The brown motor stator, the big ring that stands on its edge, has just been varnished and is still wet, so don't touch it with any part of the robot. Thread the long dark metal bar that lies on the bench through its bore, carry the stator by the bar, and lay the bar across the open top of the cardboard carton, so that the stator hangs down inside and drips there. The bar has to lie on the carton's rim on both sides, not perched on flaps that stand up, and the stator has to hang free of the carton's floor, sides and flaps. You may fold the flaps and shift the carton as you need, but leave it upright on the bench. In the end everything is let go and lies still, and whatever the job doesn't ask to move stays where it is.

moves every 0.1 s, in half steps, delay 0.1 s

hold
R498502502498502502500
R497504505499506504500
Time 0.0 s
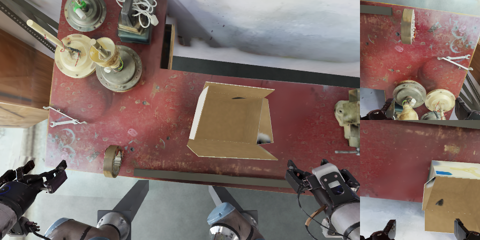C587 R591645233503587550400504499087 L410648233502588548400502501088

R494506509498510509500
R493508514497514513500
R490510519495520515500
R486512523494524520500
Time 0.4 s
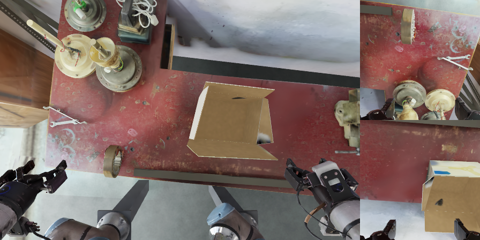C587 R591646234502587549400500503087 L410648233502588548400502501088

R483516528490528522500
R480518533489532525500
R477522535487536525500
R474526540487540527500
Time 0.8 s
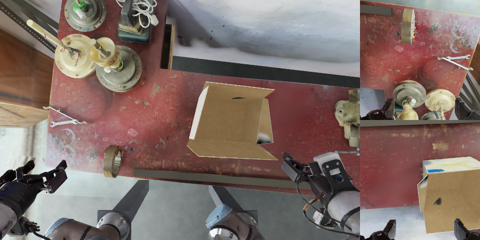C587 R589648237499589546401492514087 L410648233502588548400502501088

R470530543485542528500
R467532546484546530500
R461536549482548530500
R455538550479552529500
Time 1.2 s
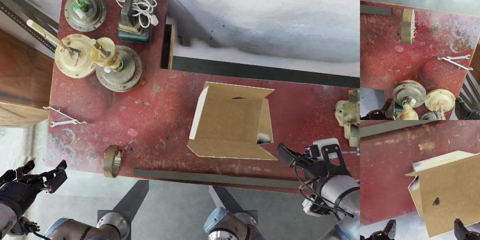C587 R585651242496591541407482532087 L410648233502588548400502501088

R449542551479554529500
R446546552477556527500
R440548553477558525500
R436552554476560523500
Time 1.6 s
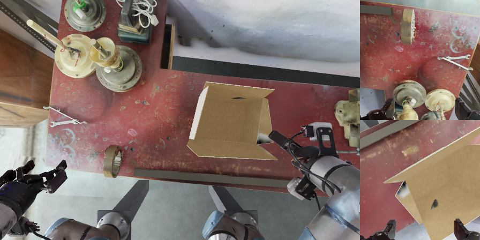C587 R580657248493594534419475553087 L410648233502588548400502501088

R432554555476562521500
R427556554475562519500
R423560553475564517500
R418562550474564514500
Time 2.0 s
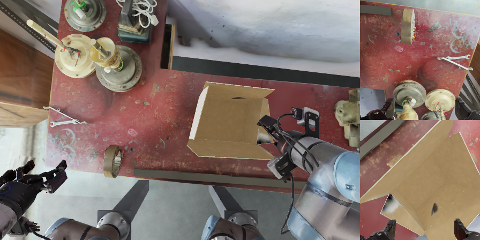C587 R572663254491596526438474574087 L410648233502588548400502501088

R414564547474562512500
R411564545475562509500
R411564541477562507500
R410564537478560504500
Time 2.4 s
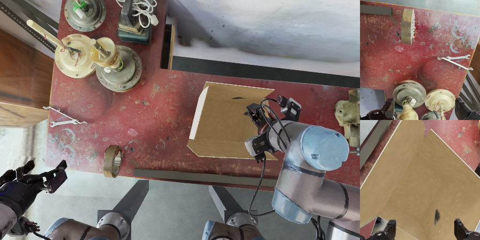C587 R562671260492598518461480590087 L410648233502588548400502501088

R409566533478558503500
R408564531480556502500
R410564527482554500500
R413562522484552499500
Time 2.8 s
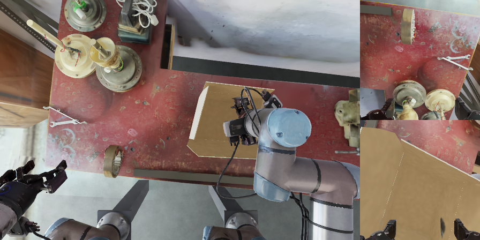C587 R552677264493599511482488598087 L410648233502588548400502501088

R416560519485550497500
R420556517487546497500
R425554514489542494500
R431548510491538494500
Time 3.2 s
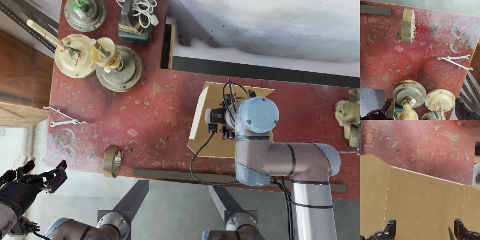C587 R541686267496600505505495600087 L410648233502588548400502501088

R438544509491534496500
R446538505493530495500
R454532505495524497500
R464526503495520497500
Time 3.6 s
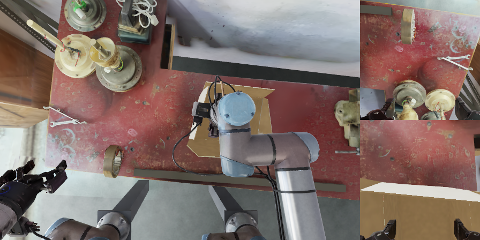C587 R533691267499600501520499598087 L410648233502588548400502501088

R474518503497514496500
R482512502498508498500
R490506502
R494504501
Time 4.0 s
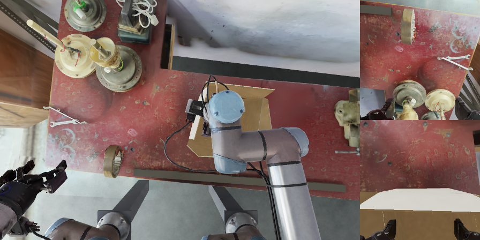C587 R530694268500600500526500596087 L410648233502588548400502501088

hold
hold
hold
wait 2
R489500504500500500475
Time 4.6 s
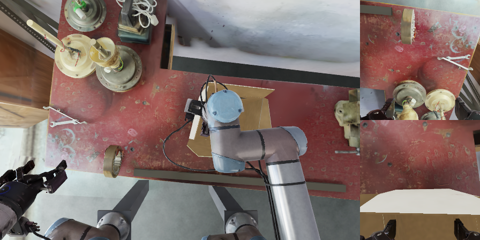C587 R529694268500600500527500596087 L410648233502588548400502501088

R477500507500500500475
R468500511500500500475
R460500512
R456500513500500500491
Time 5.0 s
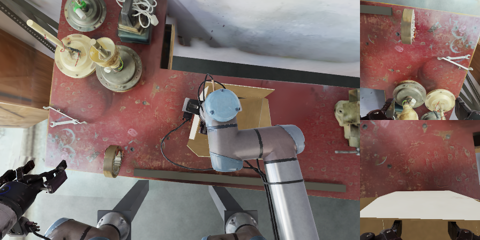C587 R527694269500600500527500596067 L410648233502588548400502501088

R458500513
R458504513
R458510513
R458514513
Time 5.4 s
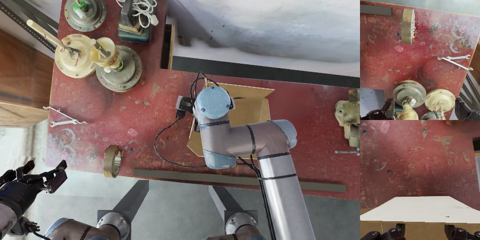C587 R522694270500600500527500596063 L410648233502588548400502501088

R456518513
R456518513
R459518511
R463522510
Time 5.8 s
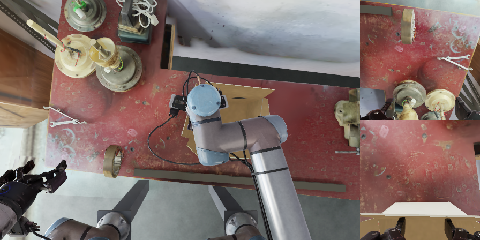C587 R517696272500600500527500596063 L410648233502588548400502501088

R467528509
R469534510
R469536510
R471538510
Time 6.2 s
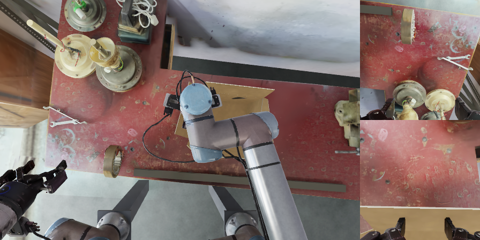C587 R512699273500600500527500596063 L410648233502588548400502501088

R473538510
R479540506
R485542505
R490542502
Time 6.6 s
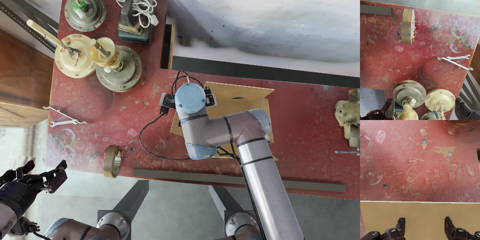C587 R509703274500600500527500596063 L410648233502588548400502501088

R492540502
R494538501
R496536501
R496532501
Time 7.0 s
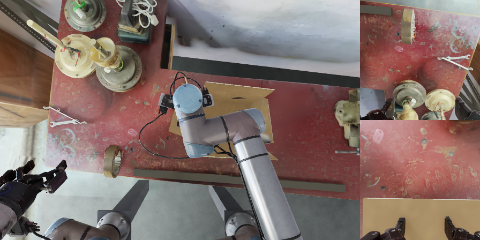C587 R508708275500600500527500596063 L410648233502588548400502501088

R500534498
R500500500500500500500
R500500500
R502498500
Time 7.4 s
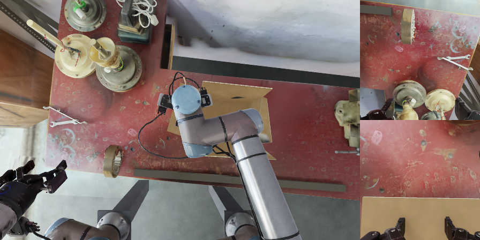C587 R507709276499600501527499596063 L410648233502588548400502501088

R504488497
R505476497
R507466496
R508456498498500498500
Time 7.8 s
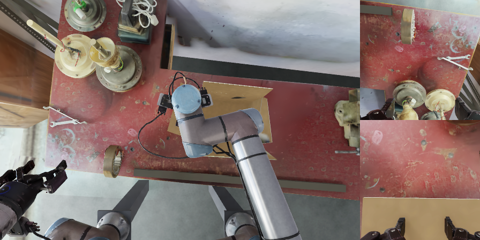C587 R507708275499600501527499596063 L410648233502588548400502501088

R510450498
R510454498
R508466498
R506476499
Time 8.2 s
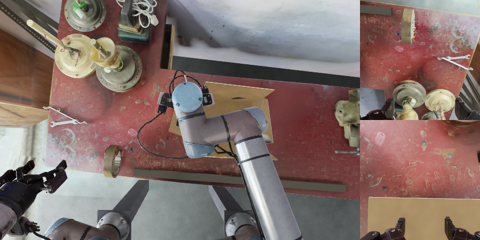C587 R508703275500600500527500596063 L410648233502588548400502501088

R504486499
R502490500
R502494500
R502496500
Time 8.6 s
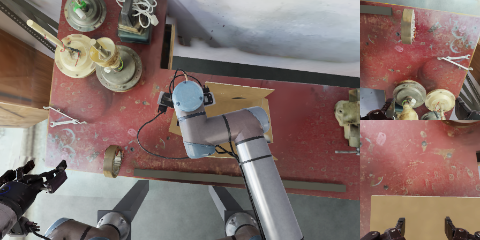C587 R508701275500600500527500596063 L410648233502588548400502501088

R502496500
hold
hold
hold
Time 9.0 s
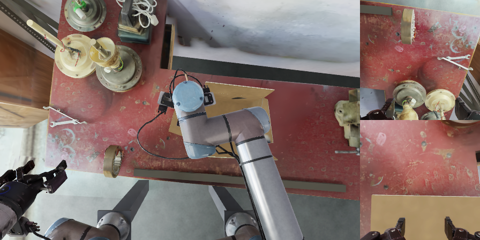C587 R508701275500600500527500596063 L410648233502588548400502501088

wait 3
R521500502
R574492503
R651484501500498500500
R733476490500494500500
R704480488
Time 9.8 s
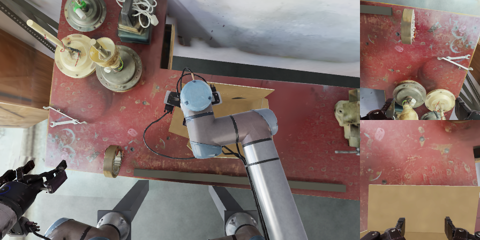C587 R516700275500600500526500596063 L410648233502588548400502501088

R749478469500492500500
R772480443500492500500
R722484448500492500500
R736488424500492500500
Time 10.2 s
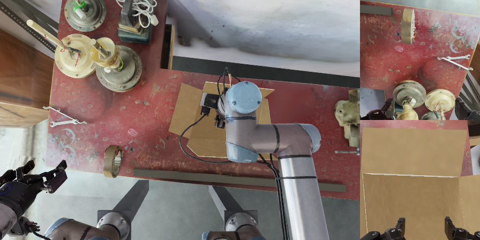C587 R546697273500600500523500597063 L410648233502588548400502501088

R726492410500492500500
R711494403500492500500
R670498414500494500500
R615500435
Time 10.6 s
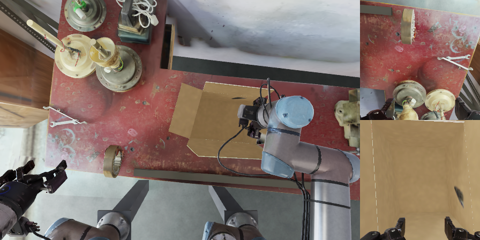C587 R573695263500600500520500598063 L410648233502588548400502501088

R567500459
R534502479
R516502488
R507502494
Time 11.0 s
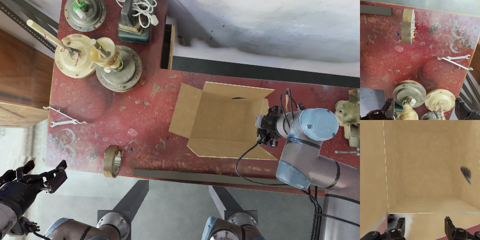C587 R584695257500600500519500598063 L410648233502588548400502501088

hold
hold
hold
hold
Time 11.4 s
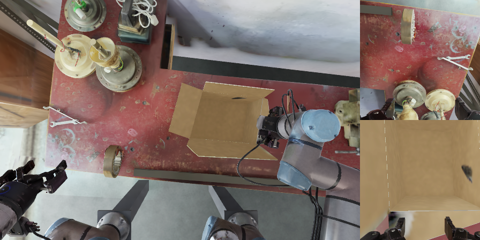C587 R585695257500600500519500598063 L410648233502588548400502501088

hold
R508508498
R516514497
R526522497
R530524496
R527532494
R525538495
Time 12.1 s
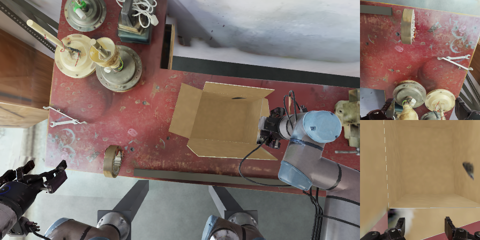C587 R587697256500600500519500598063 L410648233502588548400502501088

R523542495
R520542496
R523526495
R525512495
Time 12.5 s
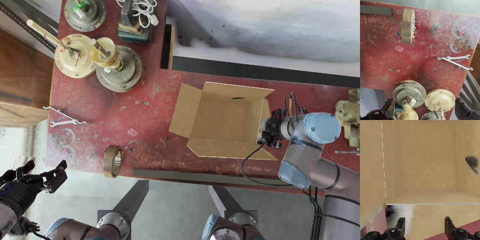C587 R590702255500600500519500598063 L410648233502588548400502501088

R527500494
R527492494
R527490494
R525486495
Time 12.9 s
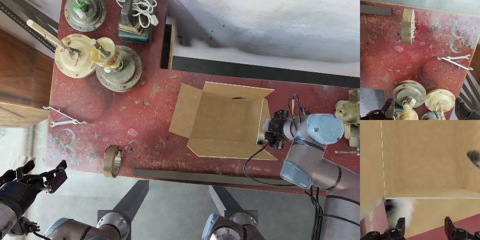C587 R593703255500600500519500598063 L410648233502588548400502501088

R524486497
R522486497
R520486498
R518488498
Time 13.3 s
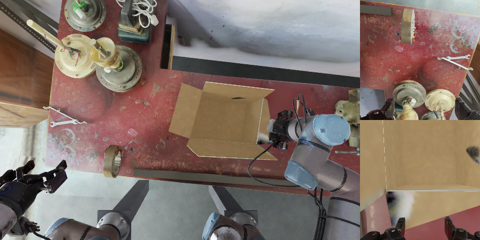C587 R596701254500600500519500598063 L410648233502588548400502501088

R516488499
R514490499
R514490499
R512492500
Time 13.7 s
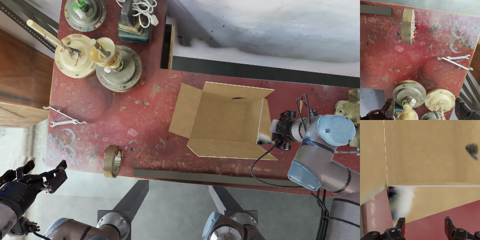C587 R598700254500600500519500598063 L410648233502588548400502501088

R512492500
R510492500
R510492500
R510492500
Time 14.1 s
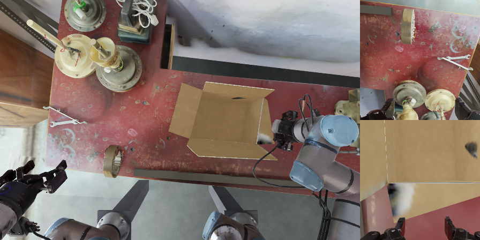C587 R599699254500600500519500598063 L410648233502588548400502501088

R508494500
R508494500
R508494498
R508494498
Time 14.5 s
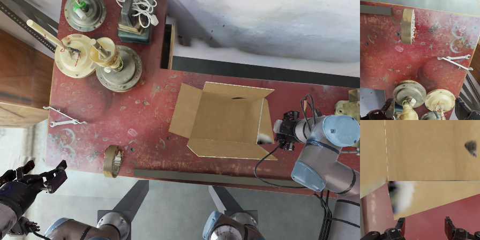C587 R600699253500600500519500598063 L410648233502588548400502501088

R508494498
R508494500
R508492500
R508494500
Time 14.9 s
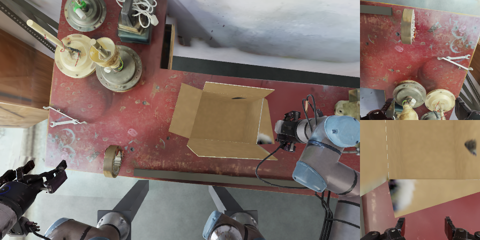C587 R601698253500600500519500598063 L410648233502588548400502501088

R506494501
R504496501
R502496502
hold
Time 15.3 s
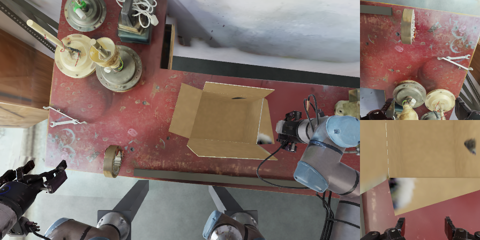C587 R601698253500600500519500598063 L410648233502588548400502501088

hold
R510500490
R530506457500496500500
R555516409500494500500
R575530358500490500500
R584546313500488500500
R580562285500486500500
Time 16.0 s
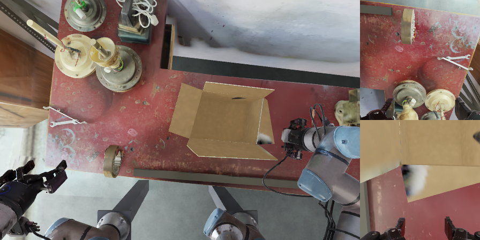C587 R607699244500600500517500599063 L410648233502588548400502501088

R564574276500486500500
R545582286500486500500
R525580315500488500500
R512568361500490500500
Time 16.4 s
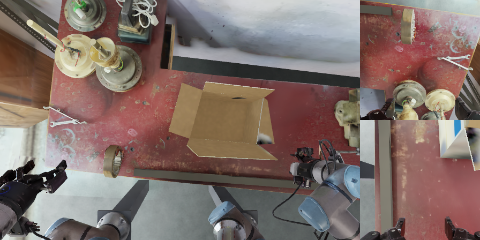C587 R616707218500600500511500599063 L410648233502588548400502501088

R504548409500494500500
R499530447
R499518474
R499510486
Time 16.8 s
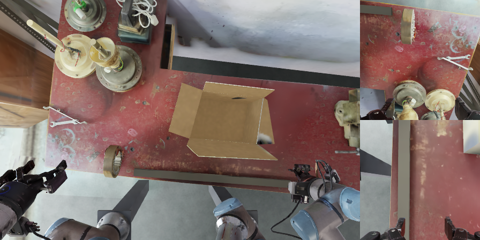C587 R617713205500600500508500600063 L410648233502588548400502501088

R499506494
R499504496
hold
hold
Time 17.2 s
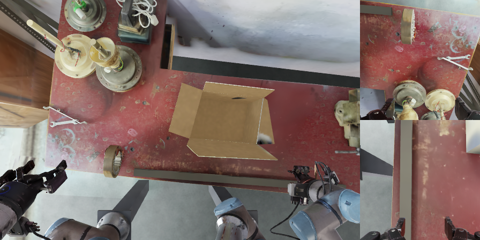C587 R617714204500600500508500600063 L410648233502588548400502501088

R474518501
R408562501
R328618489
R260666464
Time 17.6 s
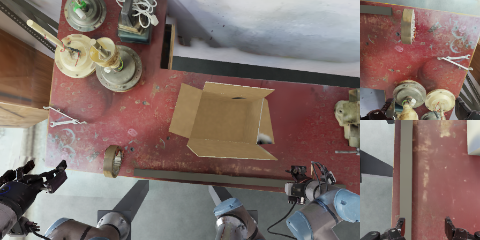C587 R613717204500600500508500600063 L410648233502588548400502501088

R294644463
R292650441
R334624439
R382590451
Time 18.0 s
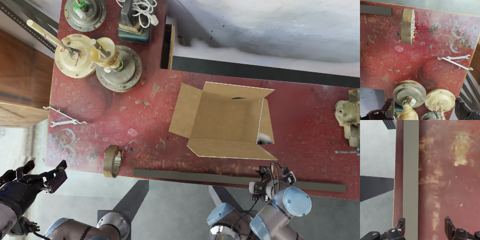C587 R587735200500600500508500600063 L410648233502588548400502501088

R425558465
R461530480
R481514490
R491506496
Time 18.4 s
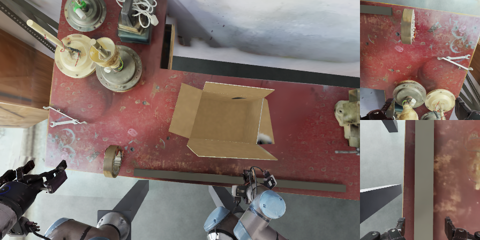C587 R576743195500600500508500600063 L410648233502588548400502501088

R496502499
hold
hold
hold
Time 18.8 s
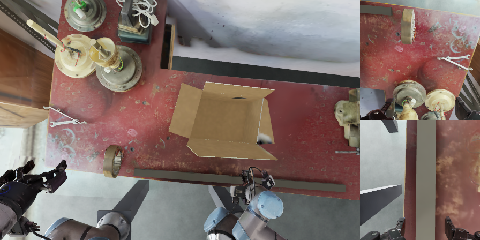C587 R575744194500600500508500600063 L410648233502588548400502501088

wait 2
R500506502
R500514502
R500522502
R498526500
R496528499
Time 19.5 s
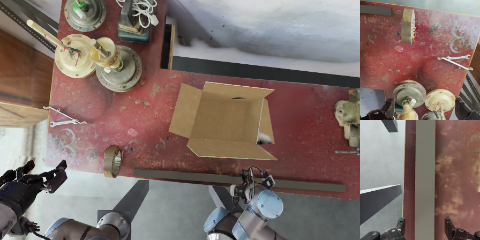C587 R575745195500600501508499600063 L410648233502588548400502501088

R496526499
R496524499
R496522499
R498520498
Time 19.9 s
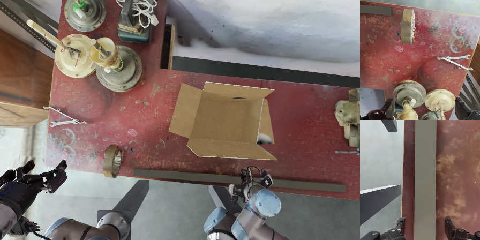C587 R575748195500600501508499600063 L410648233502588548400502501088

R498518498
R498516498
R498516498
R498512498
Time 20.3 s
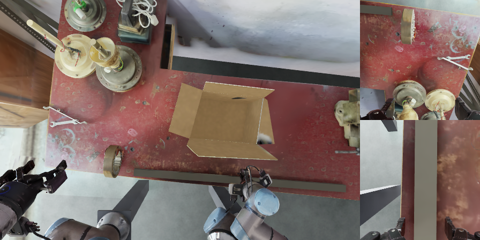C587 R575750195500600501508499600063 L410648233502588548400502501088

R498508498498500500460
R500504498498500500460
R500502498498500500460
R500500500
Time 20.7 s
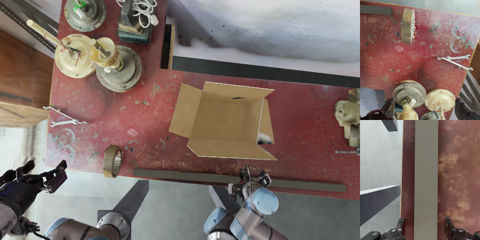C587 R575751195500600500508500600055 L410648233502588548400502501088

R500498500500500500460
R500496500500500500465
R500494500500500500465
R500492500500500500465
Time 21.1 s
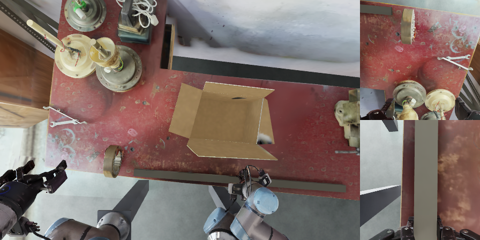C587 R575751195500600499508501600035 L410648233502588548400502501088

R500484502
R501478504
R501480504
R503484504
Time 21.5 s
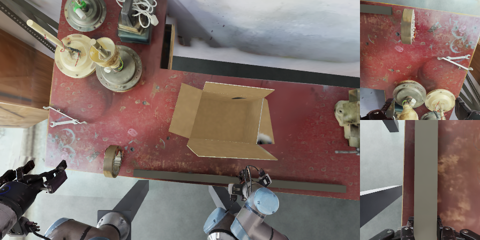C587 R574750194500600499508501600035 L410648233502588548400502501088

R503490504
R502494502
R502496502
R502496502
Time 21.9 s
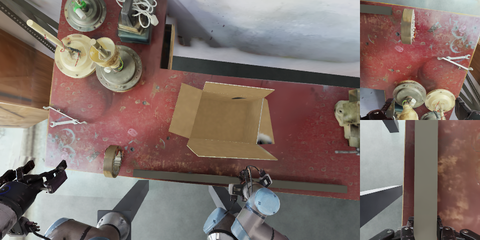C587 R574749194500600499508501600035 L410648233502588548400502501088

R502498502
hold
hold
hold
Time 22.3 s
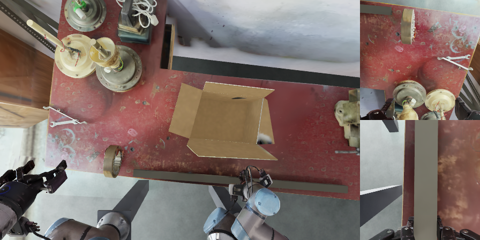C587 R575748195500600500508500600035 L410648233502588548400502501088

hold
R495482513500502500490
R480444543500504500490
R461406567500506500490
R454396573500506500490
R461416557
R471444539
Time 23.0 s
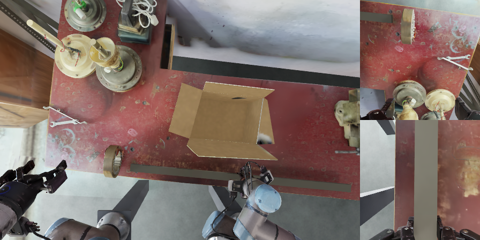C587 R572740201500600500510500600035 L410648233502588548400502501088

R482470520
R490486510
R495494503
hold
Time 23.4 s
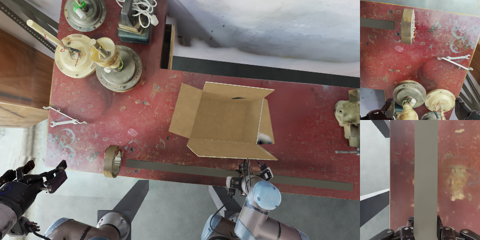C587 R569734205500600500511500599035 L410648233502588548400502501088

hold
hold
hold
hold
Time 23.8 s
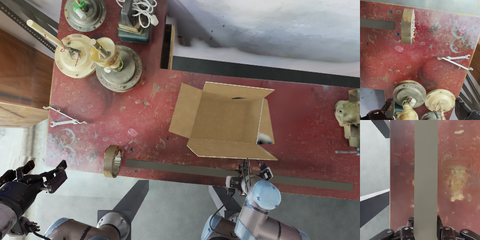C587 R569734205500600500511500599035 L410648233502588548400502501088

R488502500 L498508498498496498475
R478502503 L496518499498490498475
R466500503 L493526497495486497475
R458500507 L491534496495482497490
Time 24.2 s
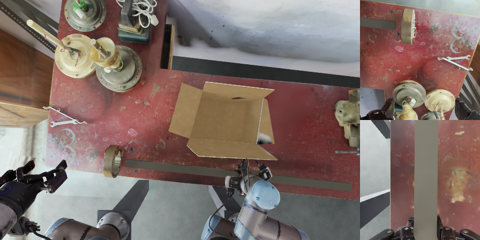C587 R568734205500600500511500599035 L410648233502588548400503500082

R455498507 L491536496495482495487
R453498508 L491536496495482495500
R458500507 L491532496495484495500
R458500505 L491530498495484497500
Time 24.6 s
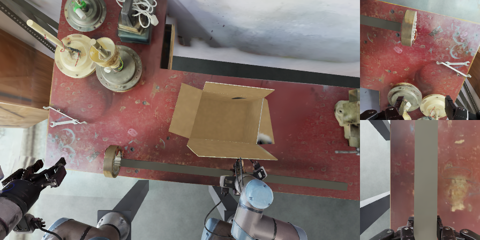C587 R562734205500600500511500599035 L409652232500589546400504492063

R456500505 L491532496495482497500
R454500505 L491534498495482497500
R452498506 L491536496493480495500
R453498508 L491536496493482495500
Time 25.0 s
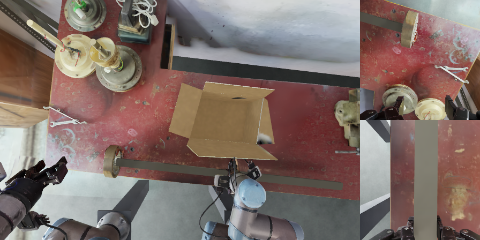C587 R557734206500600500511500599035 L408656232498590544401506485063

R453498508 L491536496493480495500
R458498507 L491532496495484497500
R458500507 L491534496495482497500
R457500507 L489534496495482497500
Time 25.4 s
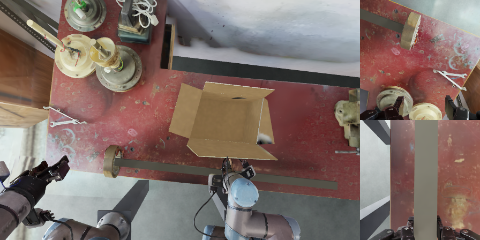C587 R552734206500600500511500599035 L407660231497591542403507478063

R454500505 L489534498495482495500
R452500506 L489536498495482495500
R452498506 L489536498495480495500
R450498506 L491538496493480495500
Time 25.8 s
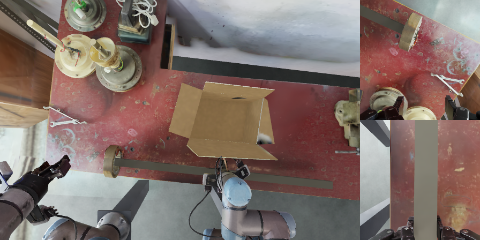C587 R546734207500600500511500599035 L406664231495592540405508470063

R458498507 L493532495495484495500
R458500507 L491532496495484495500
R457500507 L491534496495484495500
R455500507 L491534496495482495500
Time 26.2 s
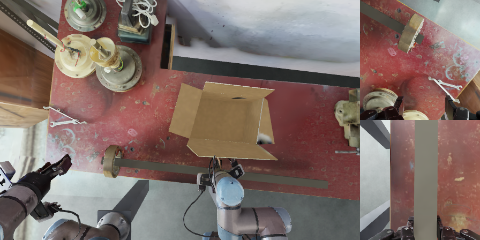C587 R541734208500600500511500599035 L405668230494593537407509463063

R453500508 L491536496493480495500
R452498506 L491536496493480495500
R450498506 L491538496493480495500
R458498505 L491532498495484497500
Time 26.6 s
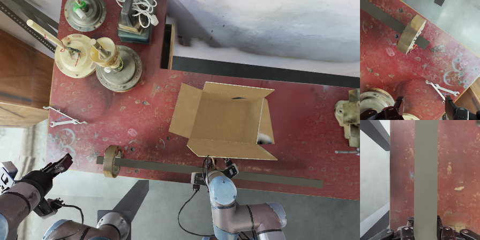C587 R535734208500600500511500599035 L404672230494594535411510456063

R458498507 L491532498495484497500
R457500507 L491532498495482497500
R455500507 L491534496495482495500
R453500508 L491536496495480495500
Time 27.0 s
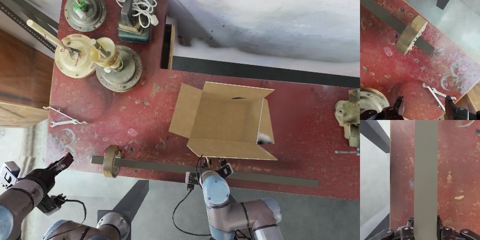C587 R530734209500600500511500599035 L403676230493594532414510450063

R450500506 L491538496495480495500
R450500506 L491538496495480495500
R458498507 L491532496495484497500
R458498507 L491532496495484497500
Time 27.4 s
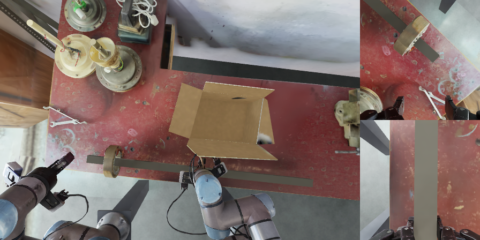C587 R524734210500600499511500599035 L402680229492595529419511443063

R457498507 L491532496495484495500
R454500505 L491534496493482495500
R452500506 L491536496493480495500
R452500506 L491538496493480495500
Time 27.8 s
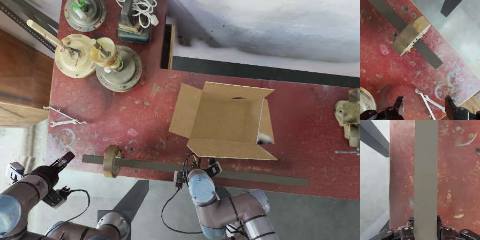C587 R519734210500600499511500599035 L401683229492596527423511437063

R450500506 L491538496493480495500
R458498507 L493532495495484495500
R457498507 L493532495495484495500
R457498507 L491532496495482495500
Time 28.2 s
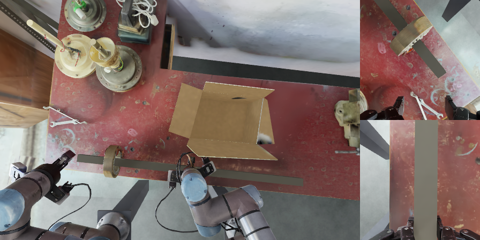C587 R513734211500600499511500599035 L400688228491597524428510431063

R455500507 L491534496495482495500
R452500506 L491536496495480495500
R450500506 L491536496495480495500
R450500506 L491538496495480495500
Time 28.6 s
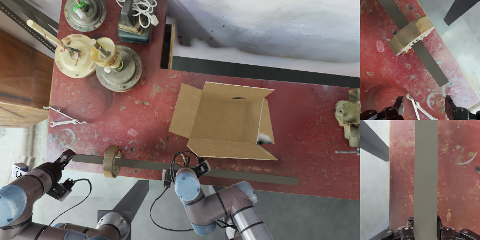C587 R508734211500600499511500599035 L399691228492597521434510426063

R457500507 L491532496495484497500
R458498507 L491532496495484497500
R457498507 L491532496495484497500
R455498507 L491534496495482495500
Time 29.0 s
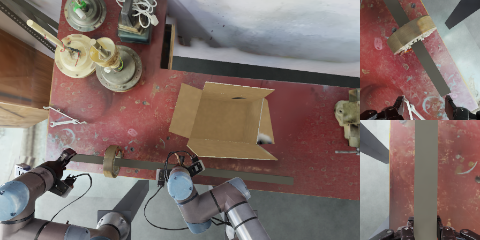C587 R503734212500600500511500599035 L398695227492598518440510421063

R452500506 L491536496493480495500
R452500506 L491538496493480495500
R450500506 L491538496493480495500
R458500505 L493532495495484497500
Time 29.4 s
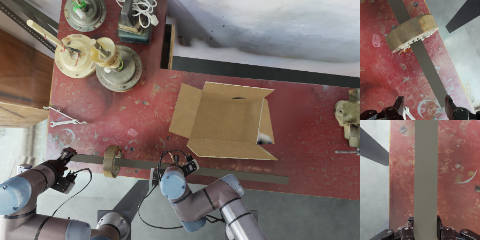C587 R497734213500600500511500599035 L396699227492599515446509416063

R456500505 L493532495495484495500
R456500505 L493532495495482495500
R454500505 L491534496495482495500
R452500506 L491536496495480495500
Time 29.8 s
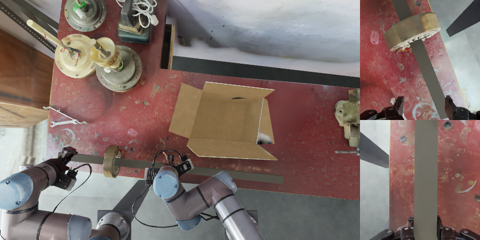C587 R492734213500600500511500599035 L396703226493599513452508412063

R452498506 L491536496495480495500
R452498506 L491536496495480495500
R458498505 L493532495495484497500
R458500505 L493532495495484497500
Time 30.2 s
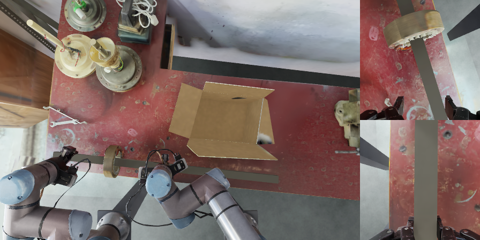C587 R486734214500600500511500599035 L395707226494599510460507409063

R456500505 L493532495495484497500
R454500505 L491534496493482495500
R452500506 L491536496493480495500
R452500506 L491536496493480495500
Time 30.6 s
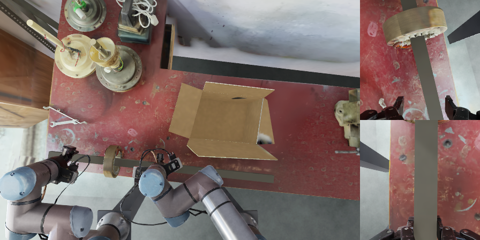C587 R481734214500600500511500599035 L394711225495600508466506406063

R450500506 L491538496495480495500
R458500507 L493532495495482495500
R458500507 L491532496495482495500
R456500505 L491532496495482495500
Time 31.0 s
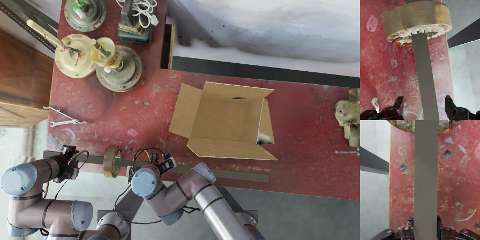C587 R475734215500600500511500599035 L393715225496600505474504404063

R454500505 L491534496495482495500
R452498506 L491536496495482495500
R452498506 L491536496495482495500
R452498506 L491536496495482495500
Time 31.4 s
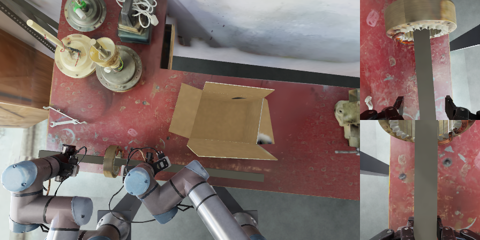C587 R470734216500600500511500599035 L392719225498600503481502402063

R458500505 L493532495495484497500
R462500504 L495534495495488497500
R466500505 L497534496498492498500
R468500505 L498534498
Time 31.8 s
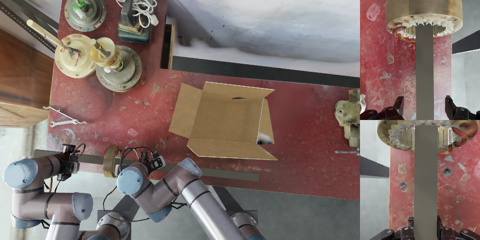C587 R464734216500600500511500599035 L391723224500600501487501401063

R472500504 L500534498
R474500503 L500532498
R476500503 L500530498
R480500502 L500528498
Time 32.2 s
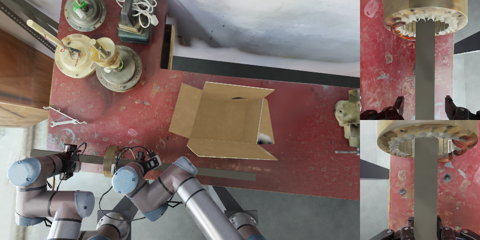C587 R461734217500600500511500599035 L391727224500600500489500401063

R482500504 L500526500
R484498503 L500522500
R484498503 L500520500
R486498503 L500518498
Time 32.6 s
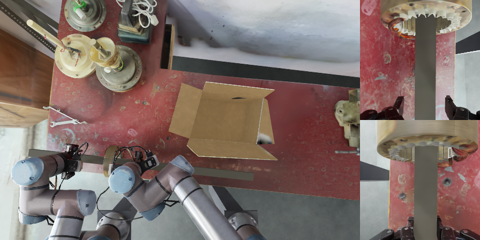C587 R459734217500600500511500599035 L391730224500600500489500401063

R486500503 L500516498
R488500502 L500516498
R490500502 L500514498
R492500502 L500514500
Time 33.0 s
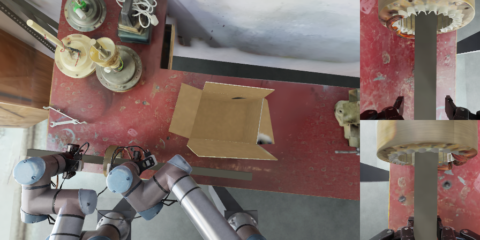C587 R457734217500600500511500599035 L391731224500600500489500401063

R492500502 L500512500
R492500502 L500510500
R492500502 L500510500
R492500502 L500510498
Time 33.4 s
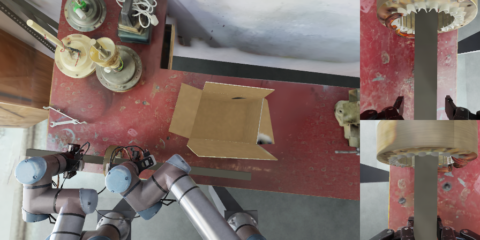C587 R456734217500600500511500599035 L391733224500600500489500401063

R494498501 L500510498
R494498501 L500510498
R494498501 L500510498
R494500501 L500510498
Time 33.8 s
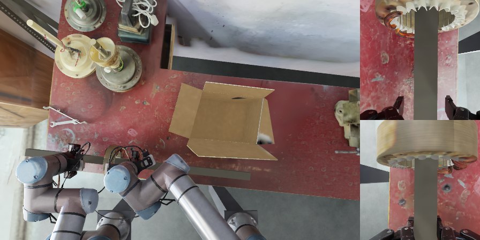C587 R455734217500600500511500599035 L391734224500600500489500401063

R492500502 L500510500
R492500502 L500510500
R494500501 L500508500500500500460
L500506498500500500460
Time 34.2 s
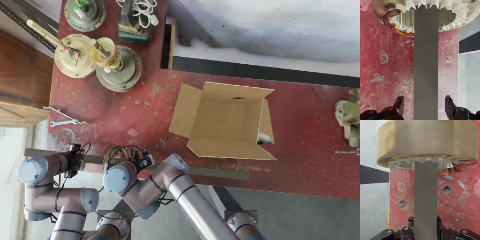C587 R454734217500600500511500599035 L391735224500600500489500401063

L500504498500500500460
hold
L500502500498500500460
L500500500498500500462
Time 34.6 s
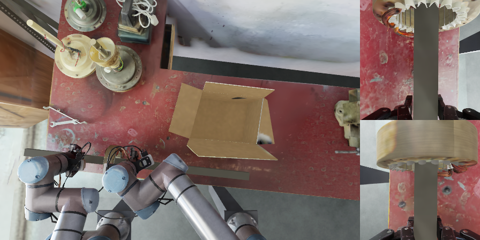C587 R454734218500600500511500599035 L391735224500600500489500401037

L500500500500500500466
L500498500500500500466
L500498500500500500466
hold
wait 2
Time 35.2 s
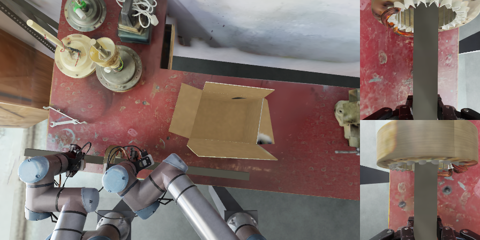C587 R454734217501600500511500599035 L391736224500600500489500401035

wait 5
R502488500 L500488502
R502476500 L500476502
R502464502 L502466502
R502456502 L502458502
R502452502 L502454502
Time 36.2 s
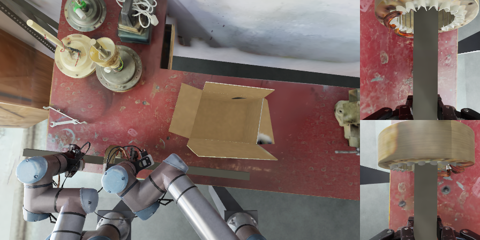C587 R454732218500600500511500599035 L391733224500600500489500401035

R502450502 L503452504
R502448502 L503450504
R502448502 L503450504
R500500500 L500500500
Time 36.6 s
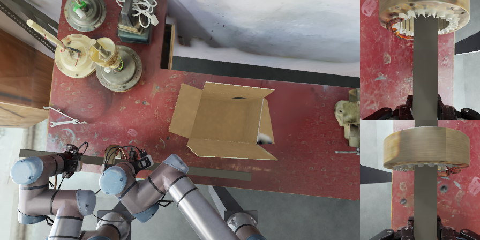C587 R454728218501600500511500599035 L391728224500600499489499401035

L500500500
R500508498 L500510500
R500516498 L500508498
R500526498 L500504498
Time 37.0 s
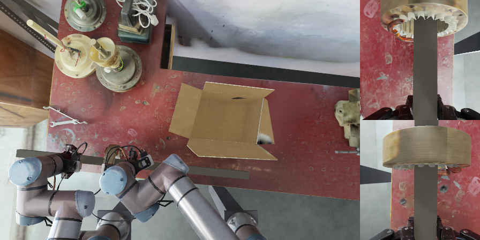C587 R454728218501600500511500599035 L391727224500600500489500401035

R498536498
R497540496
R499544496
R499536494
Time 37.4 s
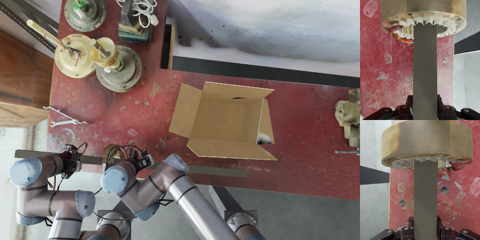C587 R454731218500600500511500599034 L391727224500600500489500401035

R501526494
R501518496
R501512496
R501508496
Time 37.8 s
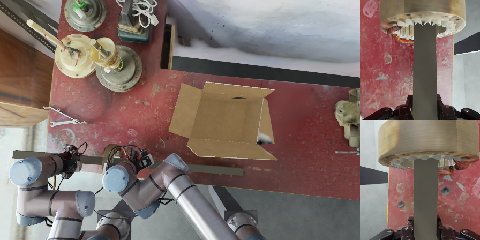C587 R454734218500600500511500599034 L391727224500600500489500401035

R501508496
R501508496
R502498498 L501500504
R502490500 L501498506
R502488500 L501498506
R502482502 L499498506
R503476504 L500498508
R501478504 L500498508
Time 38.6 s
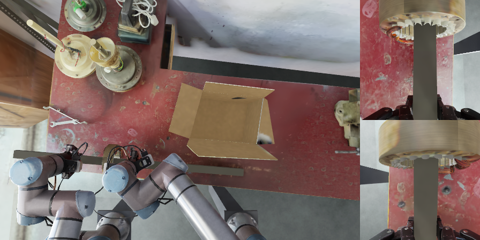C587 R454734218501600500511500599034 L391727224500600500489500401035

R501478504 L499498506
R500478502 L499498504
R500480502
R500480500
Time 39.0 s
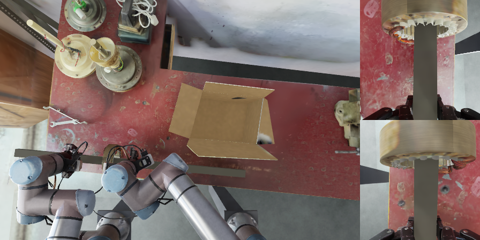C587 R454732218501600500511500599034 L391727225500600500489500401035

R500480500
R500480500
R500480500
R500480500
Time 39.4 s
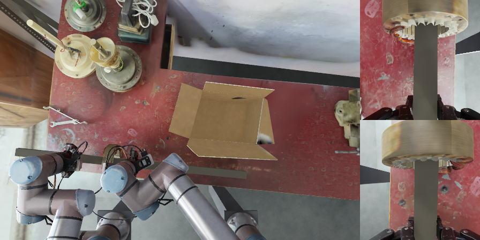C587 R454730218501600500511500599034 L391727225500600500489500401035

R500482502
R500482502
R500482502
R500484502
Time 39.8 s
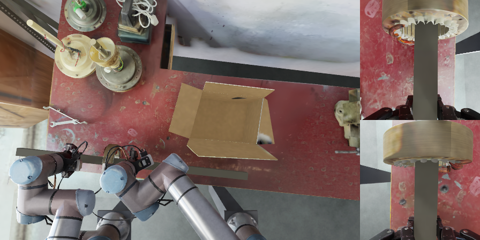C587 R454729218501600499511501599034 L391727225500600500489500401035

R500484502
R500482502
R500484502
R500480502 L500496498
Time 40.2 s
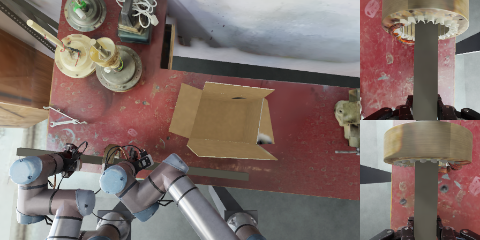C587 R455729218501600499511501599034 L391727225500600500489500401035

R500478502 L500492498
R500476502 L500488498
R501476504 L498486498
R501478504 L498488498
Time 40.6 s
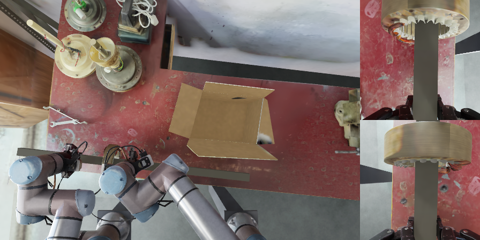C587 R455727218501600499511501599034 L391726225500600500489500401035

R501482504 L498490498
R501486504 L500494498
R501488504 L500496498
R501490504
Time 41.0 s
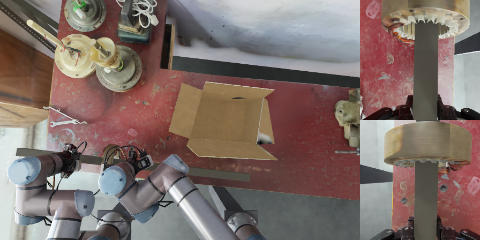C587 R455726218501600499511501599034 L391725225500600500489500401035

R501490504
R501490504
R501490504
R501490504
R501490504
R501490504
R501490504
R501490504
R501490504
R501484504 L500496500
R501478504 L500492500
R503468505 L502484502
R504460507 L503478504
R506452509 L505472505
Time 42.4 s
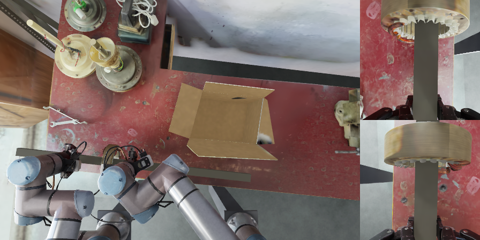C587 R455725218501600499511501599034 L391725225500600500489500401035

R508448511 L507466505
R508448511 L507466505
R508446511 L508462507
R508446511 L508460507
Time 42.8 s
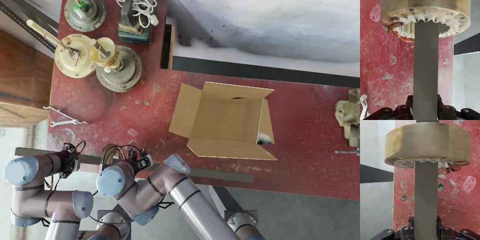C587 R456720219501600499511501599034 L392721226500600500489500401035

R511444512 L510456508
R511442512 L510454508
R511442512 L510452508
R511442512 L510450508
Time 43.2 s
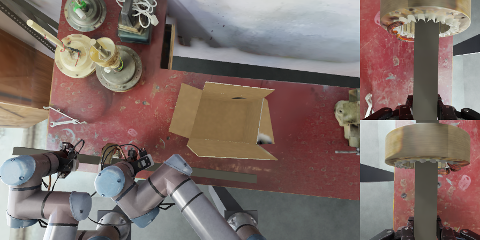C587 R457715220501600499511501599034 L393716227500600500489500401035

R511442512 L510450508
R511442512 L510450508
R511442512 L510450508
R511442512 L512450508
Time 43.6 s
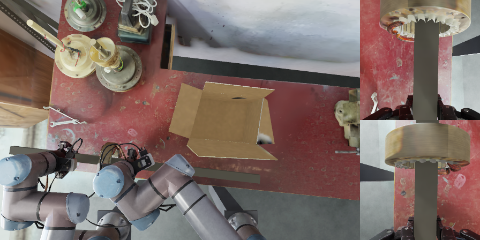C587 R458709221501600499511501599034 L394711228500600500489500401035

R511442512 L512450508
R513442512 L512450508
R513442512 L512450508
R513442512 L512450508
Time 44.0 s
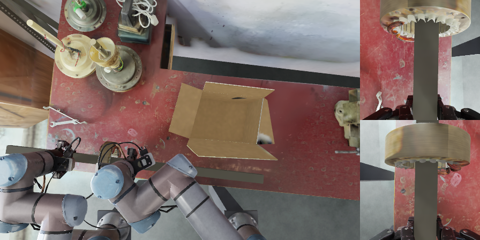C587 R459703222501600499511501599034 L396705229500600500489500401035

R511442512 L512450508
R511442512 L512450508
R511442512 L512450508
R511440512 L512450508
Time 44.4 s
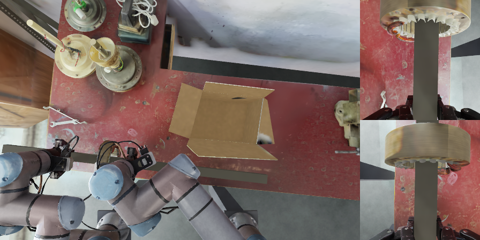C587 R460698223501600499511501599034 L397699230500600500489500401035

R513440512 L512450508
R513440512 L512450508
R513440512 L512450508
R513440512 L512450508
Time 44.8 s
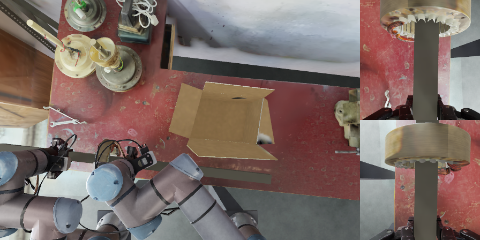C587 R462692224501600499511501599034 L398693231500600500489500401035

R513442512 L512450508
R511442512 L512452508
R513442512 L512452508
R513442512 L512452508
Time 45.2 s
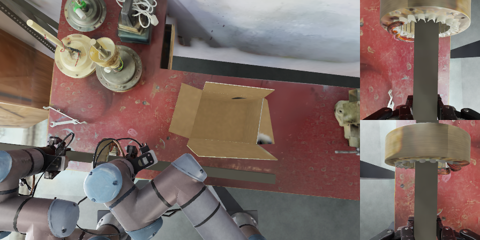C587 R463686226501600499511501599034 L399688232500600500489500401035

R513442512 L512452508
R513442512 L514452507
R513442512 L514452507
R513442512 L514452507
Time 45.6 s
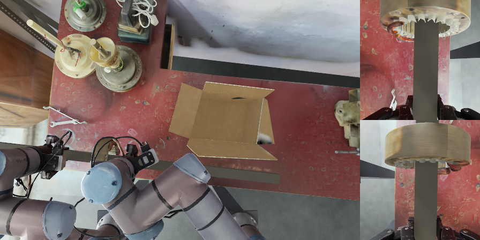C587 R464681227501600499511501599034 L401682234500600500489500401035

R513440512 L514452507
R513440512 L514452507
R520450516 L519460512
R527460521 L526470517
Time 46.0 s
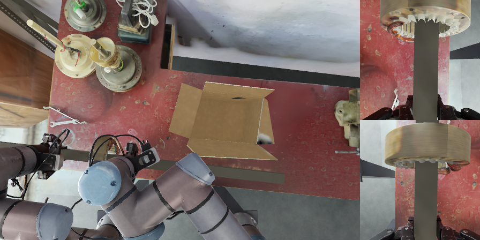C587 R466675228501600499511501599034 L402676235500600500489500401035

R532468524 L533480522
R536474527 L538486525
R539478529 L540488526
R541480528 L540490526
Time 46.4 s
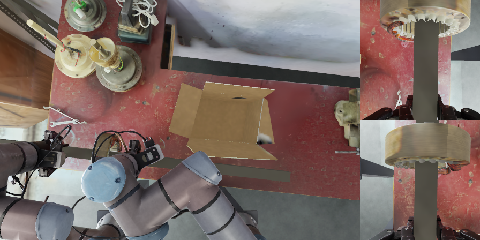C587 R469672231501600499511501599034 L406673238500600500489500401035

R541480530 L542490526
R538482527 L538492525
R538484527 L539494522
R538486525 L539496522
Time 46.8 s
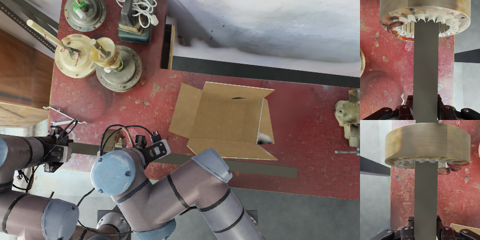C587 R474671234501600499511501599034 L410672241500600500489500401035

R540488526 L541498522
R542490526 L542498524
R542490526 L544500524
R544490526 L544500526
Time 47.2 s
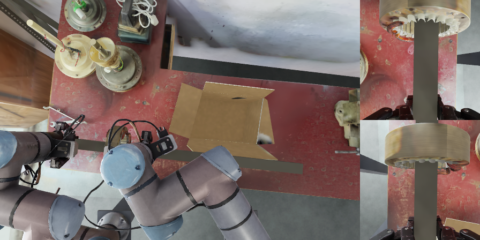C587 R478670237501600499511501599034 L415672244499600500489500401035

R544490526 L544500526
R544490526 L544500526
R544490526 L544498526
R544492526 L544498524
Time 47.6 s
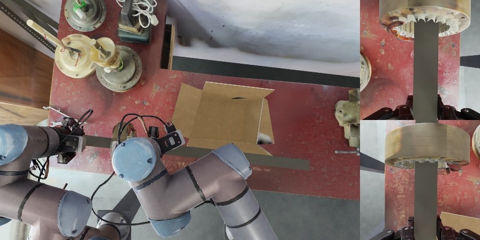C587 R483670240501600499511501599034 L420672247499600500489500401035

R544492526 L546498523
R544492524 L546498523
R544492524 L546500523
R546492523 L546500523
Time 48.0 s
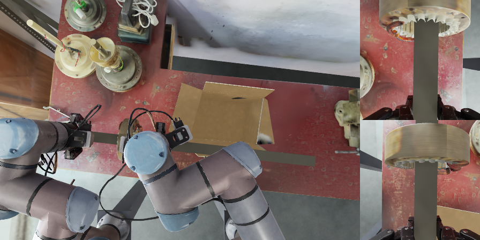C587 R488670243501600499511501599034 L425672250499600500489500401035

R546492523 L546500523
R546492523 L546498523
R546492523 L545498521
R545492521 L545500521
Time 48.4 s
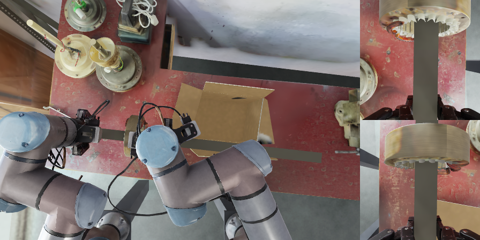C587 R494670246501600499511501599034 L430672253499600500489500401035

R545492521 L547500521
R545492521 L547500519
R547494521 L547500519
R547494521 L547500519
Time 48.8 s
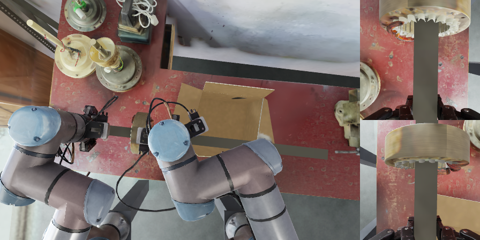C587 R499670249501600499511501599034 L436672256499600500489500401035

R547494521 L547500519
R545494521 L547500519
R547494519 L547502519
R547494519 L547502519
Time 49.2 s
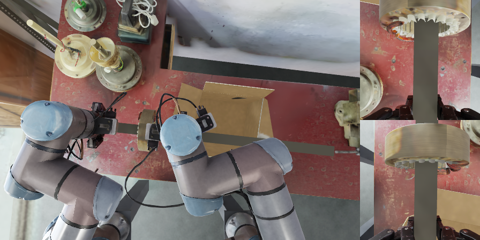C587 R505670251501600499511501599034 L441672258499600500489500401035

R547494519 L549502518
R547494519 L548502516
R548494516 L548502516
R548494516 L548502516
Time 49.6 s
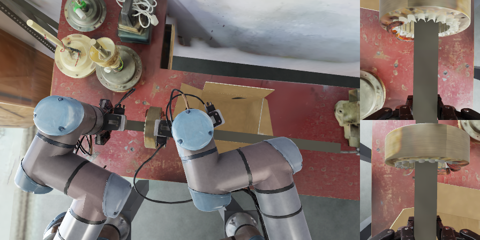C587 R510671254501600499511501599034 L447673260499600500489500401035

R548494516 L548500516
R546494517 L548500516
R548494516 L548500515
R548494515 L548502515
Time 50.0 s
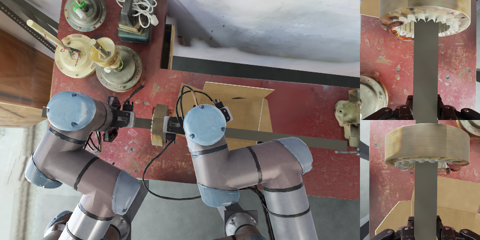C587 R516671256501600499511501599034 L452673263499600500489500401035

R548494515 L548502515
R548494515 L548502515
R548494515 L548502515
R548494515 L550502512
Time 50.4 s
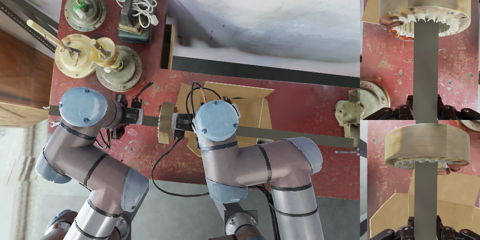C587 R521671258501600499511501599034 L458673264499600500489500401035

R548494515 L550502512
R548494513 L550502512
R550496512 L550502512
R550498512 L550504512
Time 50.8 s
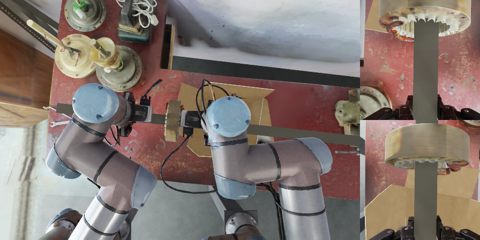C587 R527672260501600499511501599034 L463674266499600500489500401035

R549498510 L549504510
R549500510 L549506510
R549500510 L549506510
R549500510 L549506510
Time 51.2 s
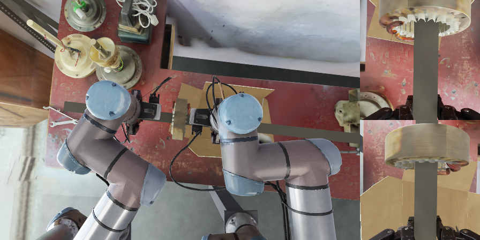C587 R533672261500600499511501599034 L469675268499600500489500401035

R549500510 L549506508
R549500508 L549506508
R549500508 L549506508
R549500508 L549506508
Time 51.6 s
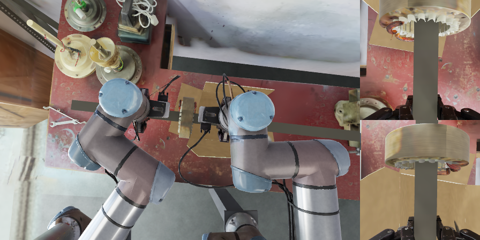C587 R539673262500600499511501599034 L475675269499600500489500401035

R549500508 L551506508
R549500508 L550506506
R548500506 L550506506
R550500506 L550506506
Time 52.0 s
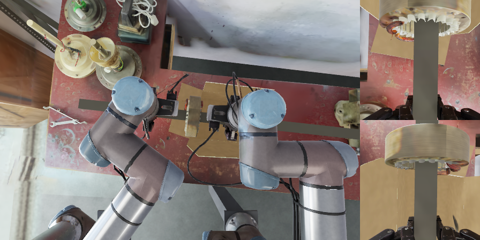C587 R544674263500600499511501599034 L481676270499600500489500401035

R550500506 L550506506
R548500506 L550506506
R548500506 L550508506
R548502506 L550508506
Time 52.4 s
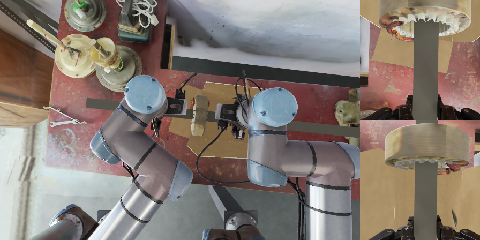C587 R550675264500600499511501599034 L487677271499600500489500401035

R548502504 L550508504
R550502504 L550508504
R550502504 L550508504
R550502504 L550508504
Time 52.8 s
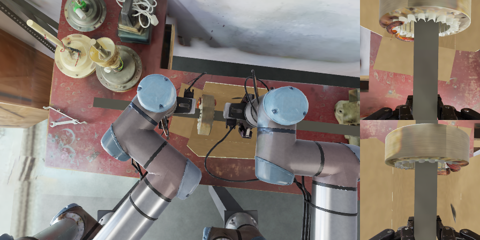C587 R556676265500600499511501599034 L492679272499600500489500401035

R550502504 L550510504
R548502504 L548508504
R537500502 L537506502
R533502501 L533508501
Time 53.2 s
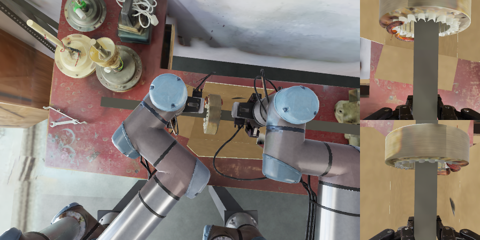C587 R562677265500600499511501599034 L498680272499600500489500401035

R531504502 L531510500
R529506500 L531512500
R529506500 L529514500
R527506501 L529514500
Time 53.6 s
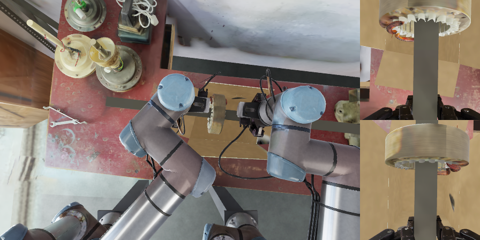C587 R566679266500600499511501599034 L502681272499600500489500401035

R525506501 L527512501
R522506499 L524512499
R520504500 L520510500
R518504500 L520508500
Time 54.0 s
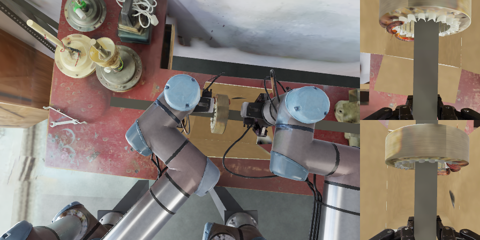C587 R569680266500600499511501599034 L505683273499600500489500401035

R516502501 L518508500
R516500501 L516506499
R514500499 L514506499
R512500500 L514504499
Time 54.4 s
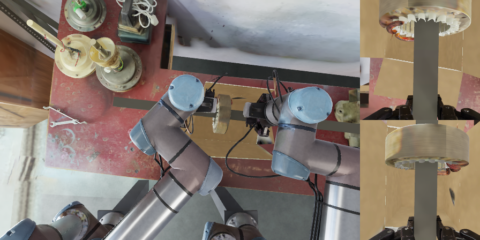C587 R571681266500600499511501599034 L507684273499600500489500401035

R512500500 L512504500
R510498500 L510504500
R508498500 L510504500
R508498500 L508502500
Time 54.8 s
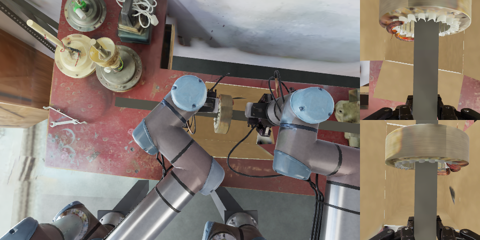C587 R572682266500600499511501599034 L509685273499600500489500401035

R508498500 L508502498
R508498500 L508502498
R508498500 L508502498
R508498500 L508502498
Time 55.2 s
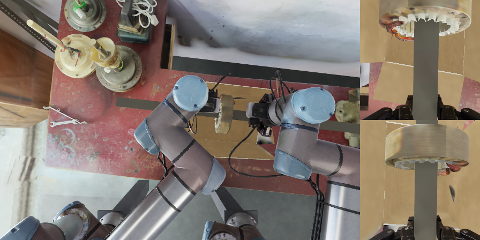C587 R573682266500600499511501599034 L509685273499600500489500401035

R508498500 L508502500
R508498500 L508502500
R508498500 L508502500
R508500500 L508502498
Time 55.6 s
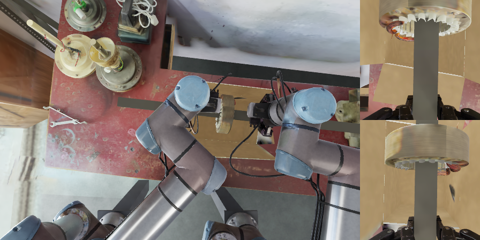C587 R574683266500600499511501599034 L510686273499600500489500401035

R506498501 L506502499
R504498499 L504502499
R502496500
R502496500
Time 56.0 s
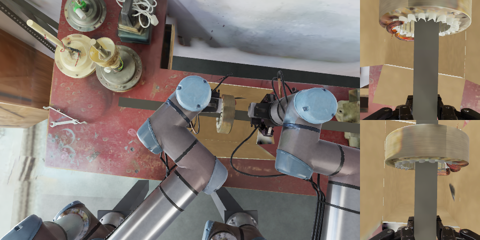C587 R575683266500600499511501599034 L511686273500600500489500401035

R502496500
R500496500
R500496500
R500496500
R500496500
R500496500
R500494500
R500494500
R500494500
R500506500 L500510498
R500518500 L500522498
R500528498 L500534498
R498536498 L500542498
R498540498 L500546498
R500532498 L500540498
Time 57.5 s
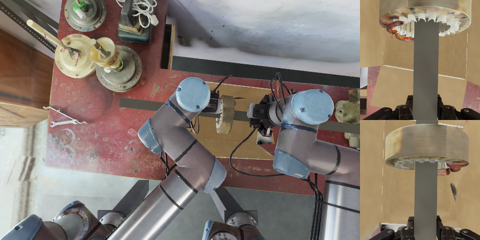C587 R575686266500600499511501599034 L511689273500600500489500401035

R500532498500500498490 L500540498498500498490
R500530498 L500538498
R500530498 L500538498
R498528500 L498536498
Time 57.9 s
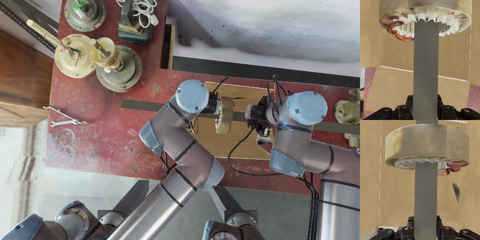C587 R575690265501600499511501599034 L511693272500600500489500401035

R498526500 L498534498
R498524500 L498532498
R498522500 L498530498
R498520500 L498528498
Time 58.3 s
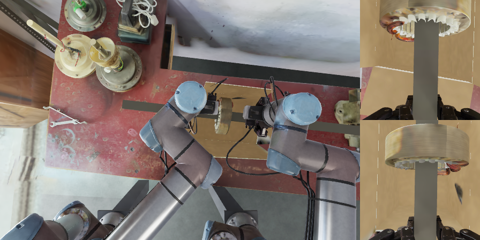C587 R575695265501600499511501599034 L511698272501600499489499401035

R498518500 L500524498
R498514500 L500522498
R500512500 L500520500
R500512500 L500520500
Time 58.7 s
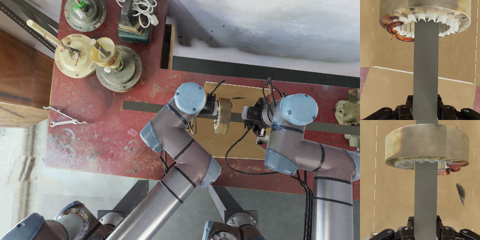C587 R575697265501600499511501599034 L511700272501600499489499401035

R500510500 L500518500
R500508500 L500516500
R500506500 L500514500
R498506500 L498512500
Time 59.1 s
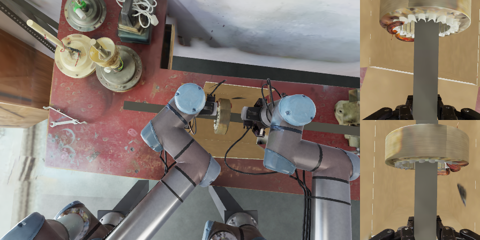C587 R575699265501600499511501599034 L511702272501600499489499401035

R498504500 L498512500
R498504500 L498512500
R498504500 L498512500
R498504500 L500512500
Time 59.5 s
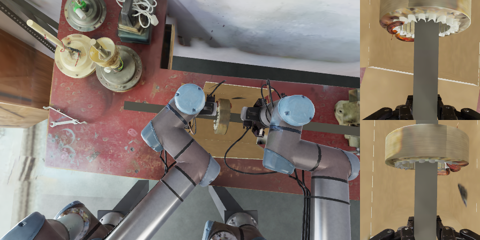C587 R575700265501600499511501599034 L511703272501600499489499401035

R498504500 L500512500
R500504502 L500512500
R498504502 L500512500
R498504502 L498512500
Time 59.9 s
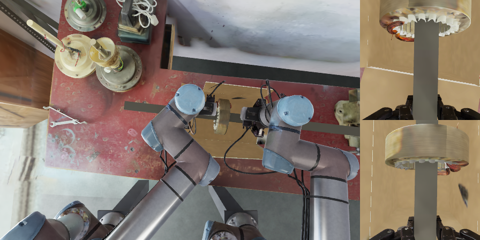C587 R575701265501600499511501599034 L511704272501600499489499401035

R498506500 L498512500
R498506500 L498512500
L498510500
L498508500
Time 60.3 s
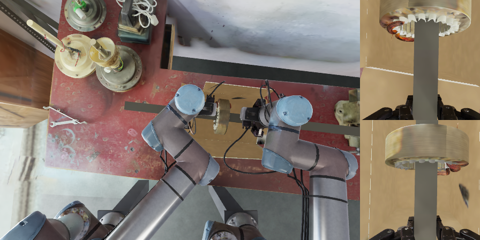C587 R575702265501600499511501599034 L511705272501600499489499401035

L500506500
L500504500
hold
hold
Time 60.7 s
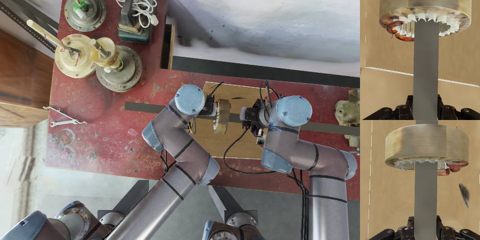C587 R575702265501600499511501599034 L511706272501600499489499401035

hold
R500498500502500498529 L498502500500500500529
R500498500502500498529 L498500500500500500529
R500498500502500500529 L500500500500500500529
R500498500500500500528 L500500500502500500529
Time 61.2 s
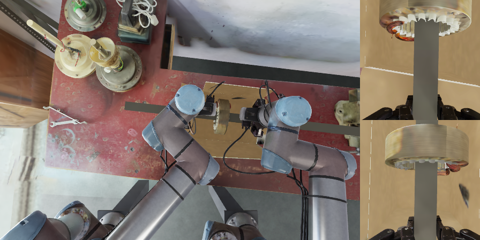C587 R575702265502600500511500599038 L511706272501600499489499401036

R500500498500500500521 L500500498500500500526
R500500498498500500506 L500500498500500500511
hold
hold
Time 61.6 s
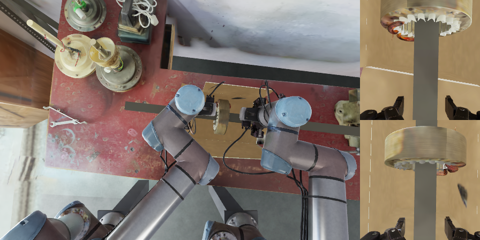C587 R575702265502600500511500599063 L511706272501600499489499401064

hold
hold
hold
hold
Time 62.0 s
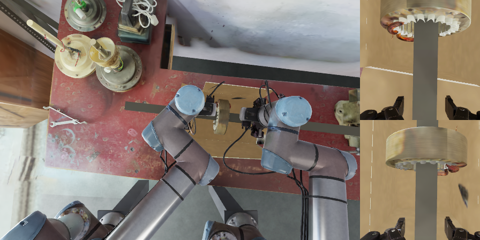C587 R575702265502600499511501599063 L511706272501600499489499401064

hold
R500490500 L500488500
R500476500 L500476500
R500466500 L500464502
R500456500 L500456502
R500450500 L500452502
R500450500 L500452502
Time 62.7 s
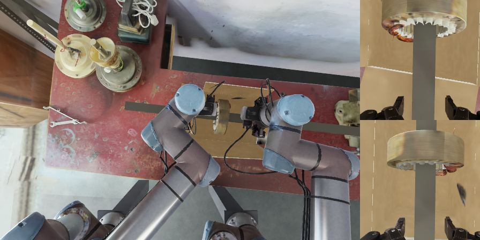C587 R575699265502600499511501599063 L511703272501600499489499401064

R500450498 L500450502
R498450498 L500450502
R498448498 L500448502
R498448498 L500448502
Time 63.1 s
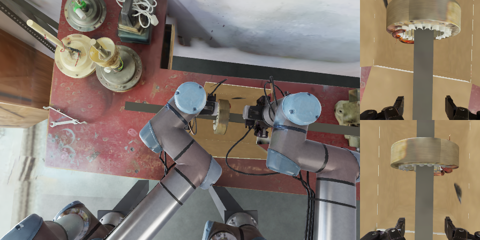C587 R575693265502600499511501599063 L511697272501600499489499401064

R498448500 L500448502
R500450500 L500450502
R500462500 L500462502
R500472498 L500474502
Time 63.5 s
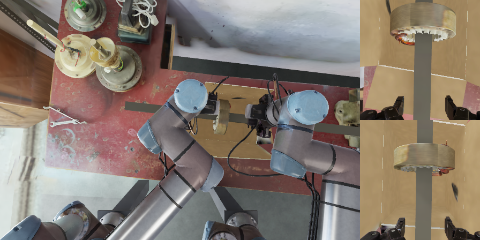C587 R575687265502600499511501599063 L511691272501600499489499401064

R500482498 L500484502
R500490498 L500490502
R500494498 L500494502
R500496498
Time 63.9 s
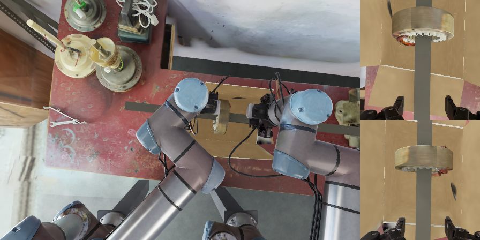C587 R575685265502600499511501599063 L511689272501600499489499401064

hold
hold
hold
hold
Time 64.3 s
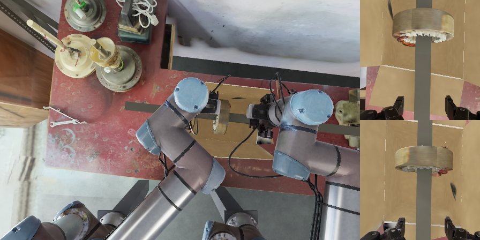C587 R574684265502600499511501599063 L511688272501600499489499401064

hold
hold
hold
hold
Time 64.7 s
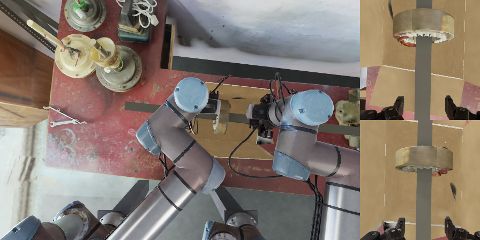C587 R574684265502600499511500599063 L511688272501600499489499401064

hold
hold
hold
hold
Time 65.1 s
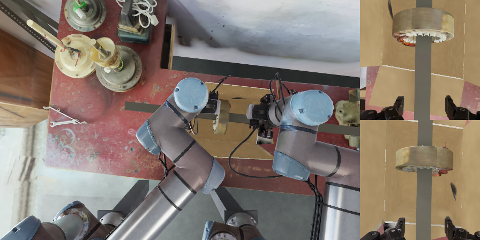C587 R574684265502600499511501599063 L511688272501600499489499401064

hold
hold
hold
hold
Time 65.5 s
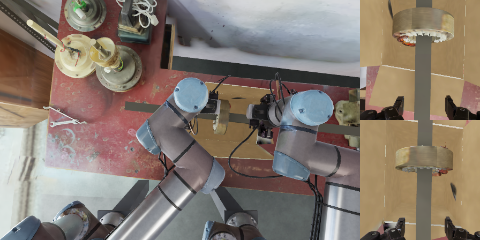C587 R574684265502600499511500599063 L511688272501600499489499401064

done
